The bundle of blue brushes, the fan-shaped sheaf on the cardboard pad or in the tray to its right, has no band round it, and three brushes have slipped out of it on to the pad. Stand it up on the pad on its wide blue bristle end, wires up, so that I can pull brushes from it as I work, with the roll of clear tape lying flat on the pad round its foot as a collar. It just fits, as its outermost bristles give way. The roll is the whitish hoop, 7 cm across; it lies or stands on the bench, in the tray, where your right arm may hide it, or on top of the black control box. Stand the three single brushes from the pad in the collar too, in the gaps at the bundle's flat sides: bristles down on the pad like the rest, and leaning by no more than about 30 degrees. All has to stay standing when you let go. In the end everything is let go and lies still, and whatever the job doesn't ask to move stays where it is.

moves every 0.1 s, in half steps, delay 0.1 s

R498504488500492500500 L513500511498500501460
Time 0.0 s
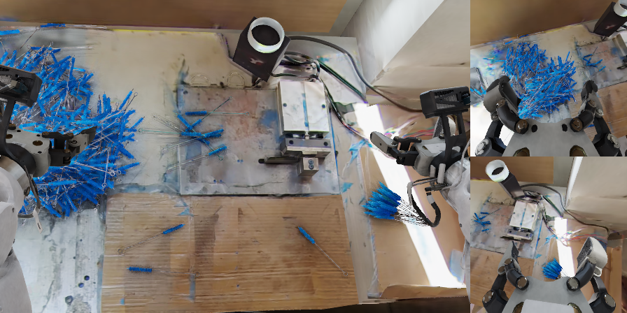C568 R601676331479561577597503524121e629668211 L455671322515558580599496484120e470662202

R496506472500482500500 L528500521498500501460
R497512454502470499500 L553498537497502499460
R496516440502462499500 L566500548496502500472
R497524421501454497500 L585496565496502500484
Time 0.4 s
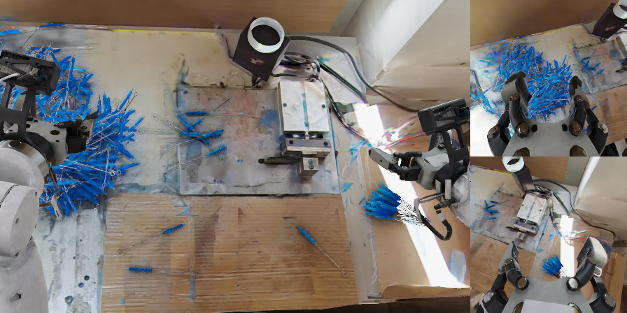C568 R598678324465559572591503541121e634666206 L461671327514560579599497485071e471662207

R496526411503446496500 L597496572494502501494
R497530405501444497500 L605492577494504501500
R497532405499442498500 L605492577494504501500
R498530419499450498500 L603494578494504501500e525484585
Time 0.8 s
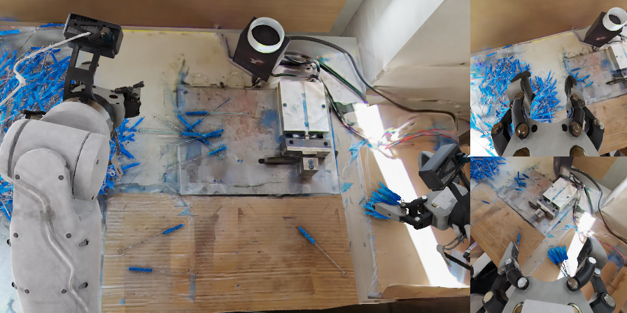C568 R596682306439558554567501575121e647657196 L480671341513564576599497485061e477662222

R500526431501460497500 L603494578494504501500e527478586
R498518448500470500500e559452499 L599496575493502504500
R500512463500478500500e561450507 L604494575495502503500
R502512476498486497500 L604494575494504501500
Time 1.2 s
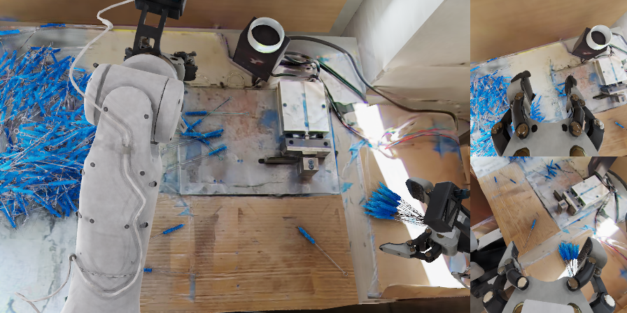C568 R594685293426557536544500590121e657649194 L499671357513568573599498484061e484657239

R501508490 L601494574492504502500
Re531472510 L598494576493502504500
Re539464513 L599494575495502503500
R503506496 L587498566495502503500
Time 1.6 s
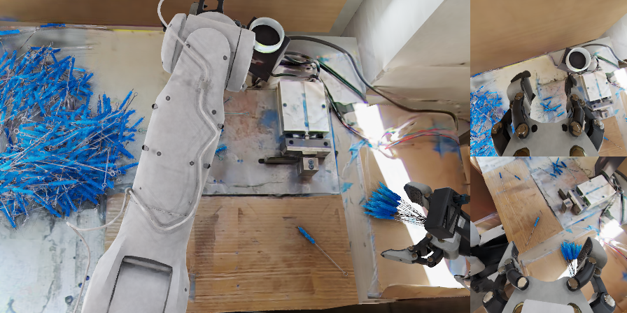C568 R595686292425558533541501591121e663644195 L519670372513571569599499483061e494647255

R501504497 L574500555495502503500
Re524474510 L547510535
Re530466513 L528518521497500502500
R502506495 L509518509e496482514
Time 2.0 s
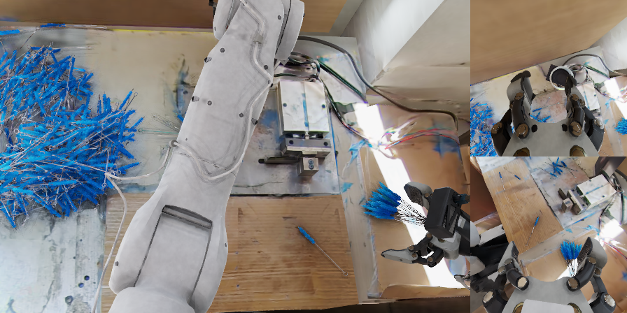C568 R595686292425558533541501591121e667640197 L532671382513573567598499482061e502636264

R501504497 L504504503e491492508
L497500502
hold
hold
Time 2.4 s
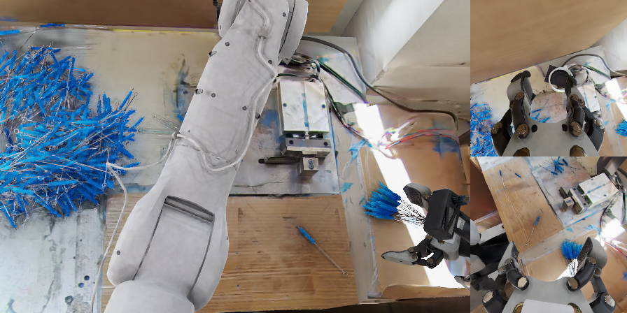C568 R595687291425558532540501592121e669638198 L533672382512574566598500482061e502634266

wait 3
L500520500500500500472
L502540499500500500472
L502560495497500499483
L503566494
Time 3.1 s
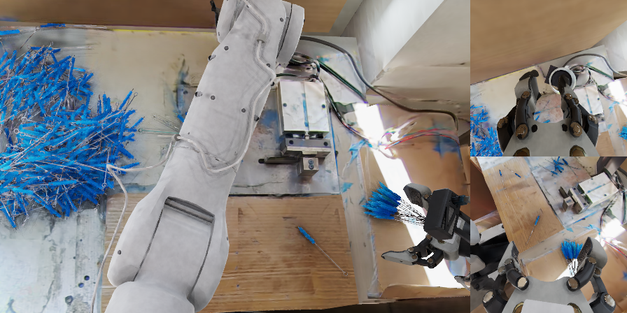C568 R595687292425558532540501592121e669638198 L533677383512573567598500483034e502634266

L502552495
L502536495
L503518498
L503512498e489498504
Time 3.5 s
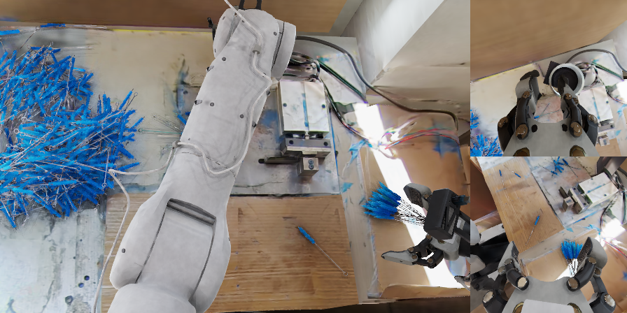C568 R595687292425558532540501592121e669638198 L533686382512574567599500483033e503635265

L502506499e489498504
L494502501
hold
hold
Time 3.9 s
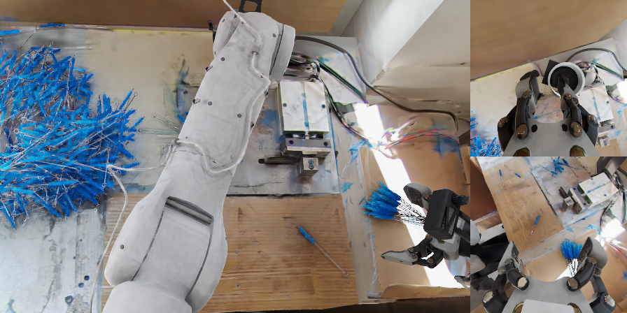C568 R595687292425558532540501592121e669638198 L534687382513574566598499483033e501635265

hold
L500500500501500502467
L500500500501500502467
L500500500500500500481
L502500499500500500495
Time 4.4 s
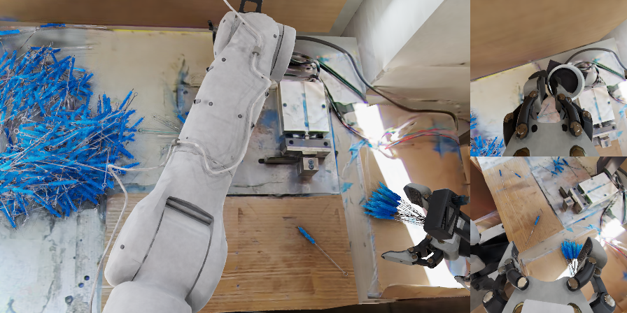C568 R595687292425558532540501592121e669638198 L534687382512574566598500483006e501635265

L502500499500500500495
L500500500500500500495
R504502503498508492500 L502480499
R510502506493516483500 L502462499
R513500507486524476500 L503464473502512499495
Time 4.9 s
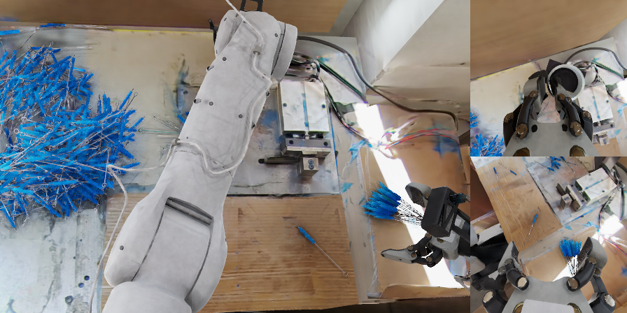C568 R596687292430562535545501590121e669638198 L534685382512574566598500483006e501636264

R518500511480530468500 L505480440502522499495
R513498511478530469500 L508514404500530500495
R512496514478532469500 L513532385500538500495
R513496516474532471500 L513542376500540500495
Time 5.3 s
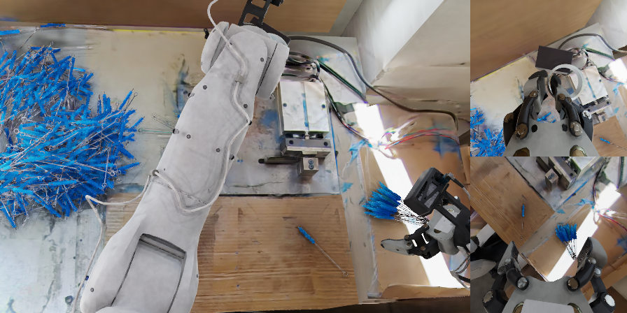C568 R601689294456582537566501576121e671637206 L536683368524574563594500465006e493646256

R512494516474530473500 L510542375500540500495
R513494520472532474500e487514608 L512540374499540498495
R513494523471532477500e495484622 L510540375500540500495
R515494523469532478500 L510540375498540501495
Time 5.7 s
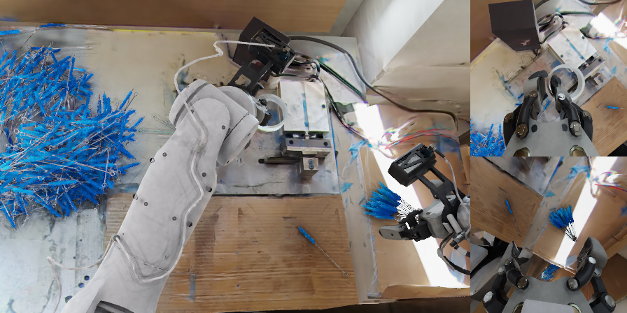C568 R605689296482595524583502556121e670639225 L539690343541574554579500439006e482657238

R521494525468534479500 L511542372498540501495
R531494526465534478500e502384627 L510540375500538500495
R533494527463536479500e487388615 L512540374500540500495
R535494531460540481500e474398601 L509538389498534501495
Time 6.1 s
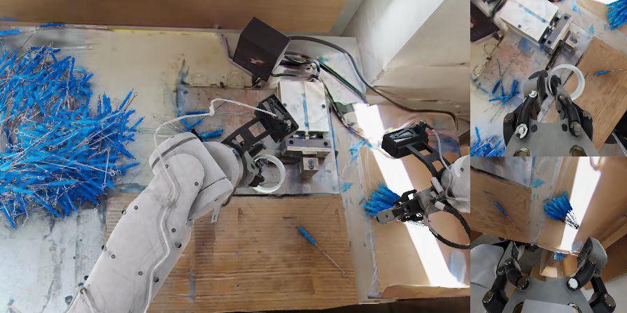C568 R607690297496600501594504535121e670624249 L541698318555574539558500419006e471661224

R535492533459540484500e463412589 L507536407498528501495
R530492534468532488500 L505534440499518498495
R523496524470528492500 L502536467500510500495
R514498513475522496500 L499522487
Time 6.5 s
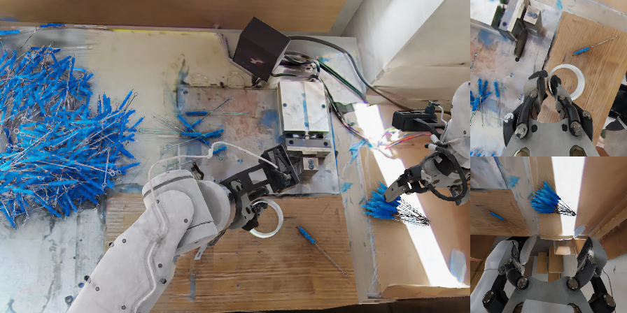C568 R612689301501596472600502508121e664609265 L543705303561573529543500410006e465660216

R512498514482516496500 L499510494
R507498508490508499500
R502500503
hold
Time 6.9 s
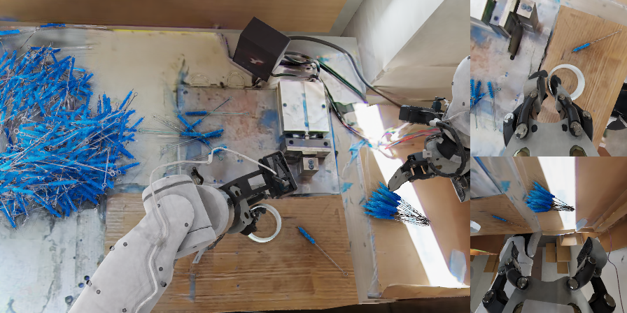C568 R614689303499592462600500498121e660605270 L543707302561574528542500409006e464660215

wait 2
L500510500
L500518500
L501516497
L503512496
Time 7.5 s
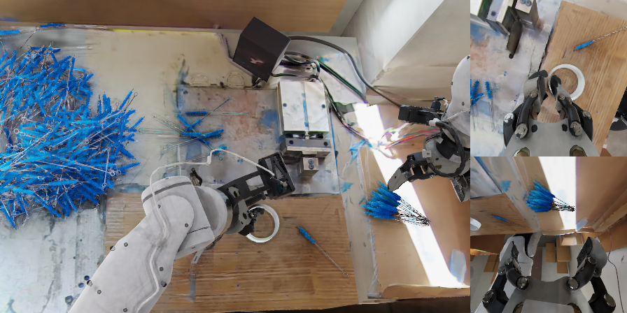C568 R614689303499592462600500498121e659605270 L543710302561574529542500409006e464660215

L502512499
L502516499
L502512499
L503508498
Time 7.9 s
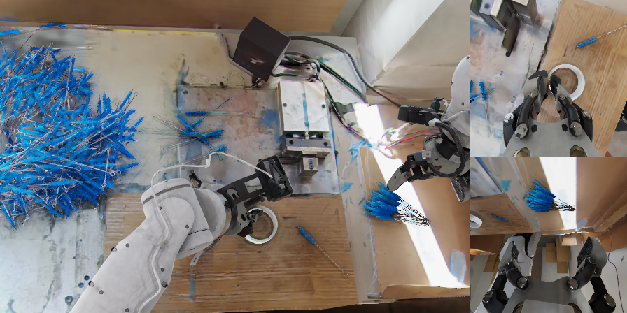C568 R614689303499592461600500498121e659605270 L543712302561574528542500409006e465660215

L502508499
L502506499
hold
hold
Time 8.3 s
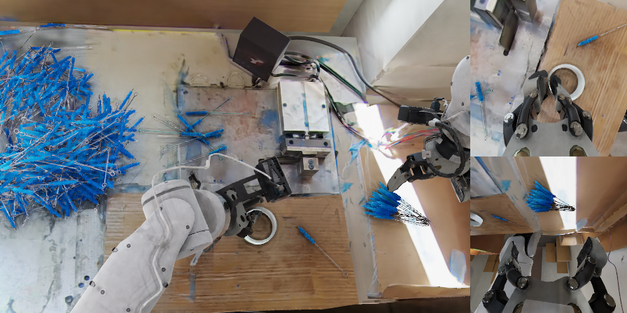C568 R614689303499592461600500498121e659605270 L543714302561574528542500409006e465660215

hold
hold
L502500499500500500523
L502500499500500500523
L500500500500500500517
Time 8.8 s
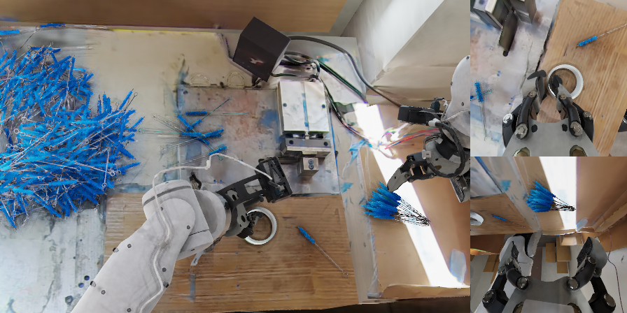C568 R614689303499592461600500498121e659605270 L543714302561574528542500409018e465660215

hold
hold
hold
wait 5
R502502499502510499460 L500484500
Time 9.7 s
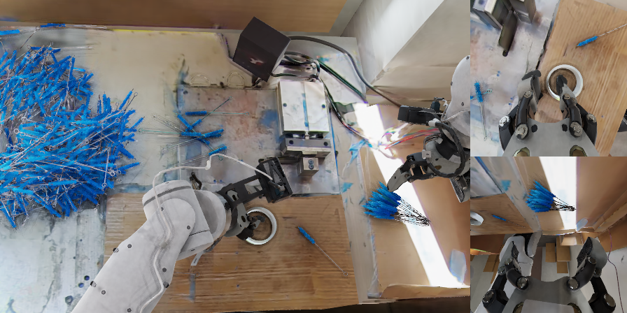C568 R614689303499592461600500498121e660605270 L543714301561574528542500409027e465660215

R502504499502518499460 L500468500
R504506503503530501460 L498442501
R504510503503538501469e518494483 L495428503503500496500
R507514501503548501481e525496475 L463434495511500478500
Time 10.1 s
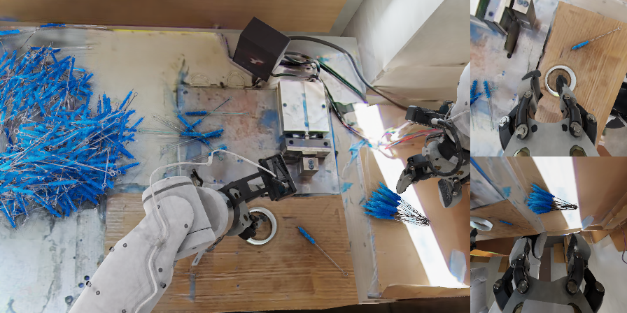C568 R613690302493593463598501482071e662605268 L543706301561574527542499409027e463659213

R512514500503556498493 L431450484518498462500
R509514500503560498500 L407476469517498461500
R513514499503558496500 L411480467518498458500
R518512504503564494500e507432492 L418488472513498465500e438448450
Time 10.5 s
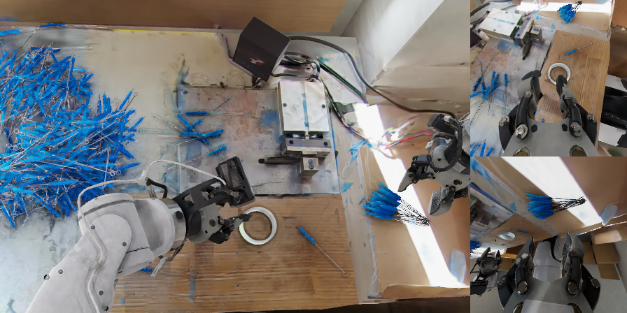C568 R612693302478593470584502446058e666600264 L532694298580549535541500409027e452653202

R520514503502568492500e516456480 L429494476509498472500e441450473
R521512500501570493500e526484465 L446496482509498479500
R517512497502568495500 L462500485506498485500
R512510498500562496500 L480500493503500494500e473476506
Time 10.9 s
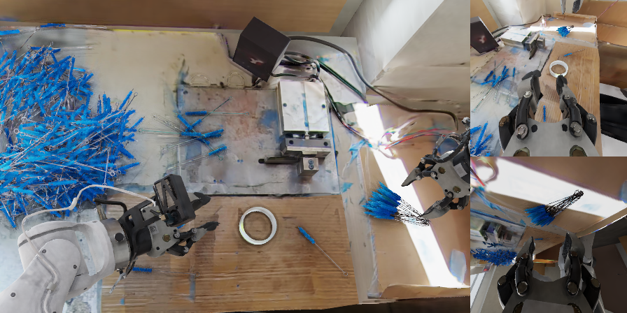C568 R614696303471594483552501415058e669593260 L519691293587528540542499409027e443646196

R507508496501558497500 L490502499e472476516
R508506498501558497500
R509506495499558498500e517494470
R508506498501550497500e512496477
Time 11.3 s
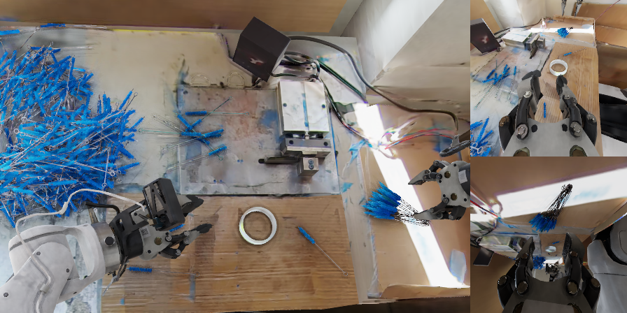C568 R615698303468595498509501400058e674595252 L517692293588527540541500409027e439642197

R507506496500542496500 Le484484513
R503506496499530498500 Le481482515
R503508496500520500500
R503506498500510500500
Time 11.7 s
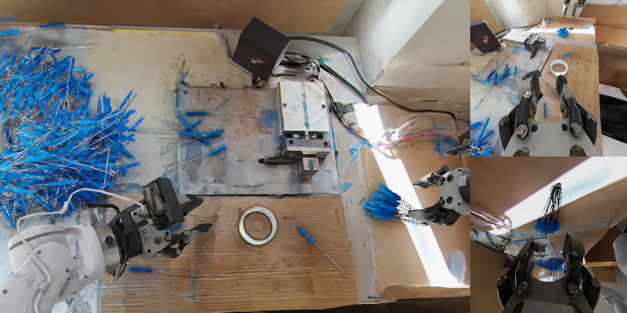C568 R615699303470595507482501402058e676595249 L517691293588527540541500409027e437641198

R503504496
hold
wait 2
R503522501500498500500
R503542501500496500500
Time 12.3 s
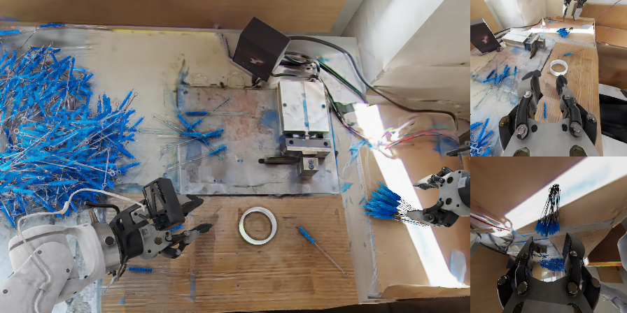C568 R615700303470595507479501402058e676595249 L518691293588527540541500409027e437640199

R503558498
R503564498499496498500
R504552495
R504536495
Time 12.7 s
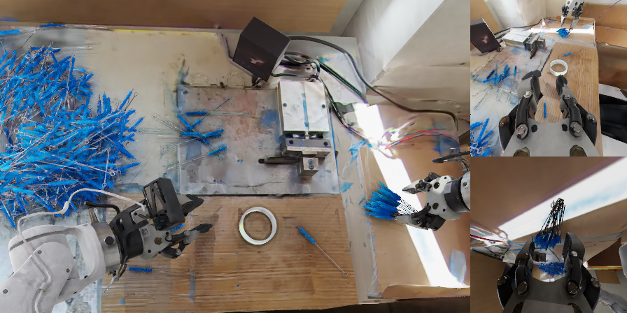C568 R615711303469595507482501402058e673597254 L518691293588527540541500409027e437640199

R502520499
R503512501
R501504502
hold
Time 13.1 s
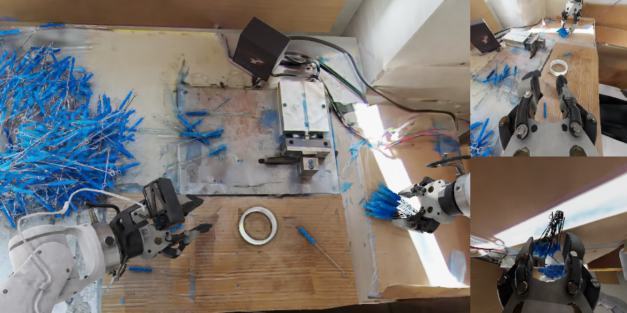C568 R616715303470595506482500402058e672599257 L518691293588527540541500409027e437640199

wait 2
R501500502500500500494
R501500502500500500494
R500500500499500498487
R500500500500500500487
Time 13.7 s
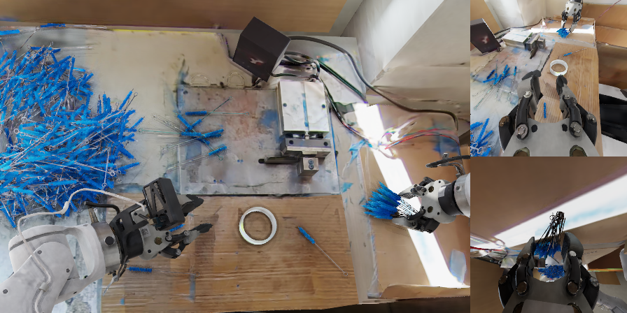C568 R616715303470595506482500402051e671599257 L518691293588527540541500409027e437640199

R500500500500500500487
R500500500500500500487
R500500500500500500487
R500500500500500500487
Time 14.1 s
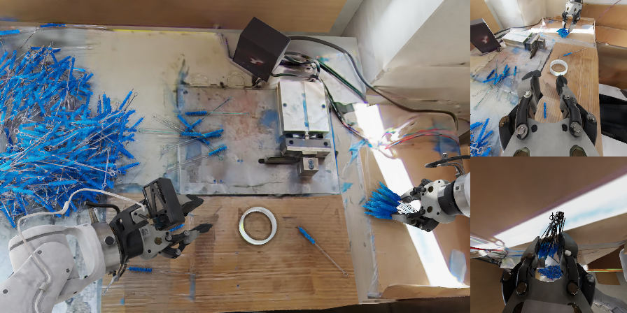C568 R616715303470595506482500402033e671599257 L518691293588527540541500409027e437640199

R500500500500500500487
R500500500500500500487
R500500500500500500487
R500500500500500500494
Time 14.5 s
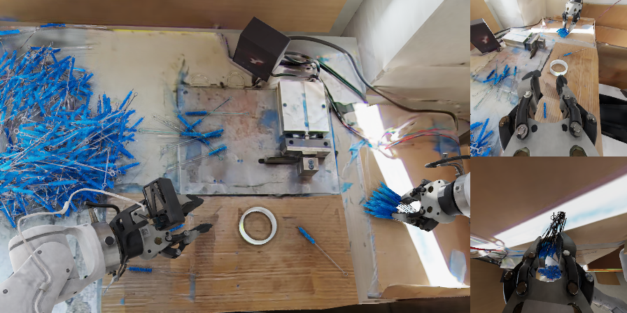C568 R616715303470595506482500402028e671599257 L518691293588527540541500409027e437640199

R500500500500500500494
R500480500500500500494
R500462500500500500504
R492454502501486497500
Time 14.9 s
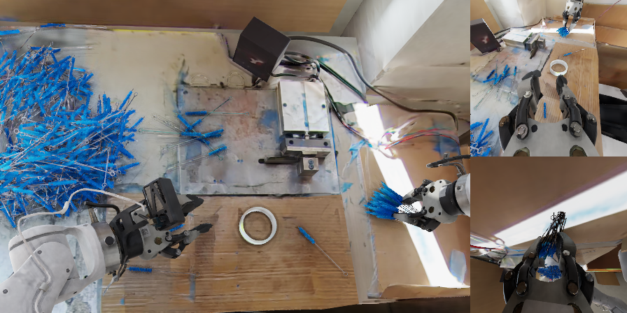C568 R616713302471596505482500402028e672598256 L518691293588527540541500409027e437640199

R486458503500470496500
R478464506501454493500
R474470507501444490500
R473476508503442489500
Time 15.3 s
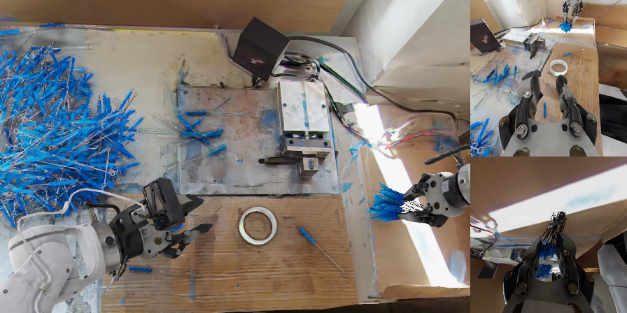C568 R613705301475597497508499400028e670594258 L518691293588527540541500409027e437640199

R474478507505444488500
R473480506507444487500
R470482503507442487500
R466482501508442486500
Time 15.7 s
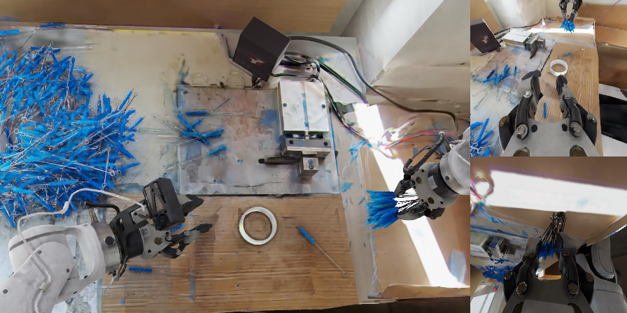C568 R609702302487599492549499413028e663590266 L518691293588527540541500409027e437640199

R465482499511444487500
R462484498514444488500e448458534
R461486496514444488500e440450536
R468484495517444486500
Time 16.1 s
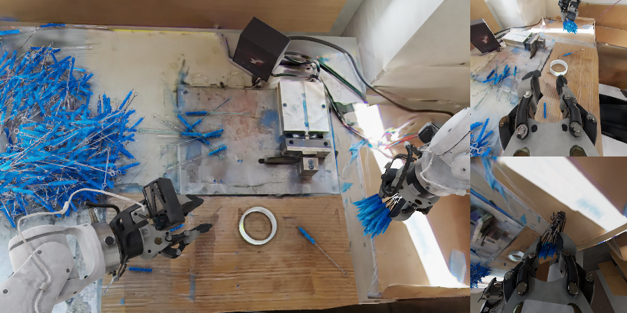C568 R602699301499600498580500440028e655585273 L518691293588527540541500409028e437640199

R466486496518446488500
R460488495520446491500
R460488495521446493500e441456517
R461488492524446494500e439452514
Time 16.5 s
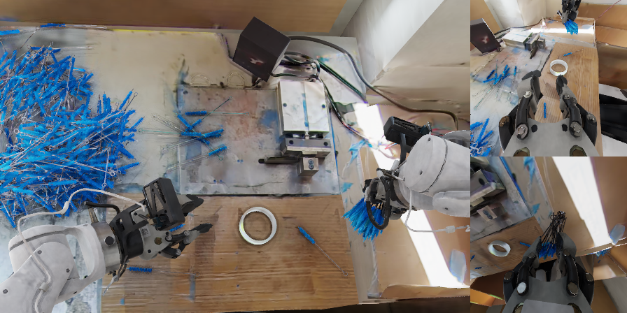C568 R595697301504599514597499476028e645579277 L518691293588527540541500409028e437640199

R466486496526444493500
R461490492524446498500
R459490493526448501500
R460492490525448504500
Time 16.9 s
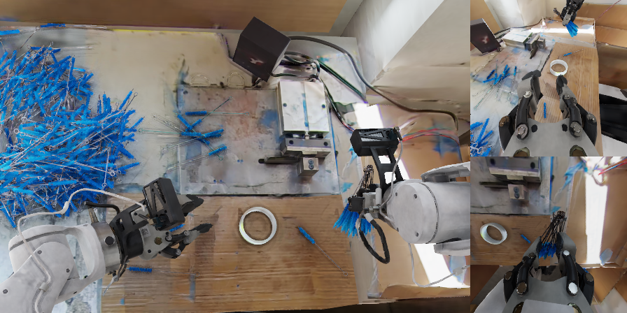C568 R586694301497594534599498516028e636573279 L518691293588527540541500409028e437640199

R459492488524448507500
R459492488525450509500
R459494488525450511500
R459496488524450514500
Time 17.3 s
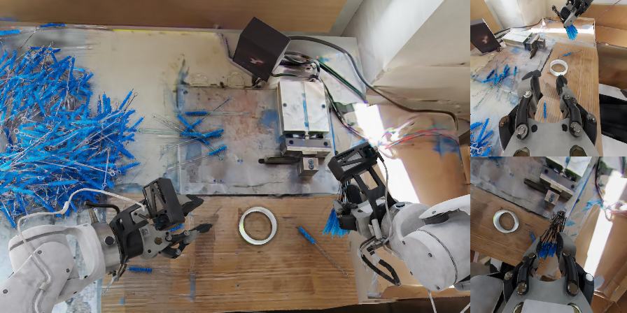C568 R577692300475585547586497552028e632571280 L518691293588527540541500409028e437640199

R461496487523452517500
R458498487522452520500
R460498490521454521500
R458500491518454524500e500532512
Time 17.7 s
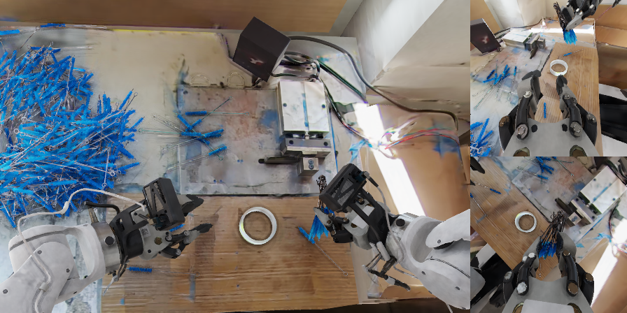C568 R566691298445570546561497579028e629574282 L518691293588527540541500409028e437640199

R457500492517454527500e502540512
R458500494516456528500
R455500493514454529500
R454502491510454531500
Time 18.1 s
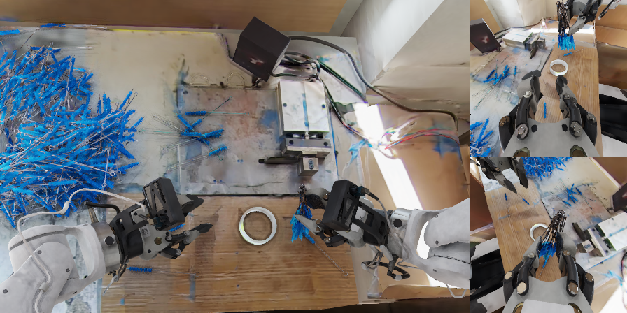C568 R555689296419550529531496595028e627581285 L518691293588527540541500409028e437640199

R454504491509454532500e492566514
R459506493504460528500e491564509
R462504498503468526500
R473512501503478517500
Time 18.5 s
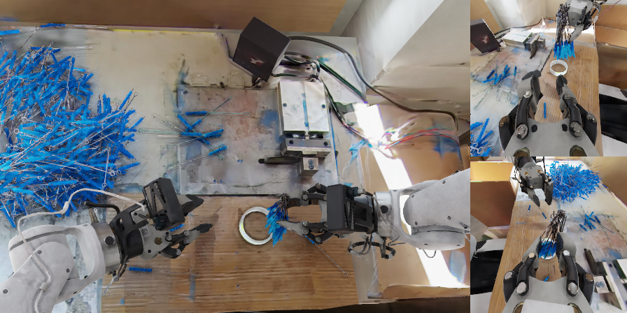C568 R546689293405530502500496600028e624593287 L518691293588527540541500409028e437640199

R484520500501486511500
R493512499500494504500
R496504500
hold
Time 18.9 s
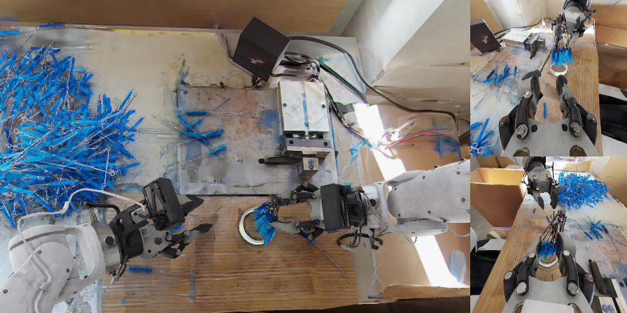C568 R543692293403524493492495600028e621600288 L518691293588527540541500409028e437640199

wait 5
R501516502501500497500
R499530503503500494500
R500532500
R502524499
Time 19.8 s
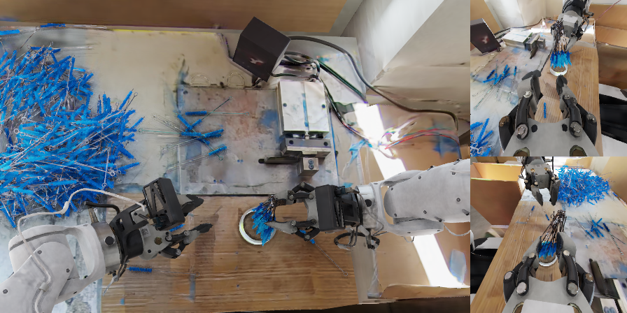C568 R542695294404526494492494599028e620601288 L518691293588527540541500409028e437640199

R501518506
R498512513
R499512507506498503500
R501512497511500503500
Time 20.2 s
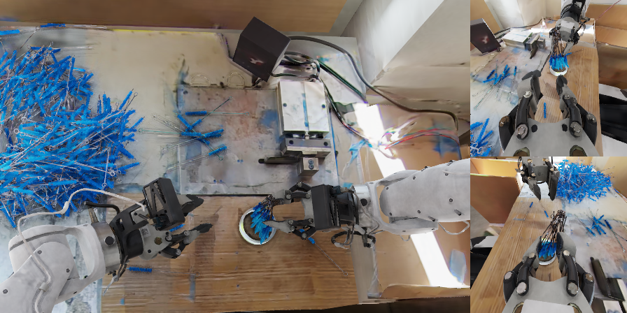C568 R542699295404526494492493599028e620604288 L518691293588527540541500409028e437640199

R502512492510500501500
R503510489508500502500
R503510489510500501500
R503512489510500501500
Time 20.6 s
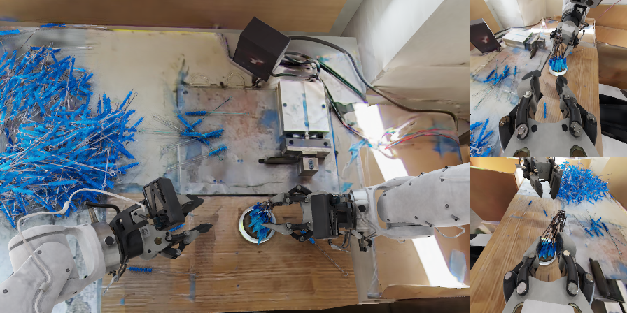C568 R542700294403525496492485599028e620607287 L518691293588527540541500409028e437640199

R505510493e514514497
R504508495e514510497
hold
hold
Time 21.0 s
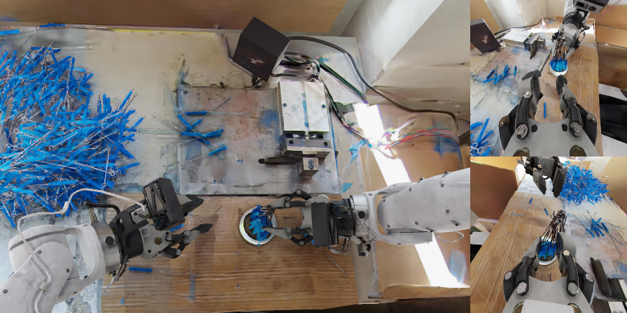C568 R543702293403524497492482598028e621609287 L518691293588527540541500409028e437640199

hold
hold
R502500499500498500524
R502500499500500500524
R500500500500500500516
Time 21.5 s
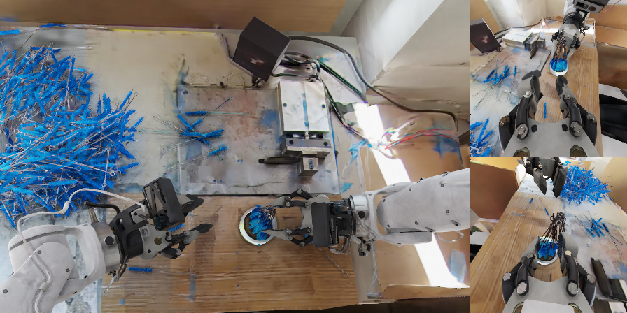C568 R543702293403524496492482598042e621609287 L518691293588527540541500409028e437640199

hold
hold
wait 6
R516498500 L498498497495500507500
R531494501 L496496493492500514500
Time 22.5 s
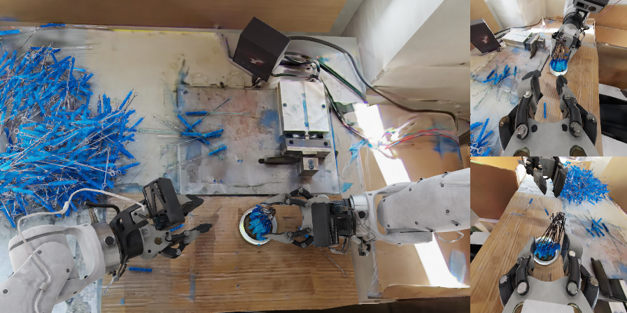C568 R543702293403524496492482598052e622609287 L517692293587528540542499409028e436640199

R552490503 L495486487490502524500
R565486502 L492484482488504532500
R580478520491506496500 L493478483486508540500
R586470535481512495500e567460485 L495478487482512546500
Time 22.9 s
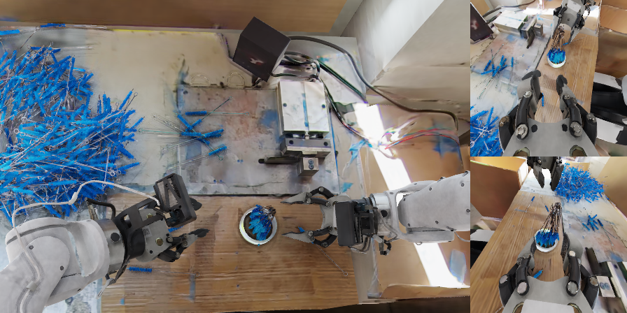C568 R553699294403524496492483598052e627605286 L515691290580549535541498409028e432634200

R578468541481512495500e564460483 L499472494485516547500
R565470539484512495500 L501474497487518546500
R548476528488508495500 L500476500490518547500
R537484521489506497500 L504478503491518546500
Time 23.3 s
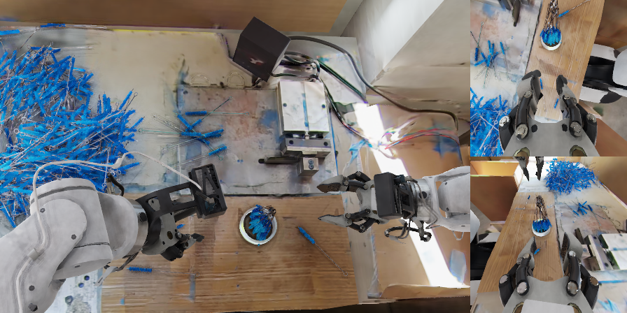C568 R568693300404528500499497600052e637599284 L513689287559579518532498405028e430632211

R518492511496504500500 L504484495491520546500
R507498505e515500494 L502490492491520546500
Re513502495 L501502481492520548500e521480598
L499514473494522547500e504424617
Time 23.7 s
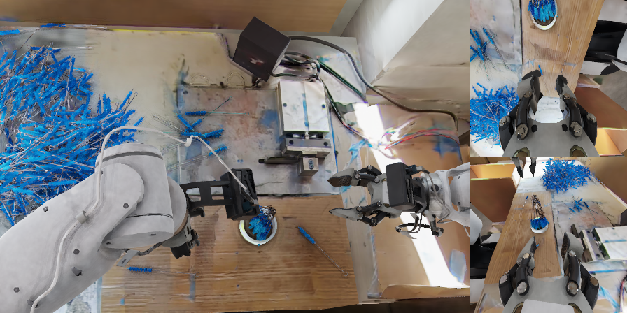C568 R571692303404528501501500600052e639597283 L511687284529596505520499402028e436633229

L487530464496524550500
L477540458498524554500
L483540457500524546500
L480536465501522538500
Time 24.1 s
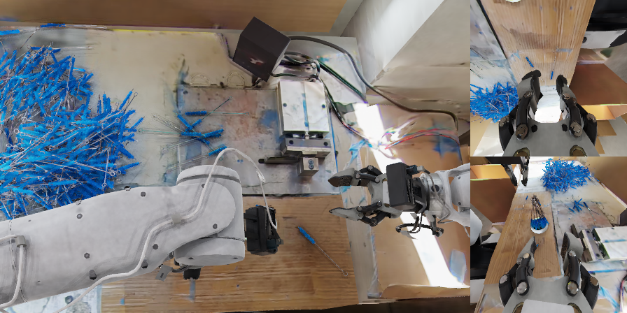C568 R571692302404528501501500600052e640597283 L510694276495600500505500400028e440619251

L487536477501514527500e550460561
L491534489500508516500e539480540
L494520497500504509500
L497506499
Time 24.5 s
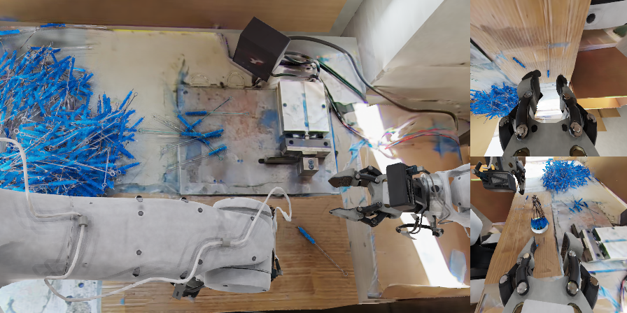C568 R571692302404528501501500600052e640597283 L508701271479598501497500400028e448612263

hold
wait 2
L502522499
L502542499
L502558495
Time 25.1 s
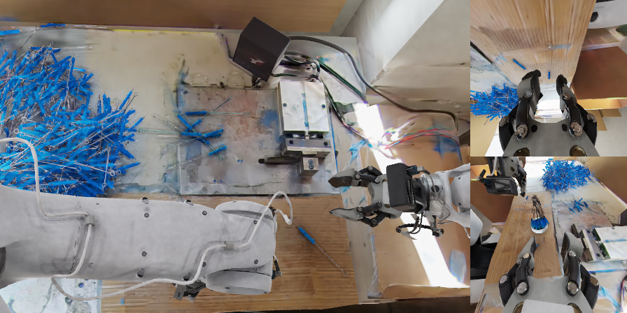C568 R571692302404528501501500600052e640597283 L508704272478598502496501400028e450613264

L502564495497502499500e526502518
L499550494e526488522
L494530501
L498518501
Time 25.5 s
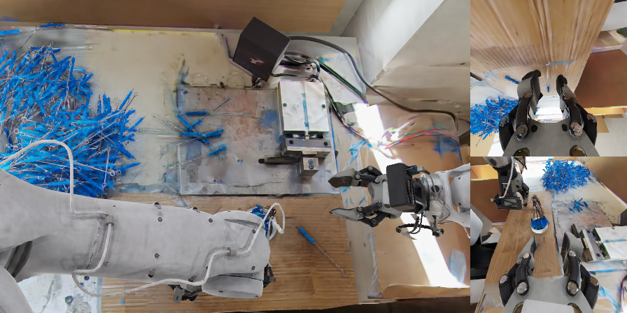C568 R571692302404528501501500600052e640597283 L508714271479598501495500400028e454614266

L499512498
L499506498e511484512
Le512482514
hold
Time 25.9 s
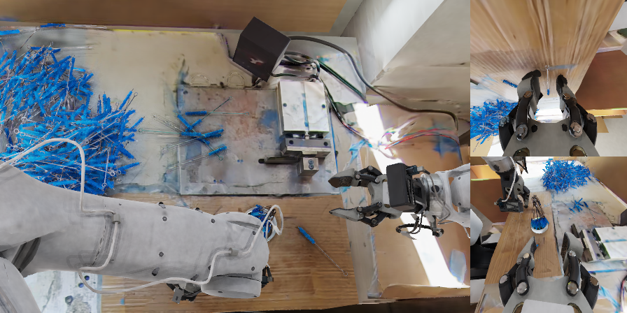C568 R571692302404528501501500600052e640597283 L508716271479598501495500400028e456613267

hold
hold
hold
L500500500500500500472
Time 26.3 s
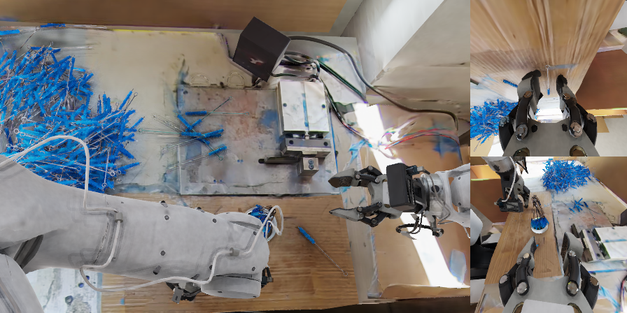C568 R571692302404528501501500600052e640597283 L508716271478598501495500400028e456612268

L500500500500500500473
L500500500500500500485
hold
hold
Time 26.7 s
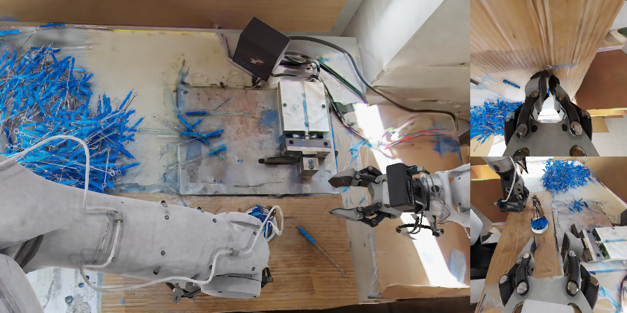C568 R571692302404528501501500600052e640597283 L508716271478598501495500400000e456612268

hold
L500482500
L500462500
L513450511500498484500
L522448520501498469500e450448480
L527454531501496456500e432454460
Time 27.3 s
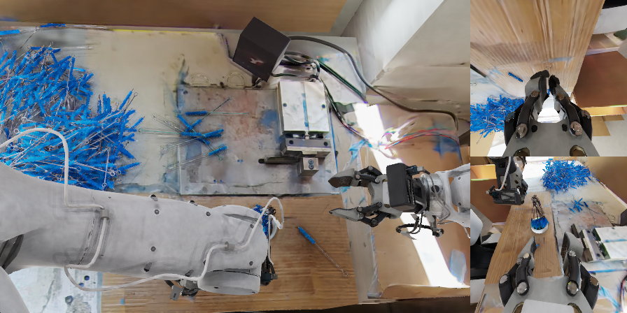C568 R571692302404528501501500600052e640597283 L510709272486599500496500400000e451608266

L528462534498496448500
L528466537498494444500
L529468539498494444500
L527470540499492445500
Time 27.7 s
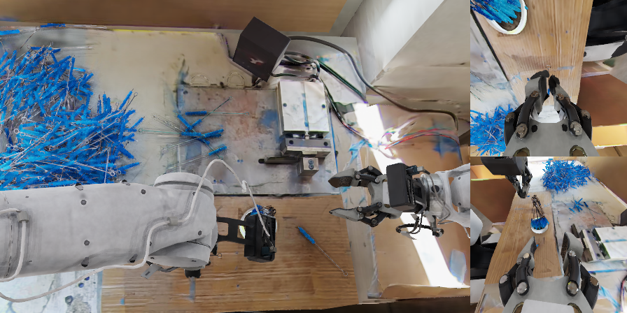C568 R571692302404528501501500600052e640597283 L518702278526597499498499400000e438602255

L526472538499492445500
L527472535499492445500e471526452
L525472536499492445500e480532461
L527474535499492445500
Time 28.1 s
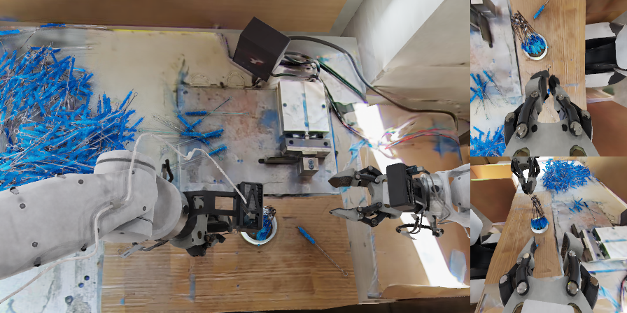C568 R571692302404528501501500600052e640597283 L526694286563577500502499400000e430604245

L525476536500492447500
L526476534502494446500
L527476533501494444500
L525484528499494453500
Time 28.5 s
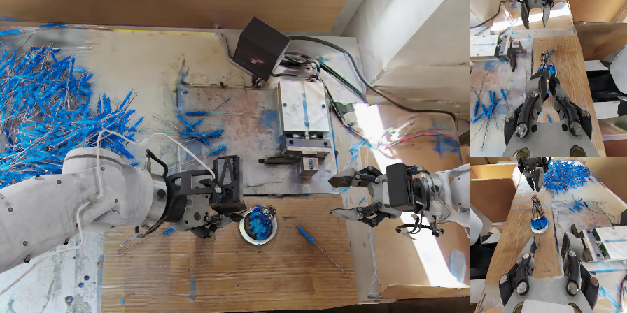C568 R571692302404528501501500600052e640597283 L533687293590544504506499400000e431611243

L522490522501496461500
L524500510501498474500e523546503
L525514500500498488500e518538499
L517508497499498494500
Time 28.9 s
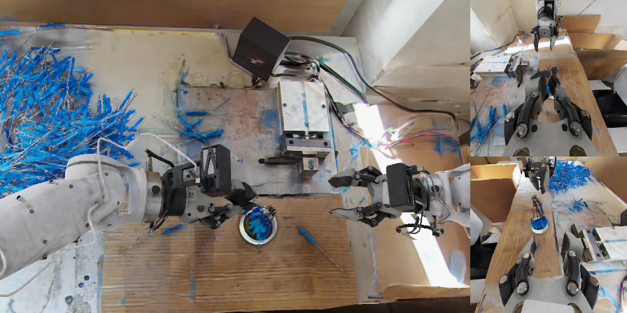C568 R571692302404528501501500600052e640597283 L538685297598521507508498400000e435620245

L506502499
hold
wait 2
L502514499
L506526499
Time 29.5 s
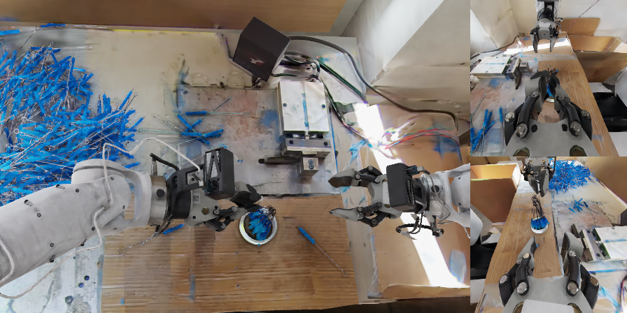C568 R571692302404528501501500600052e640597283 L540686297598519507508497400000e436622245

L505522497
L503522496
L499522498
L498518497
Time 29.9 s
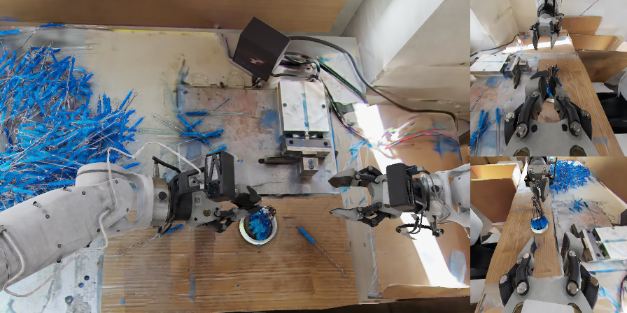C568 R571692302404528501501500600052e640597283 L540690297598518508508497400001e438624246

L499516498
L499516498
L498518497
L496514497
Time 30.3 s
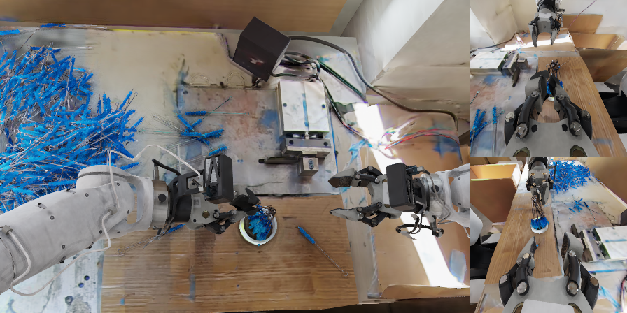C568 R571692302404528501501500600052e640597283 L540692297598518508508497400000e440626246

L499514498
L501514497
L500510496
L498506497
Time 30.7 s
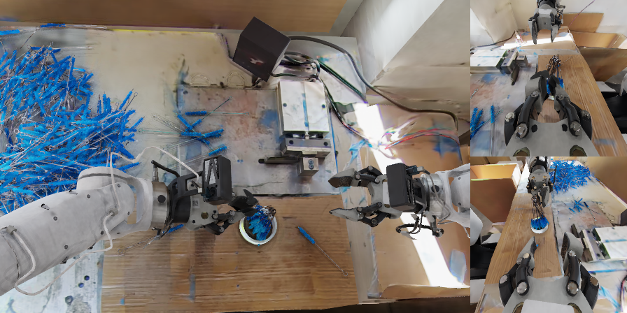C568 R571692302404528501501500600052e640597283 L540694297598519508508497400000e441627247

L499504498
L501504497
L501502497
L500502496
L500502496
L501502497
L499504498
L498504497
L498502497
L500502496
L500502496
L500502496500502500522
L499504498501502502522
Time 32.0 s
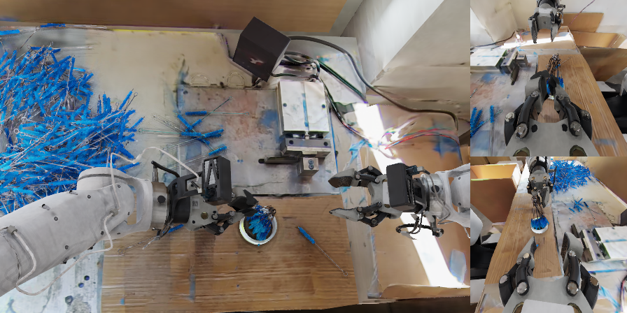C568 R571692302404528501501500600052e640597283 L540695297598518508508497400003e441627247

L499504498501502502516
hold
hold
hold
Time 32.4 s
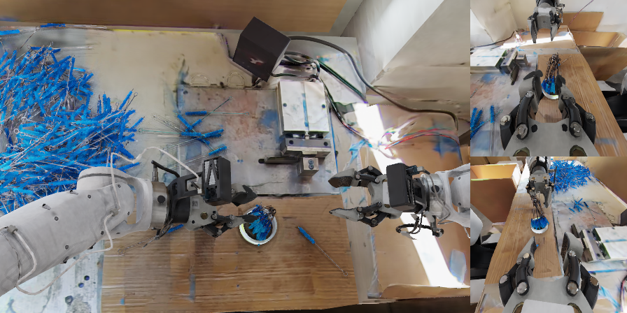C568 R571692302404528501501500600052e640597283 L540695297598519507508498400022e441627247

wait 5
R504496495499490498476 L490498499
R510492490499482498476 L480496497
R516488487502472499486 L464494497
R522486481501462497500 L455490498
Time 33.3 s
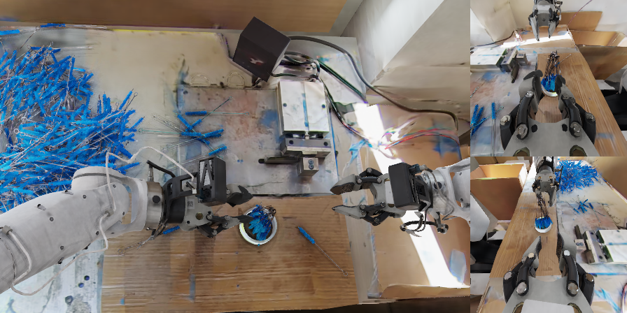C568 R573691300405528491491501600029e639596283 L537695297598519507507498400022e439626246

R526482476504452495500e495496503 L442490503499496503500
R531478473504444495500e497500502 L433490508499492507500
R528476480506444494500 L440490511500490509500
R522484478509444491500 L449490515500488509500
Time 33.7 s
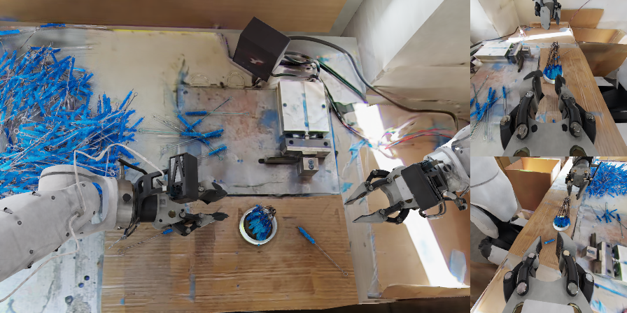C568 R579687293415532457455501590029e636595284 L525693297597522510511498401022e434622242

R519488476511444487500e468486509 L463492512501490506500
R520492478515444485500e473482506 L472494511503494505500
R509492483518448488500 L488494507
R507496484520448487500 L497494504e497504490
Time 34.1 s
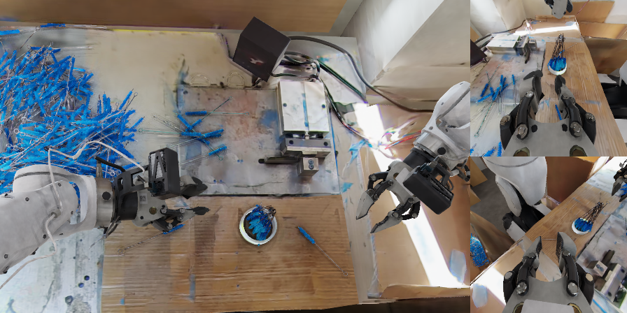C568 R583685288443544431423501564029e628592286 L518692299595527515516499401022e431618239

R508498482523446487500 Le498506492
R510500481525446488500e461454499
R508502482529448491500e468450493
R500502484531450494500
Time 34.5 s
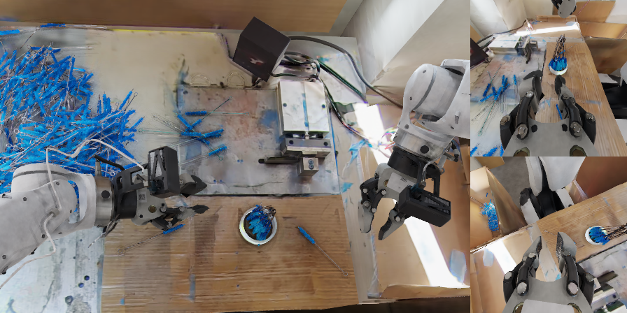C568 R586686284477561424405501530029e618584287 L518692300595527516516499401022e430619238

R499504482532450496500
R499506482533450498500
R500508484535452501500
R498510485537454505500
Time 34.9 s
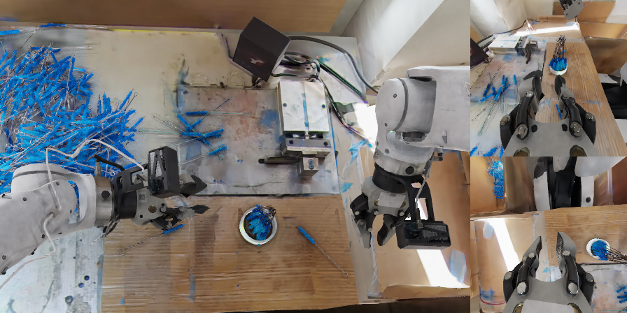C568 R586688281504579438400501495029e611573284 L518692300595527516516500401022e430619238

R494512485536456507500
R492512486535456510500
R492514486537456513500e504464479
R490518487538458518500e512470484
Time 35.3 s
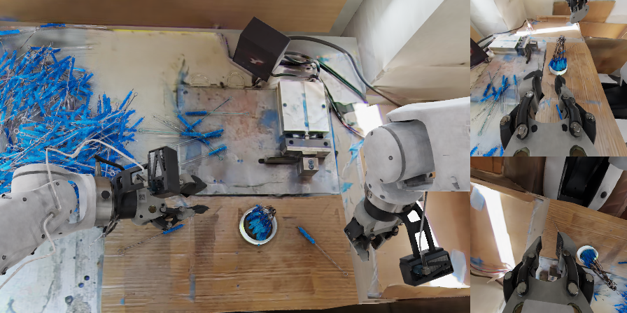C568 R585692279514593467407501463029e608563279 L518692300595527516516500401022e430619238

R488520484535460522500
R491520484533460523500
R493520483526466522500
R497520486521472521500
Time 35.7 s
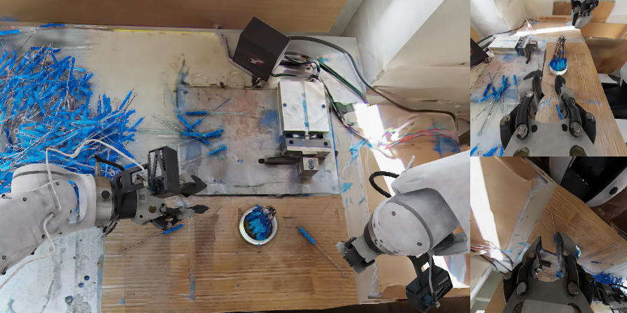C568 R582696278504600497422501437029e609559277 L518692300595527516516500401022e430619238

R500522488514480513500
R502526487506488506500
R503518494
R503508496
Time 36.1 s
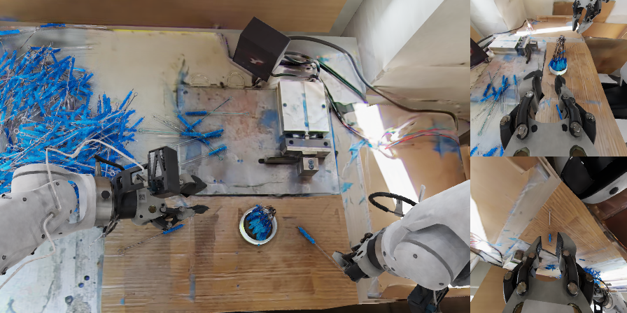C568 R581700276494600506431500428029e610562278 L518692300595527516516500401022e430619238

hold
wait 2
R499520503502502499500
R498542501
R500558496
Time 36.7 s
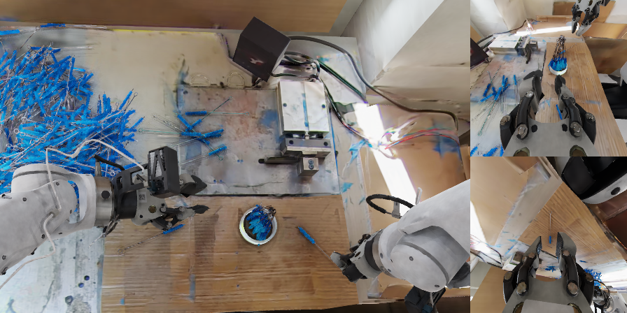C568 R581703276495600507431501428029e609565280 L518692300595527516516500401022e430619238

R503564496
R503550496
R503532496
R502518499
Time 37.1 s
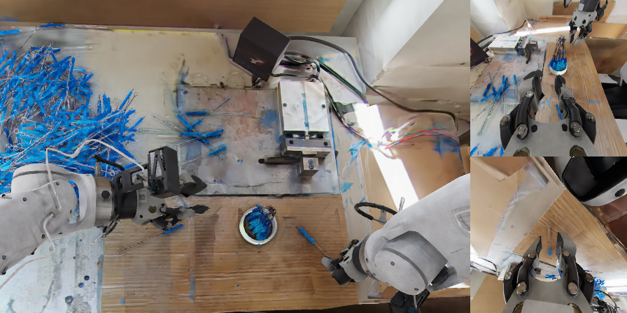C568 R581713276495600506430501428029e606575284 L518692300595527516516500401022e430619238

R502512499
R501506502
hold
hold
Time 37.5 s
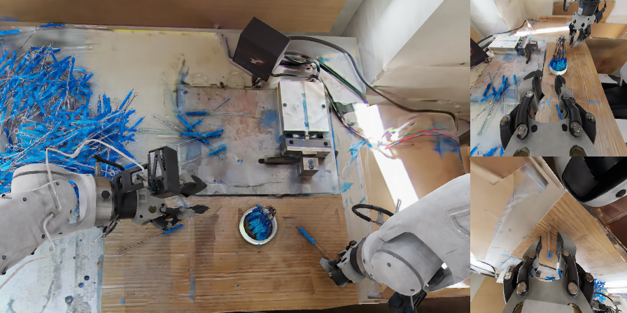C568 R581715276495600506430501428028e606577285 L518692300595527516516500401022e430619238

hold
R503502501500502500472
R503502501500502500472
R501502497498500501484
hold
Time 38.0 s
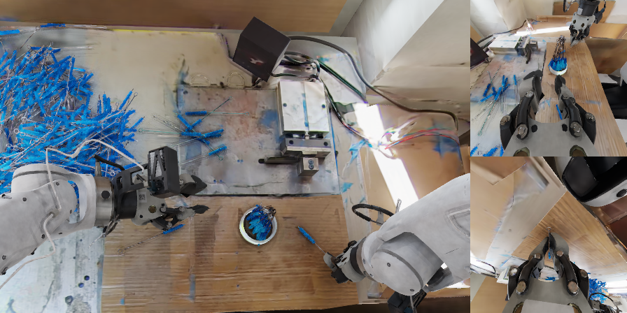C568 R581715276495600506430501428001e606577285 L518692300595527516516500401022e430619238

hold
hold
R503482501
R503462501
R493452504497516495500
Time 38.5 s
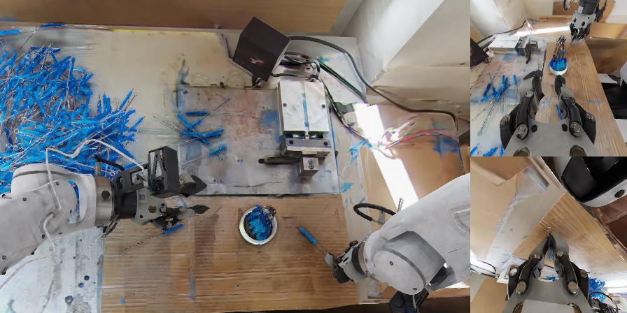C568 R581713276495600506430500428001e607575284 L518692300595527516516500401022e430619238

R486454508491532491500
R475462512486542492500
R474468519484552488500
R470474517481554490500
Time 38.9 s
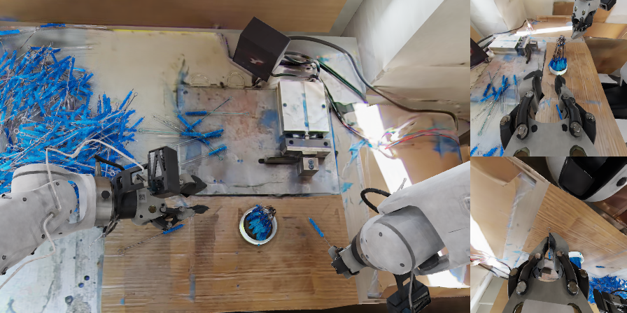C568 R579705277503600497414501449001e609570282 L518692300595527516516500401022e430619238

R469476518478552494500
R472478516475552496500
R473480517473552497500
R475480516472552500500
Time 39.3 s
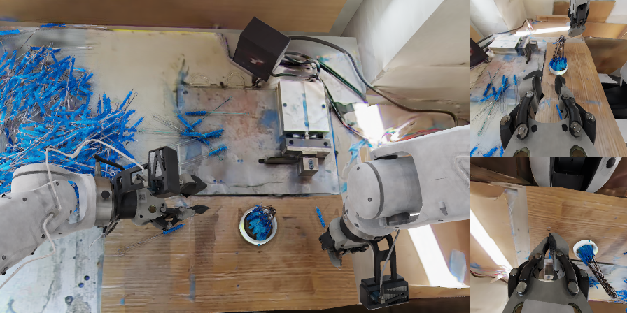C568 R575700279504597477401501485001e612571283 L518692300595527516516500401022e430619238

R474480515471552502500e535530510
R476482514468552504500e540534510
R473482513468552509500
R477482515469550510500
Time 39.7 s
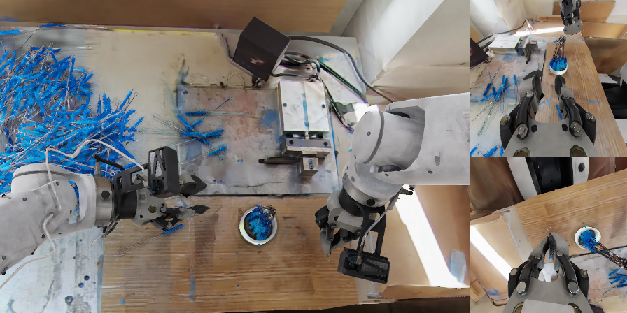C568 R570696282490589456403500523001e619577285 L518692300595527516516500401022e430619238

R477480513468548513500
R478482514470548517500
R480482513470550519500
R482482512470550524500
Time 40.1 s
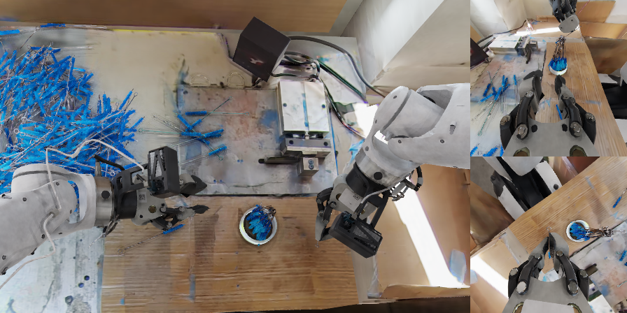C568 R565692284463575445417500556001e627583285 L518692300595527516516500401022e430619238

R481484511472548525500
R481484511474546528500
R481482511476546532500
R482482512477546533500
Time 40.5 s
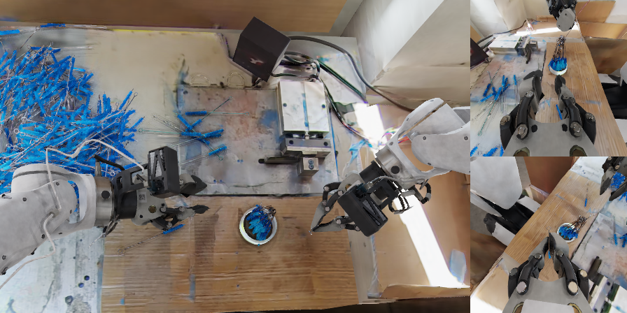C568 R561688287431554451441499581001e639591283 L518692300595527516516500401022e430619238

R480480509479544537500
R479482507483542539500
R481484506484542541500
R482488505487538535500
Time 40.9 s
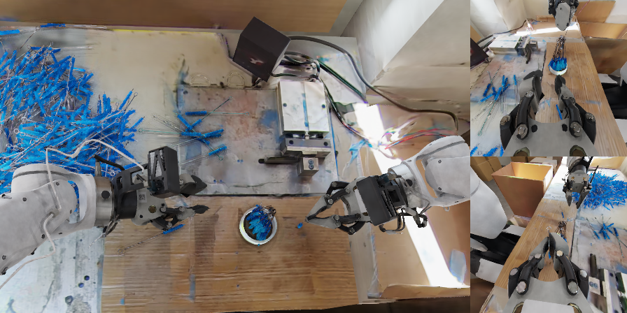C568 R557684289407526472471498596001e649602278 L518692300595527516516500401022e430619238

R482490505492532530500e528558473
R477496504496520521500e512548484
R475506505496514514500
R484506504498506505500
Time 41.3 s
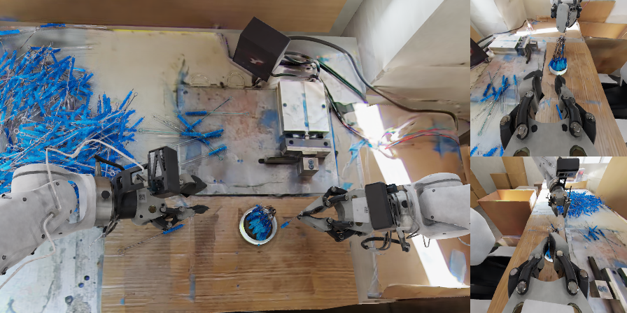C568 R553684291401507491491499600001e653611274 L518692300595527516516500401022e430619238

R493502499
hold
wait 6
R496512500
R492524502
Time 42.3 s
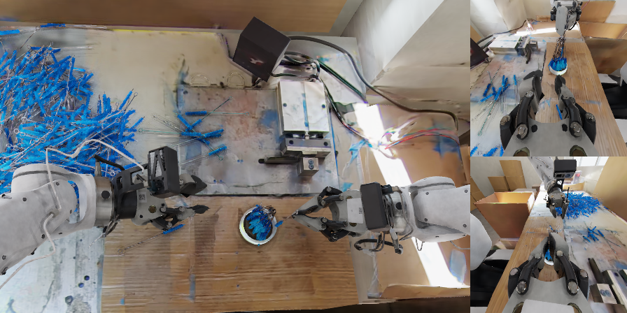C568 R551684291400506492492499600001e652614274 L518692300595527516516500401022e430619238

R496520500
R500518500
R501520502
R500516500
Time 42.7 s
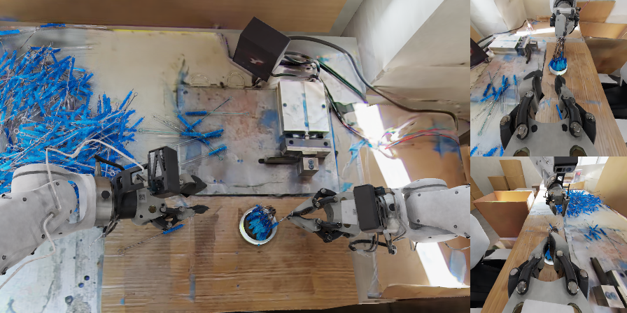C568 R550688291400506492492500600001e650616275 L518692300595527516516500401022e430619238

R502512499
R502512499
R502516499
R502512499
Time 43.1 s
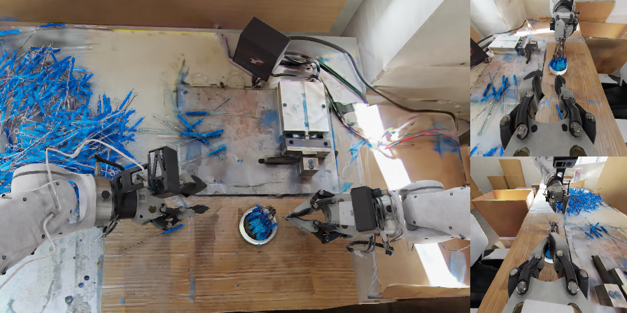C568 R550691291400506492492500600001e648618275 L518692300595527516516500401022e430619238

R502512499
R502514499
R501510497
R500504500
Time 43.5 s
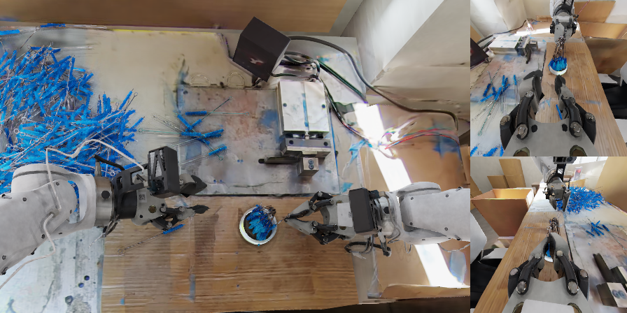C568 R551693291400505492492500600001e647620275 L518692300595527516516500401022e430619238

hold
hold
R502504499
R502504499
R501502497
R501502497
R502504499
R502504499
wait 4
R502502499500500500522
R502502499500500500522
R502500499500500500515
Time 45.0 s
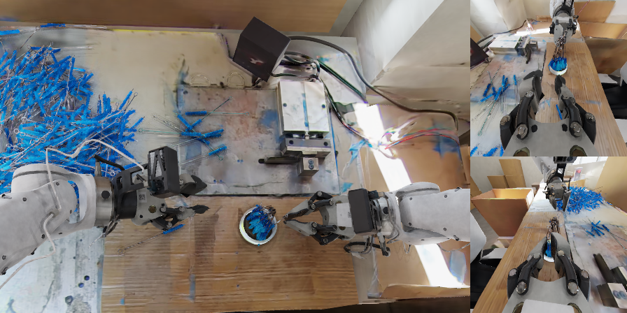C568 R550693291400505492492499600013e647620275 L518692300595527516516500401022e430619238

hold
hold
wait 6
Le503480521
Le508460543
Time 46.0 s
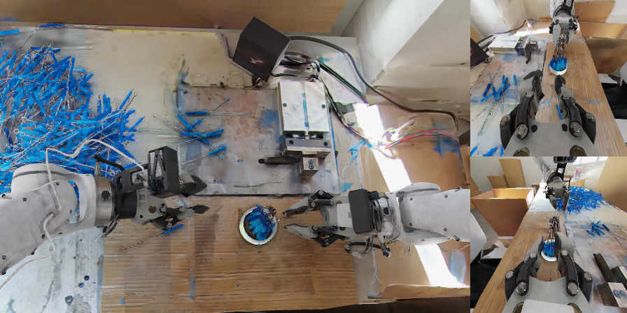C568 R551693291400505492492499600021e647620275 L518692300595526516517499401022e431618239

Le515452556
Le521452555
L499504498e519466542
L499504498
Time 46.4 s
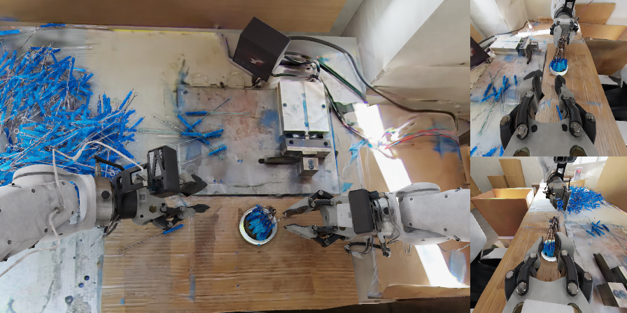C568 R551693291400505492492499600021e647620275 L518691300595526516517499401022e433610248

hold
hold
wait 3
R516500500 L496498500497494506506
R531500503 L494498501496488514506
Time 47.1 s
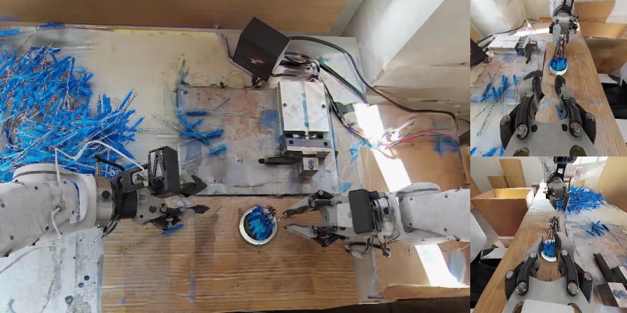C568 R551693291400505492492499600021e648620275 L518692300595528516517499402023e434607249

R555500504499504498500 L493492499496480521500
R570498502500508496500 L492490498492474527500
R564498487500524484500 L491484496488470532500
R549496477499538473500 L491482496485464538500
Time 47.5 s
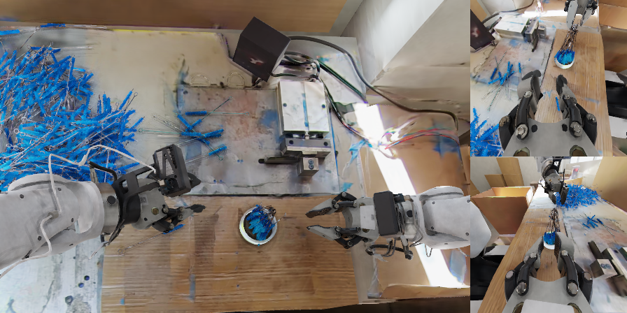C568 R562693291400509498497499600021e655617270 L514693301583547530534499406027e428601243

R536490471494536478500e585464423 L493480495480464539500
R529486474493532483500e566476426 L496478493478464535500
R521488484496524489500 L494478497477464533500
R516492487495516491500 L494480497475464533500
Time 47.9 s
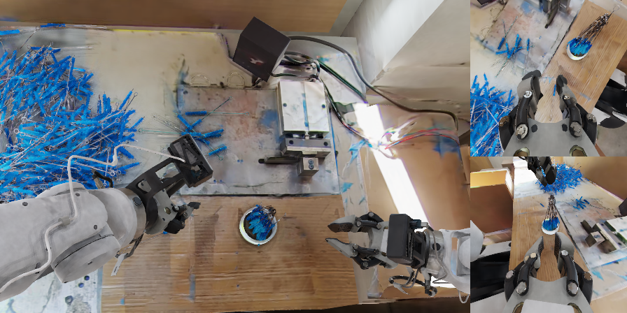C568 R570693286406525521521500598021e670610258 L509691300554574541561499421027e426594238

R509498495497508495500 L495480498473464529500
L496482497472464527500
L493484499470462524500
L493486499468460520500
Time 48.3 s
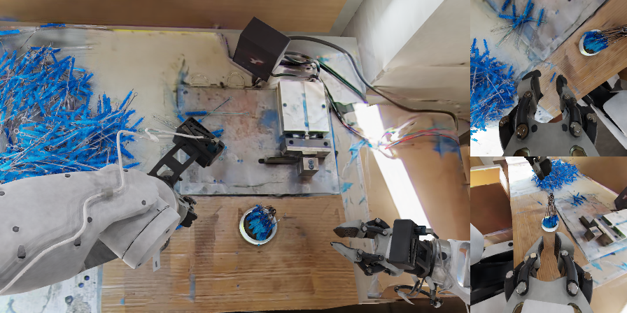C568 R572692285407528525526500596021e673608254 L505689298524591533582499443027e430590246

L490488503469456518500
L490490503469456515500
L489492501469454510500
L488496500470452508500
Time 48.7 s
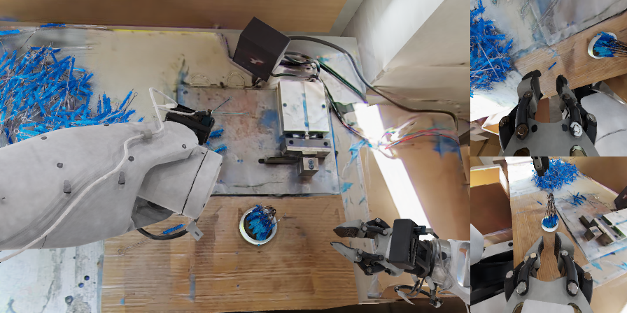C568 R572692285408529525526501596021e673608254 L502688296504599513596500473027e438589256

L487498498470450503500
L487498498470450500500
L486500496472448500500e507504508
L488502495475446496500e507488505
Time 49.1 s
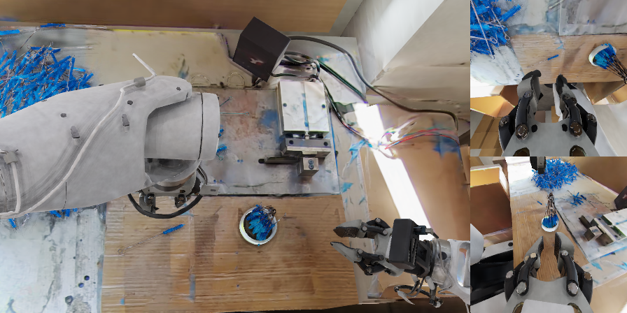C568 R572692285408529525527501596021e673608254 L499687294501599490599500511027e441591259

L482504496478446494500
L477504497481446495500
L478504494483444494500e494470490
L476506495484444493500e486478483
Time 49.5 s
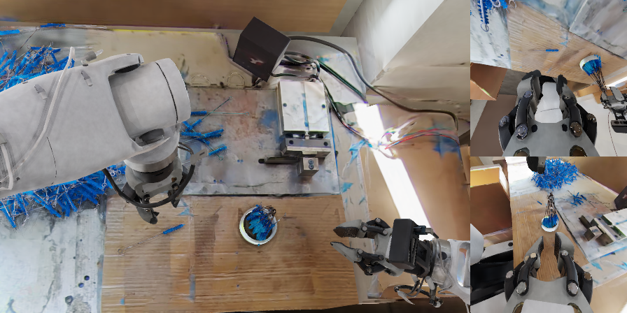C568 R572692285408529525527501596021e673608254 L498687291514596476587500550027e440588259

L476508493489442492500
L478510489492442493500
L485512481493442492500e463502454
L489512481497442495500e467492454
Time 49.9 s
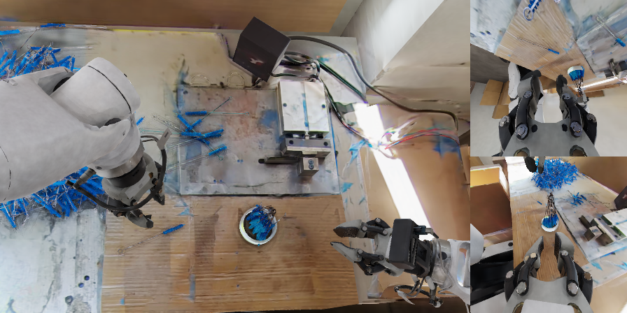C568 R572692285408529525527501596021e673608254 L495689289531593478557501582027e435587252

L485514481498442501500
L487514480499442503500
L489518476500442509500
L491520475501442513500
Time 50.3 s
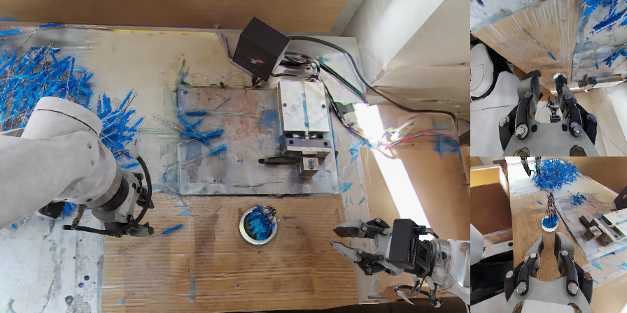C568 R572692285408529525527501596021e673608254 L493692286536593493515501599027e428586243

L494518473501444513500
L493520474498446513500
L495520475495452512500
L496520477494458510500
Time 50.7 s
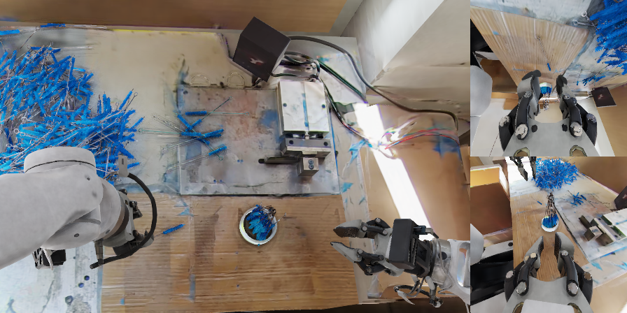C568 R572692285408529525527501596021e673608254 L491696283526596507473500596027e426587237

L499524482497474506500
L500526488497486504500
L502516492498494501500
L501506497
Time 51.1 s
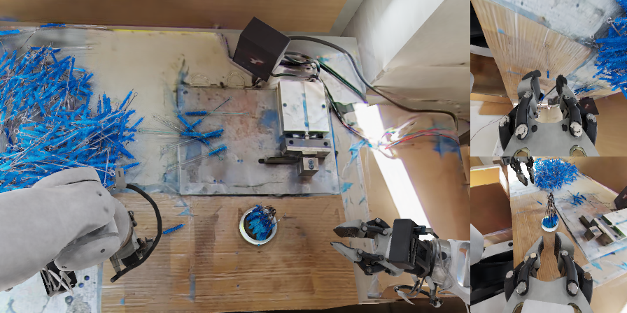C568 R572692285408529525527501596021e673608254 L491701280520598509456501590027e426589239

hold
hold
L503522501
L506544503
L504560500
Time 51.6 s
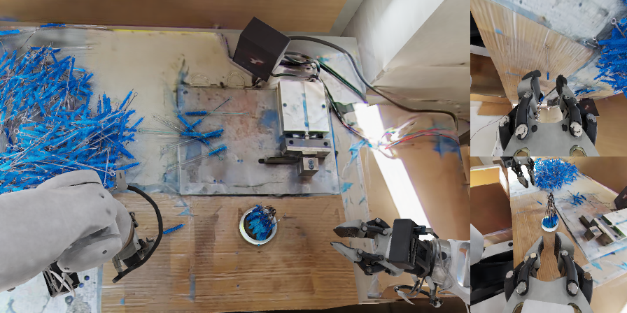C568 R572692285408529525527501596021e673608254 L491704281520597509456501590027e427590241

L502566499
L500552496
L498534497
L500518500
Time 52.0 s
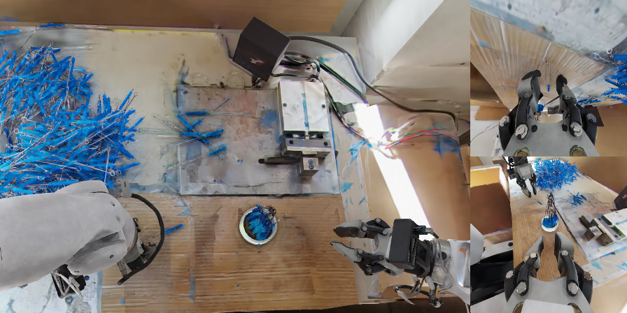C568 R572692285408529525527501596021e673608254 L492714281520598509456501590027e430595246

L500512500e498514497
L500506500e497512495
hold
hold
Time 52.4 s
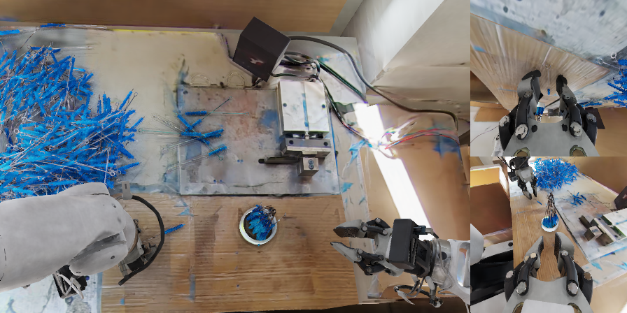C568 R572692285408529525527501596021e673608254 L492716281520598509456501590027e430597247

hold
L500502500500500500473
L500502500500500500473
L498500501501500502485
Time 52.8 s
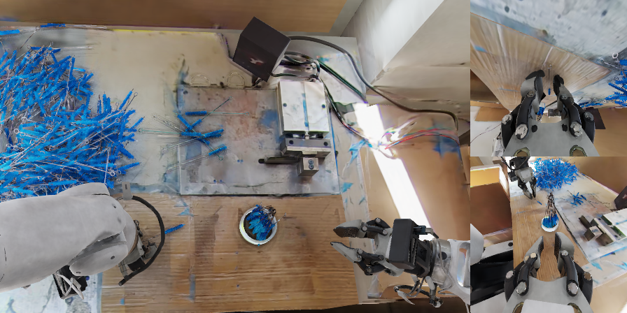C568 R572692285408529525527501596021e673608254 L492716281520598509456501590008e430597247

hold
hold
hold
L500480500
L501462502
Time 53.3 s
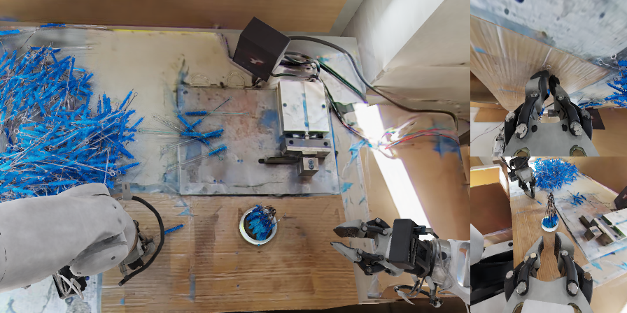C568 R572692285408529525527501596021e673608254 L492716281519598509456501590000e430597246

L507456508501516497500
L511456512503532496500
L511464519503546496500
L513472520501556497500
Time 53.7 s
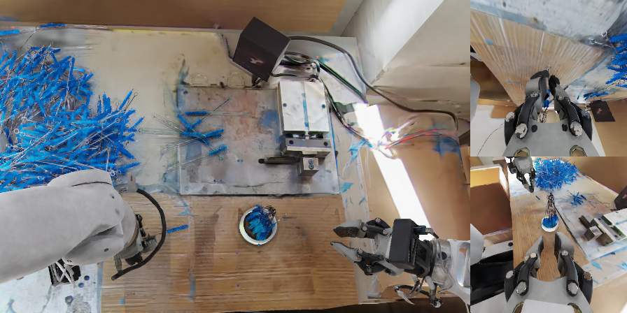C568 R572692285408529525527501596021e673608254 L493708281522597505472501596000e429592245

L513480523502558499500
L514482522502558499500
L516482521502556503500
L519480522502556508500
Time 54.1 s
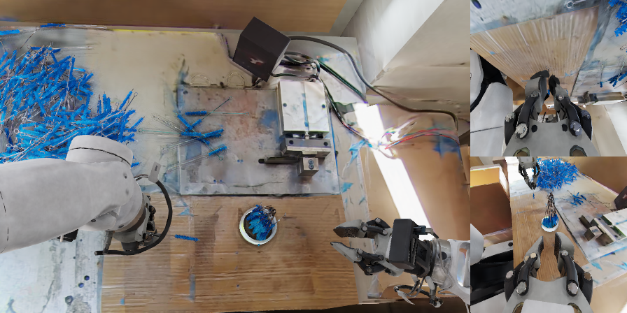C568 R572692285408529525527501596021e673608254 L495704284523597495516501599000e434589251

L525480516504558511500
L526482513508558514500
L528482509512556516500
L530482508514554517500
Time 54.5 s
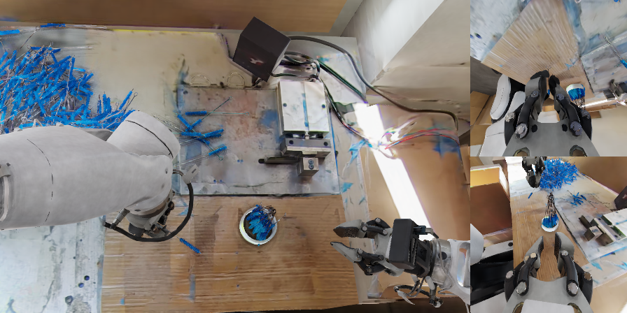C568 R572692285408529525527501596021e673608254 L498701287510599492555501583000e442586260

L532482505518554515500
L533482502520554516500e566448536
L534482499522554515500e572440535
L526482501526554518500
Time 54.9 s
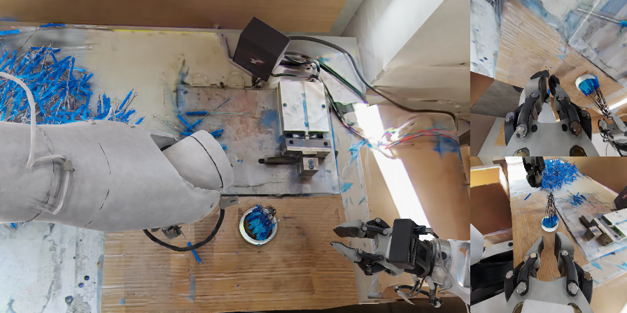C568 R572692285408529525527501596021e673608254 L504697289497600505583499556000e452580266

L528484496527550515500
L535486492529550511500
L535486492532550507500e554470515
L533488489532548505500e556474514
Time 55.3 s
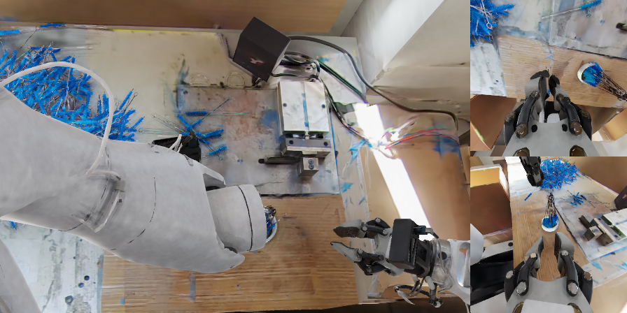C568 R572692285408529525527501596021e673608254 L510694291494595530598499521000e462574270

L529486491534546504500
L532488487535546501500
L532490484537544496500
L532494480536542494500
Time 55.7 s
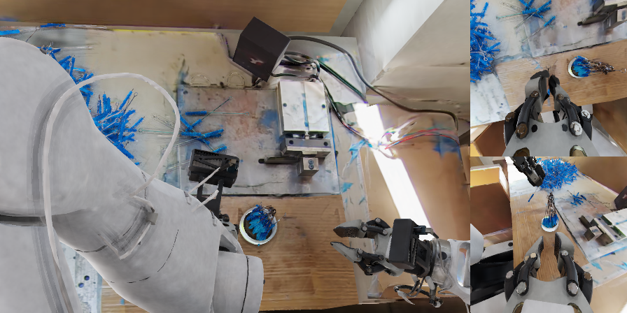C568 R572692285408529525527501596021e673608254 L518690292509582556599499486000e471573273

L529496479536540491500
L531496478536540487500
L528498477535538485500
L529500482536536482500
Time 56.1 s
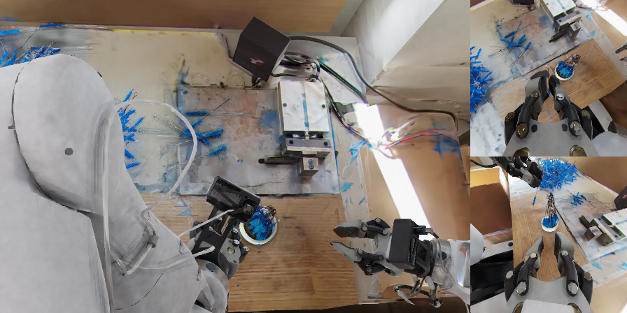C568 R572692285408529525527501596021e673608254 L527686290536560571590499456000e475581276

L528500484534536479500e483574503
L529502486533538477500e470572496
L519504494528530477500
L519504496522526478500
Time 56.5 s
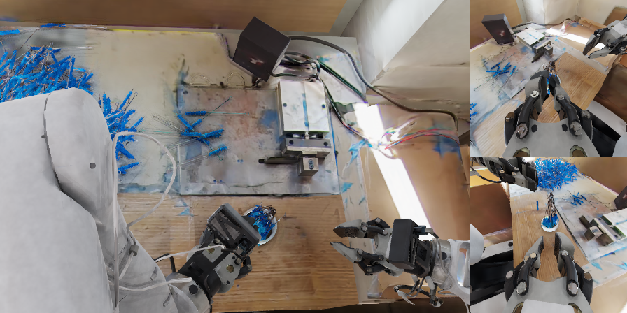C568 R572692285408529525527501596021e673608254 L535684288565532569573499432000e473594277

L520510503514518488500e482538492
L518516513508508493500e471532489
L508508514504500495500
L503502505
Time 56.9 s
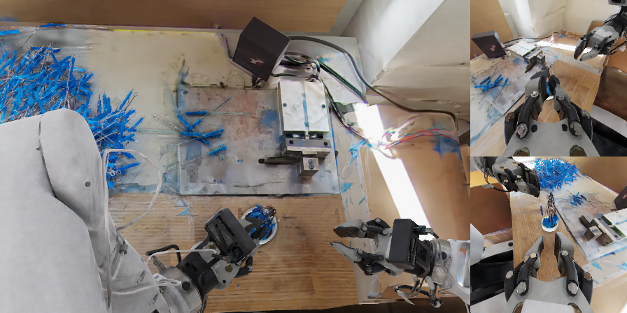C568 R572692285408529525527501596021e673608254 L540685288574519564565499424000e471602276

hold
hold
L503516505
L505528509
L505522504e474524487
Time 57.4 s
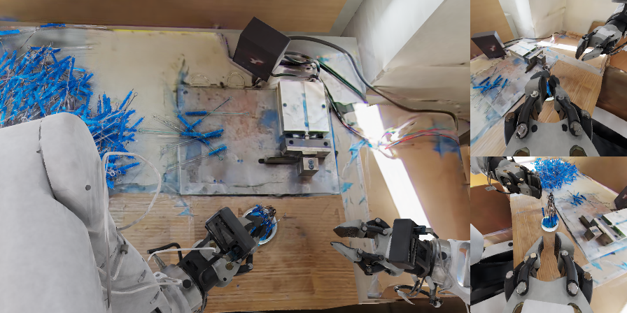C568 R572692285408529525527501596021e673608254 L540687289574519564565500424000e470604276

L503518501e463524484
L496520505
L499516503
L500512500e473516485
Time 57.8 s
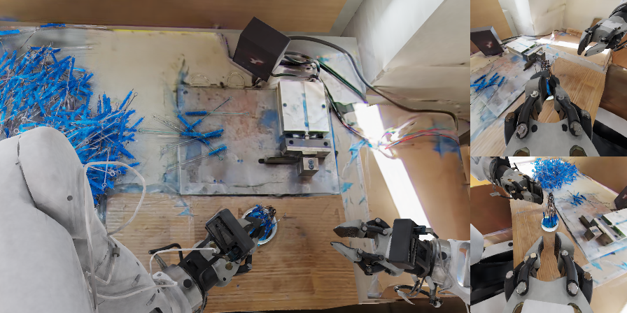C568 R572692285408529525527501596021e673608254 L540691290574519564565500424001e466608274

L501512497e467518482
L494516501
L498510501
L498510501
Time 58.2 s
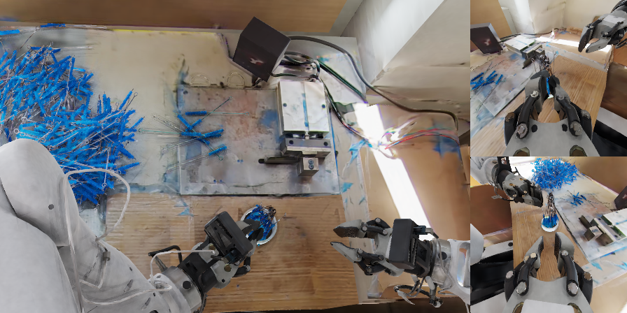C568 R572692285408529525527501596021e673608254 L540694289574519564565499424000e463612271

L500512500e479516487
L500508500e479512487
L496504505
L497504502
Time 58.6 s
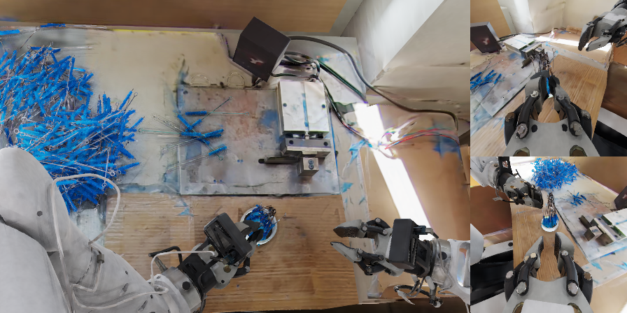C568 R572692285408529525527501596021e673608254 L541695289575518564565499424001e461614270

L498504501
L498504501
L498504501
L498504501
L498504501
L498504501
L497504499
L497504499
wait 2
L497504499498500501522
L497504499498500501522
L500498500500500500515
L502496499
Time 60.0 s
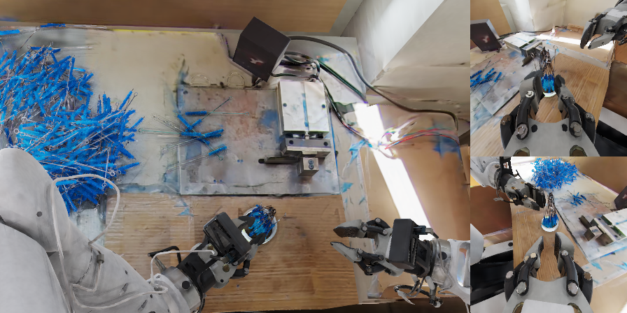C568 R572692285408529525527501596021e673608254 L540696289574520564565499424021e461614270

L502494499
L502494499
L502494499
L502494499
L502494499
L502494499
L502496499
hold
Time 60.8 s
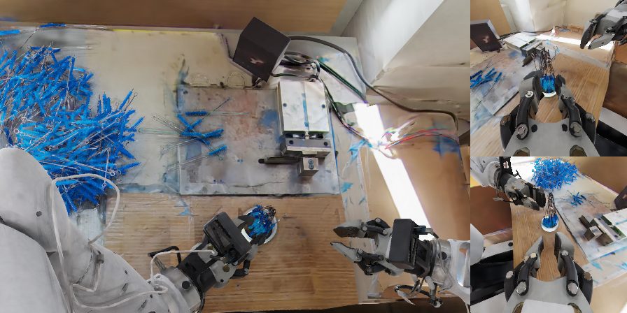C568 R572692285408529525527501596021e673608254 L540696289574519564565499424021e460614270

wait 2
L489494488
L476492477
L457490464
L449486458499500503500e445486471
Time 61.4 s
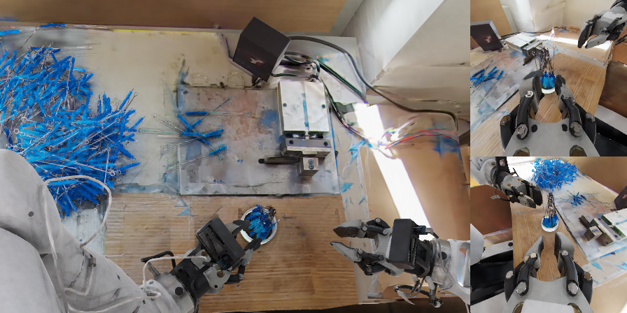C568 R572692285408529525527501596021e673608254 L537694286575519564565499424021e458613268

L458490466e447488470
L460492474494498506500
L466490471492500507500
L469488474494500506500
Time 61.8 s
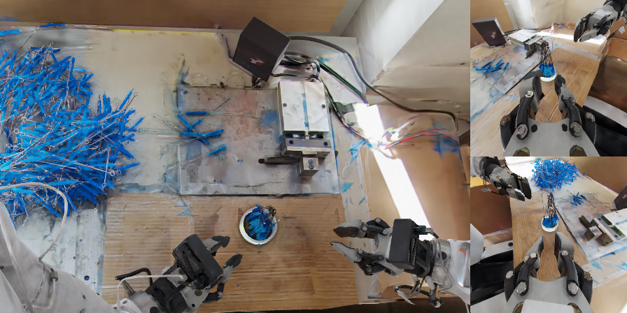C568 R572692285408529525527501596021e673608254 L528692279574523563565499424021e449610264

L475490480496500505500e470480483
L483494486e473486481
L483494491497498504500
L487494489
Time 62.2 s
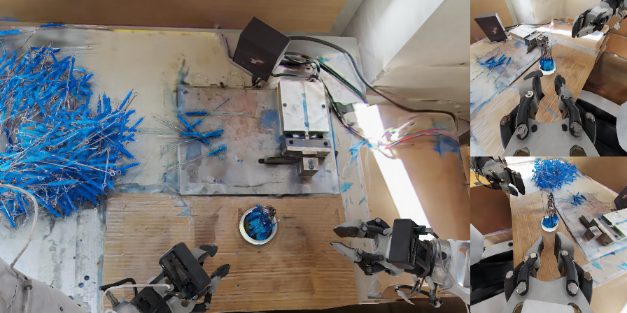C568 R572692285408529525527501596021e673608254 L523690275573527563565499424021e445606262

L488494491498500501500
L489496492497500502500
L491496491
L491496491499500503500e487490489
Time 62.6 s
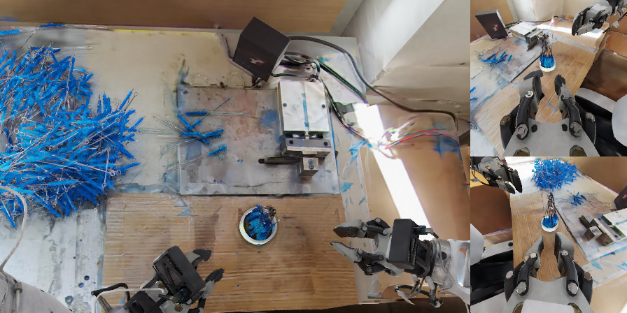C568 R572692285408529525527501596021e673608254 L521690273573529562565499424021e443604261

L491496491e486492487
L494498497
hold
hold
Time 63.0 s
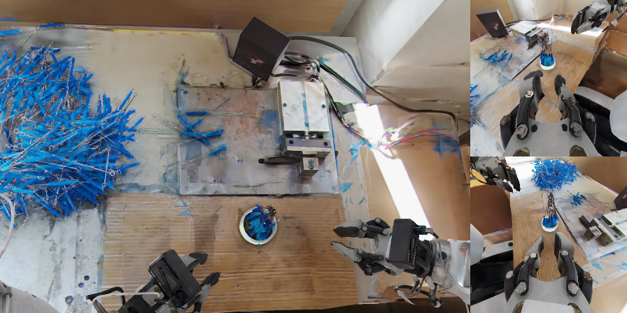C568 R572692285408529525527501596021e673608254 L519689272572530562566499424021e442603259

hold
hold
hold
hold
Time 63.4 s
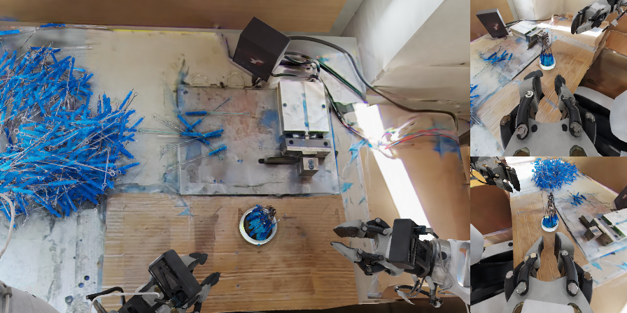C568 R572692285408529525527501596021e673608254 L520689272572530562565499424021e442603259

hold
hold
hold
hold
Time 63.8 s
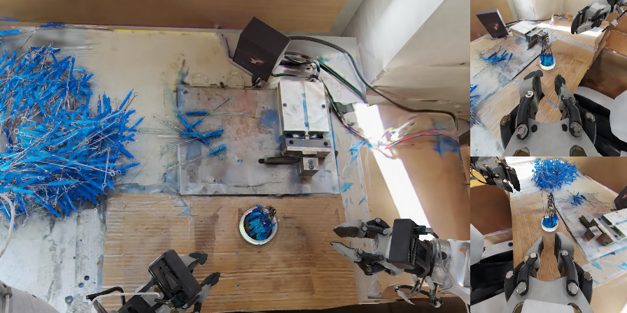C568 R572692285408529525527501596021e673608254 L520689272572530562565499424021e442603259

hold
hold
hold
hold
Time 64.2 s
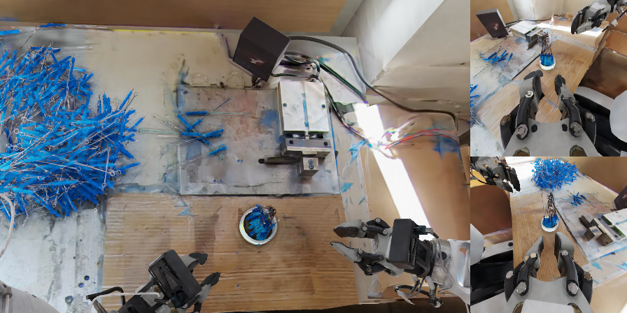C568 R572692285408529525527501596021e673608254 L520689272572530562565499424021e442603259

done
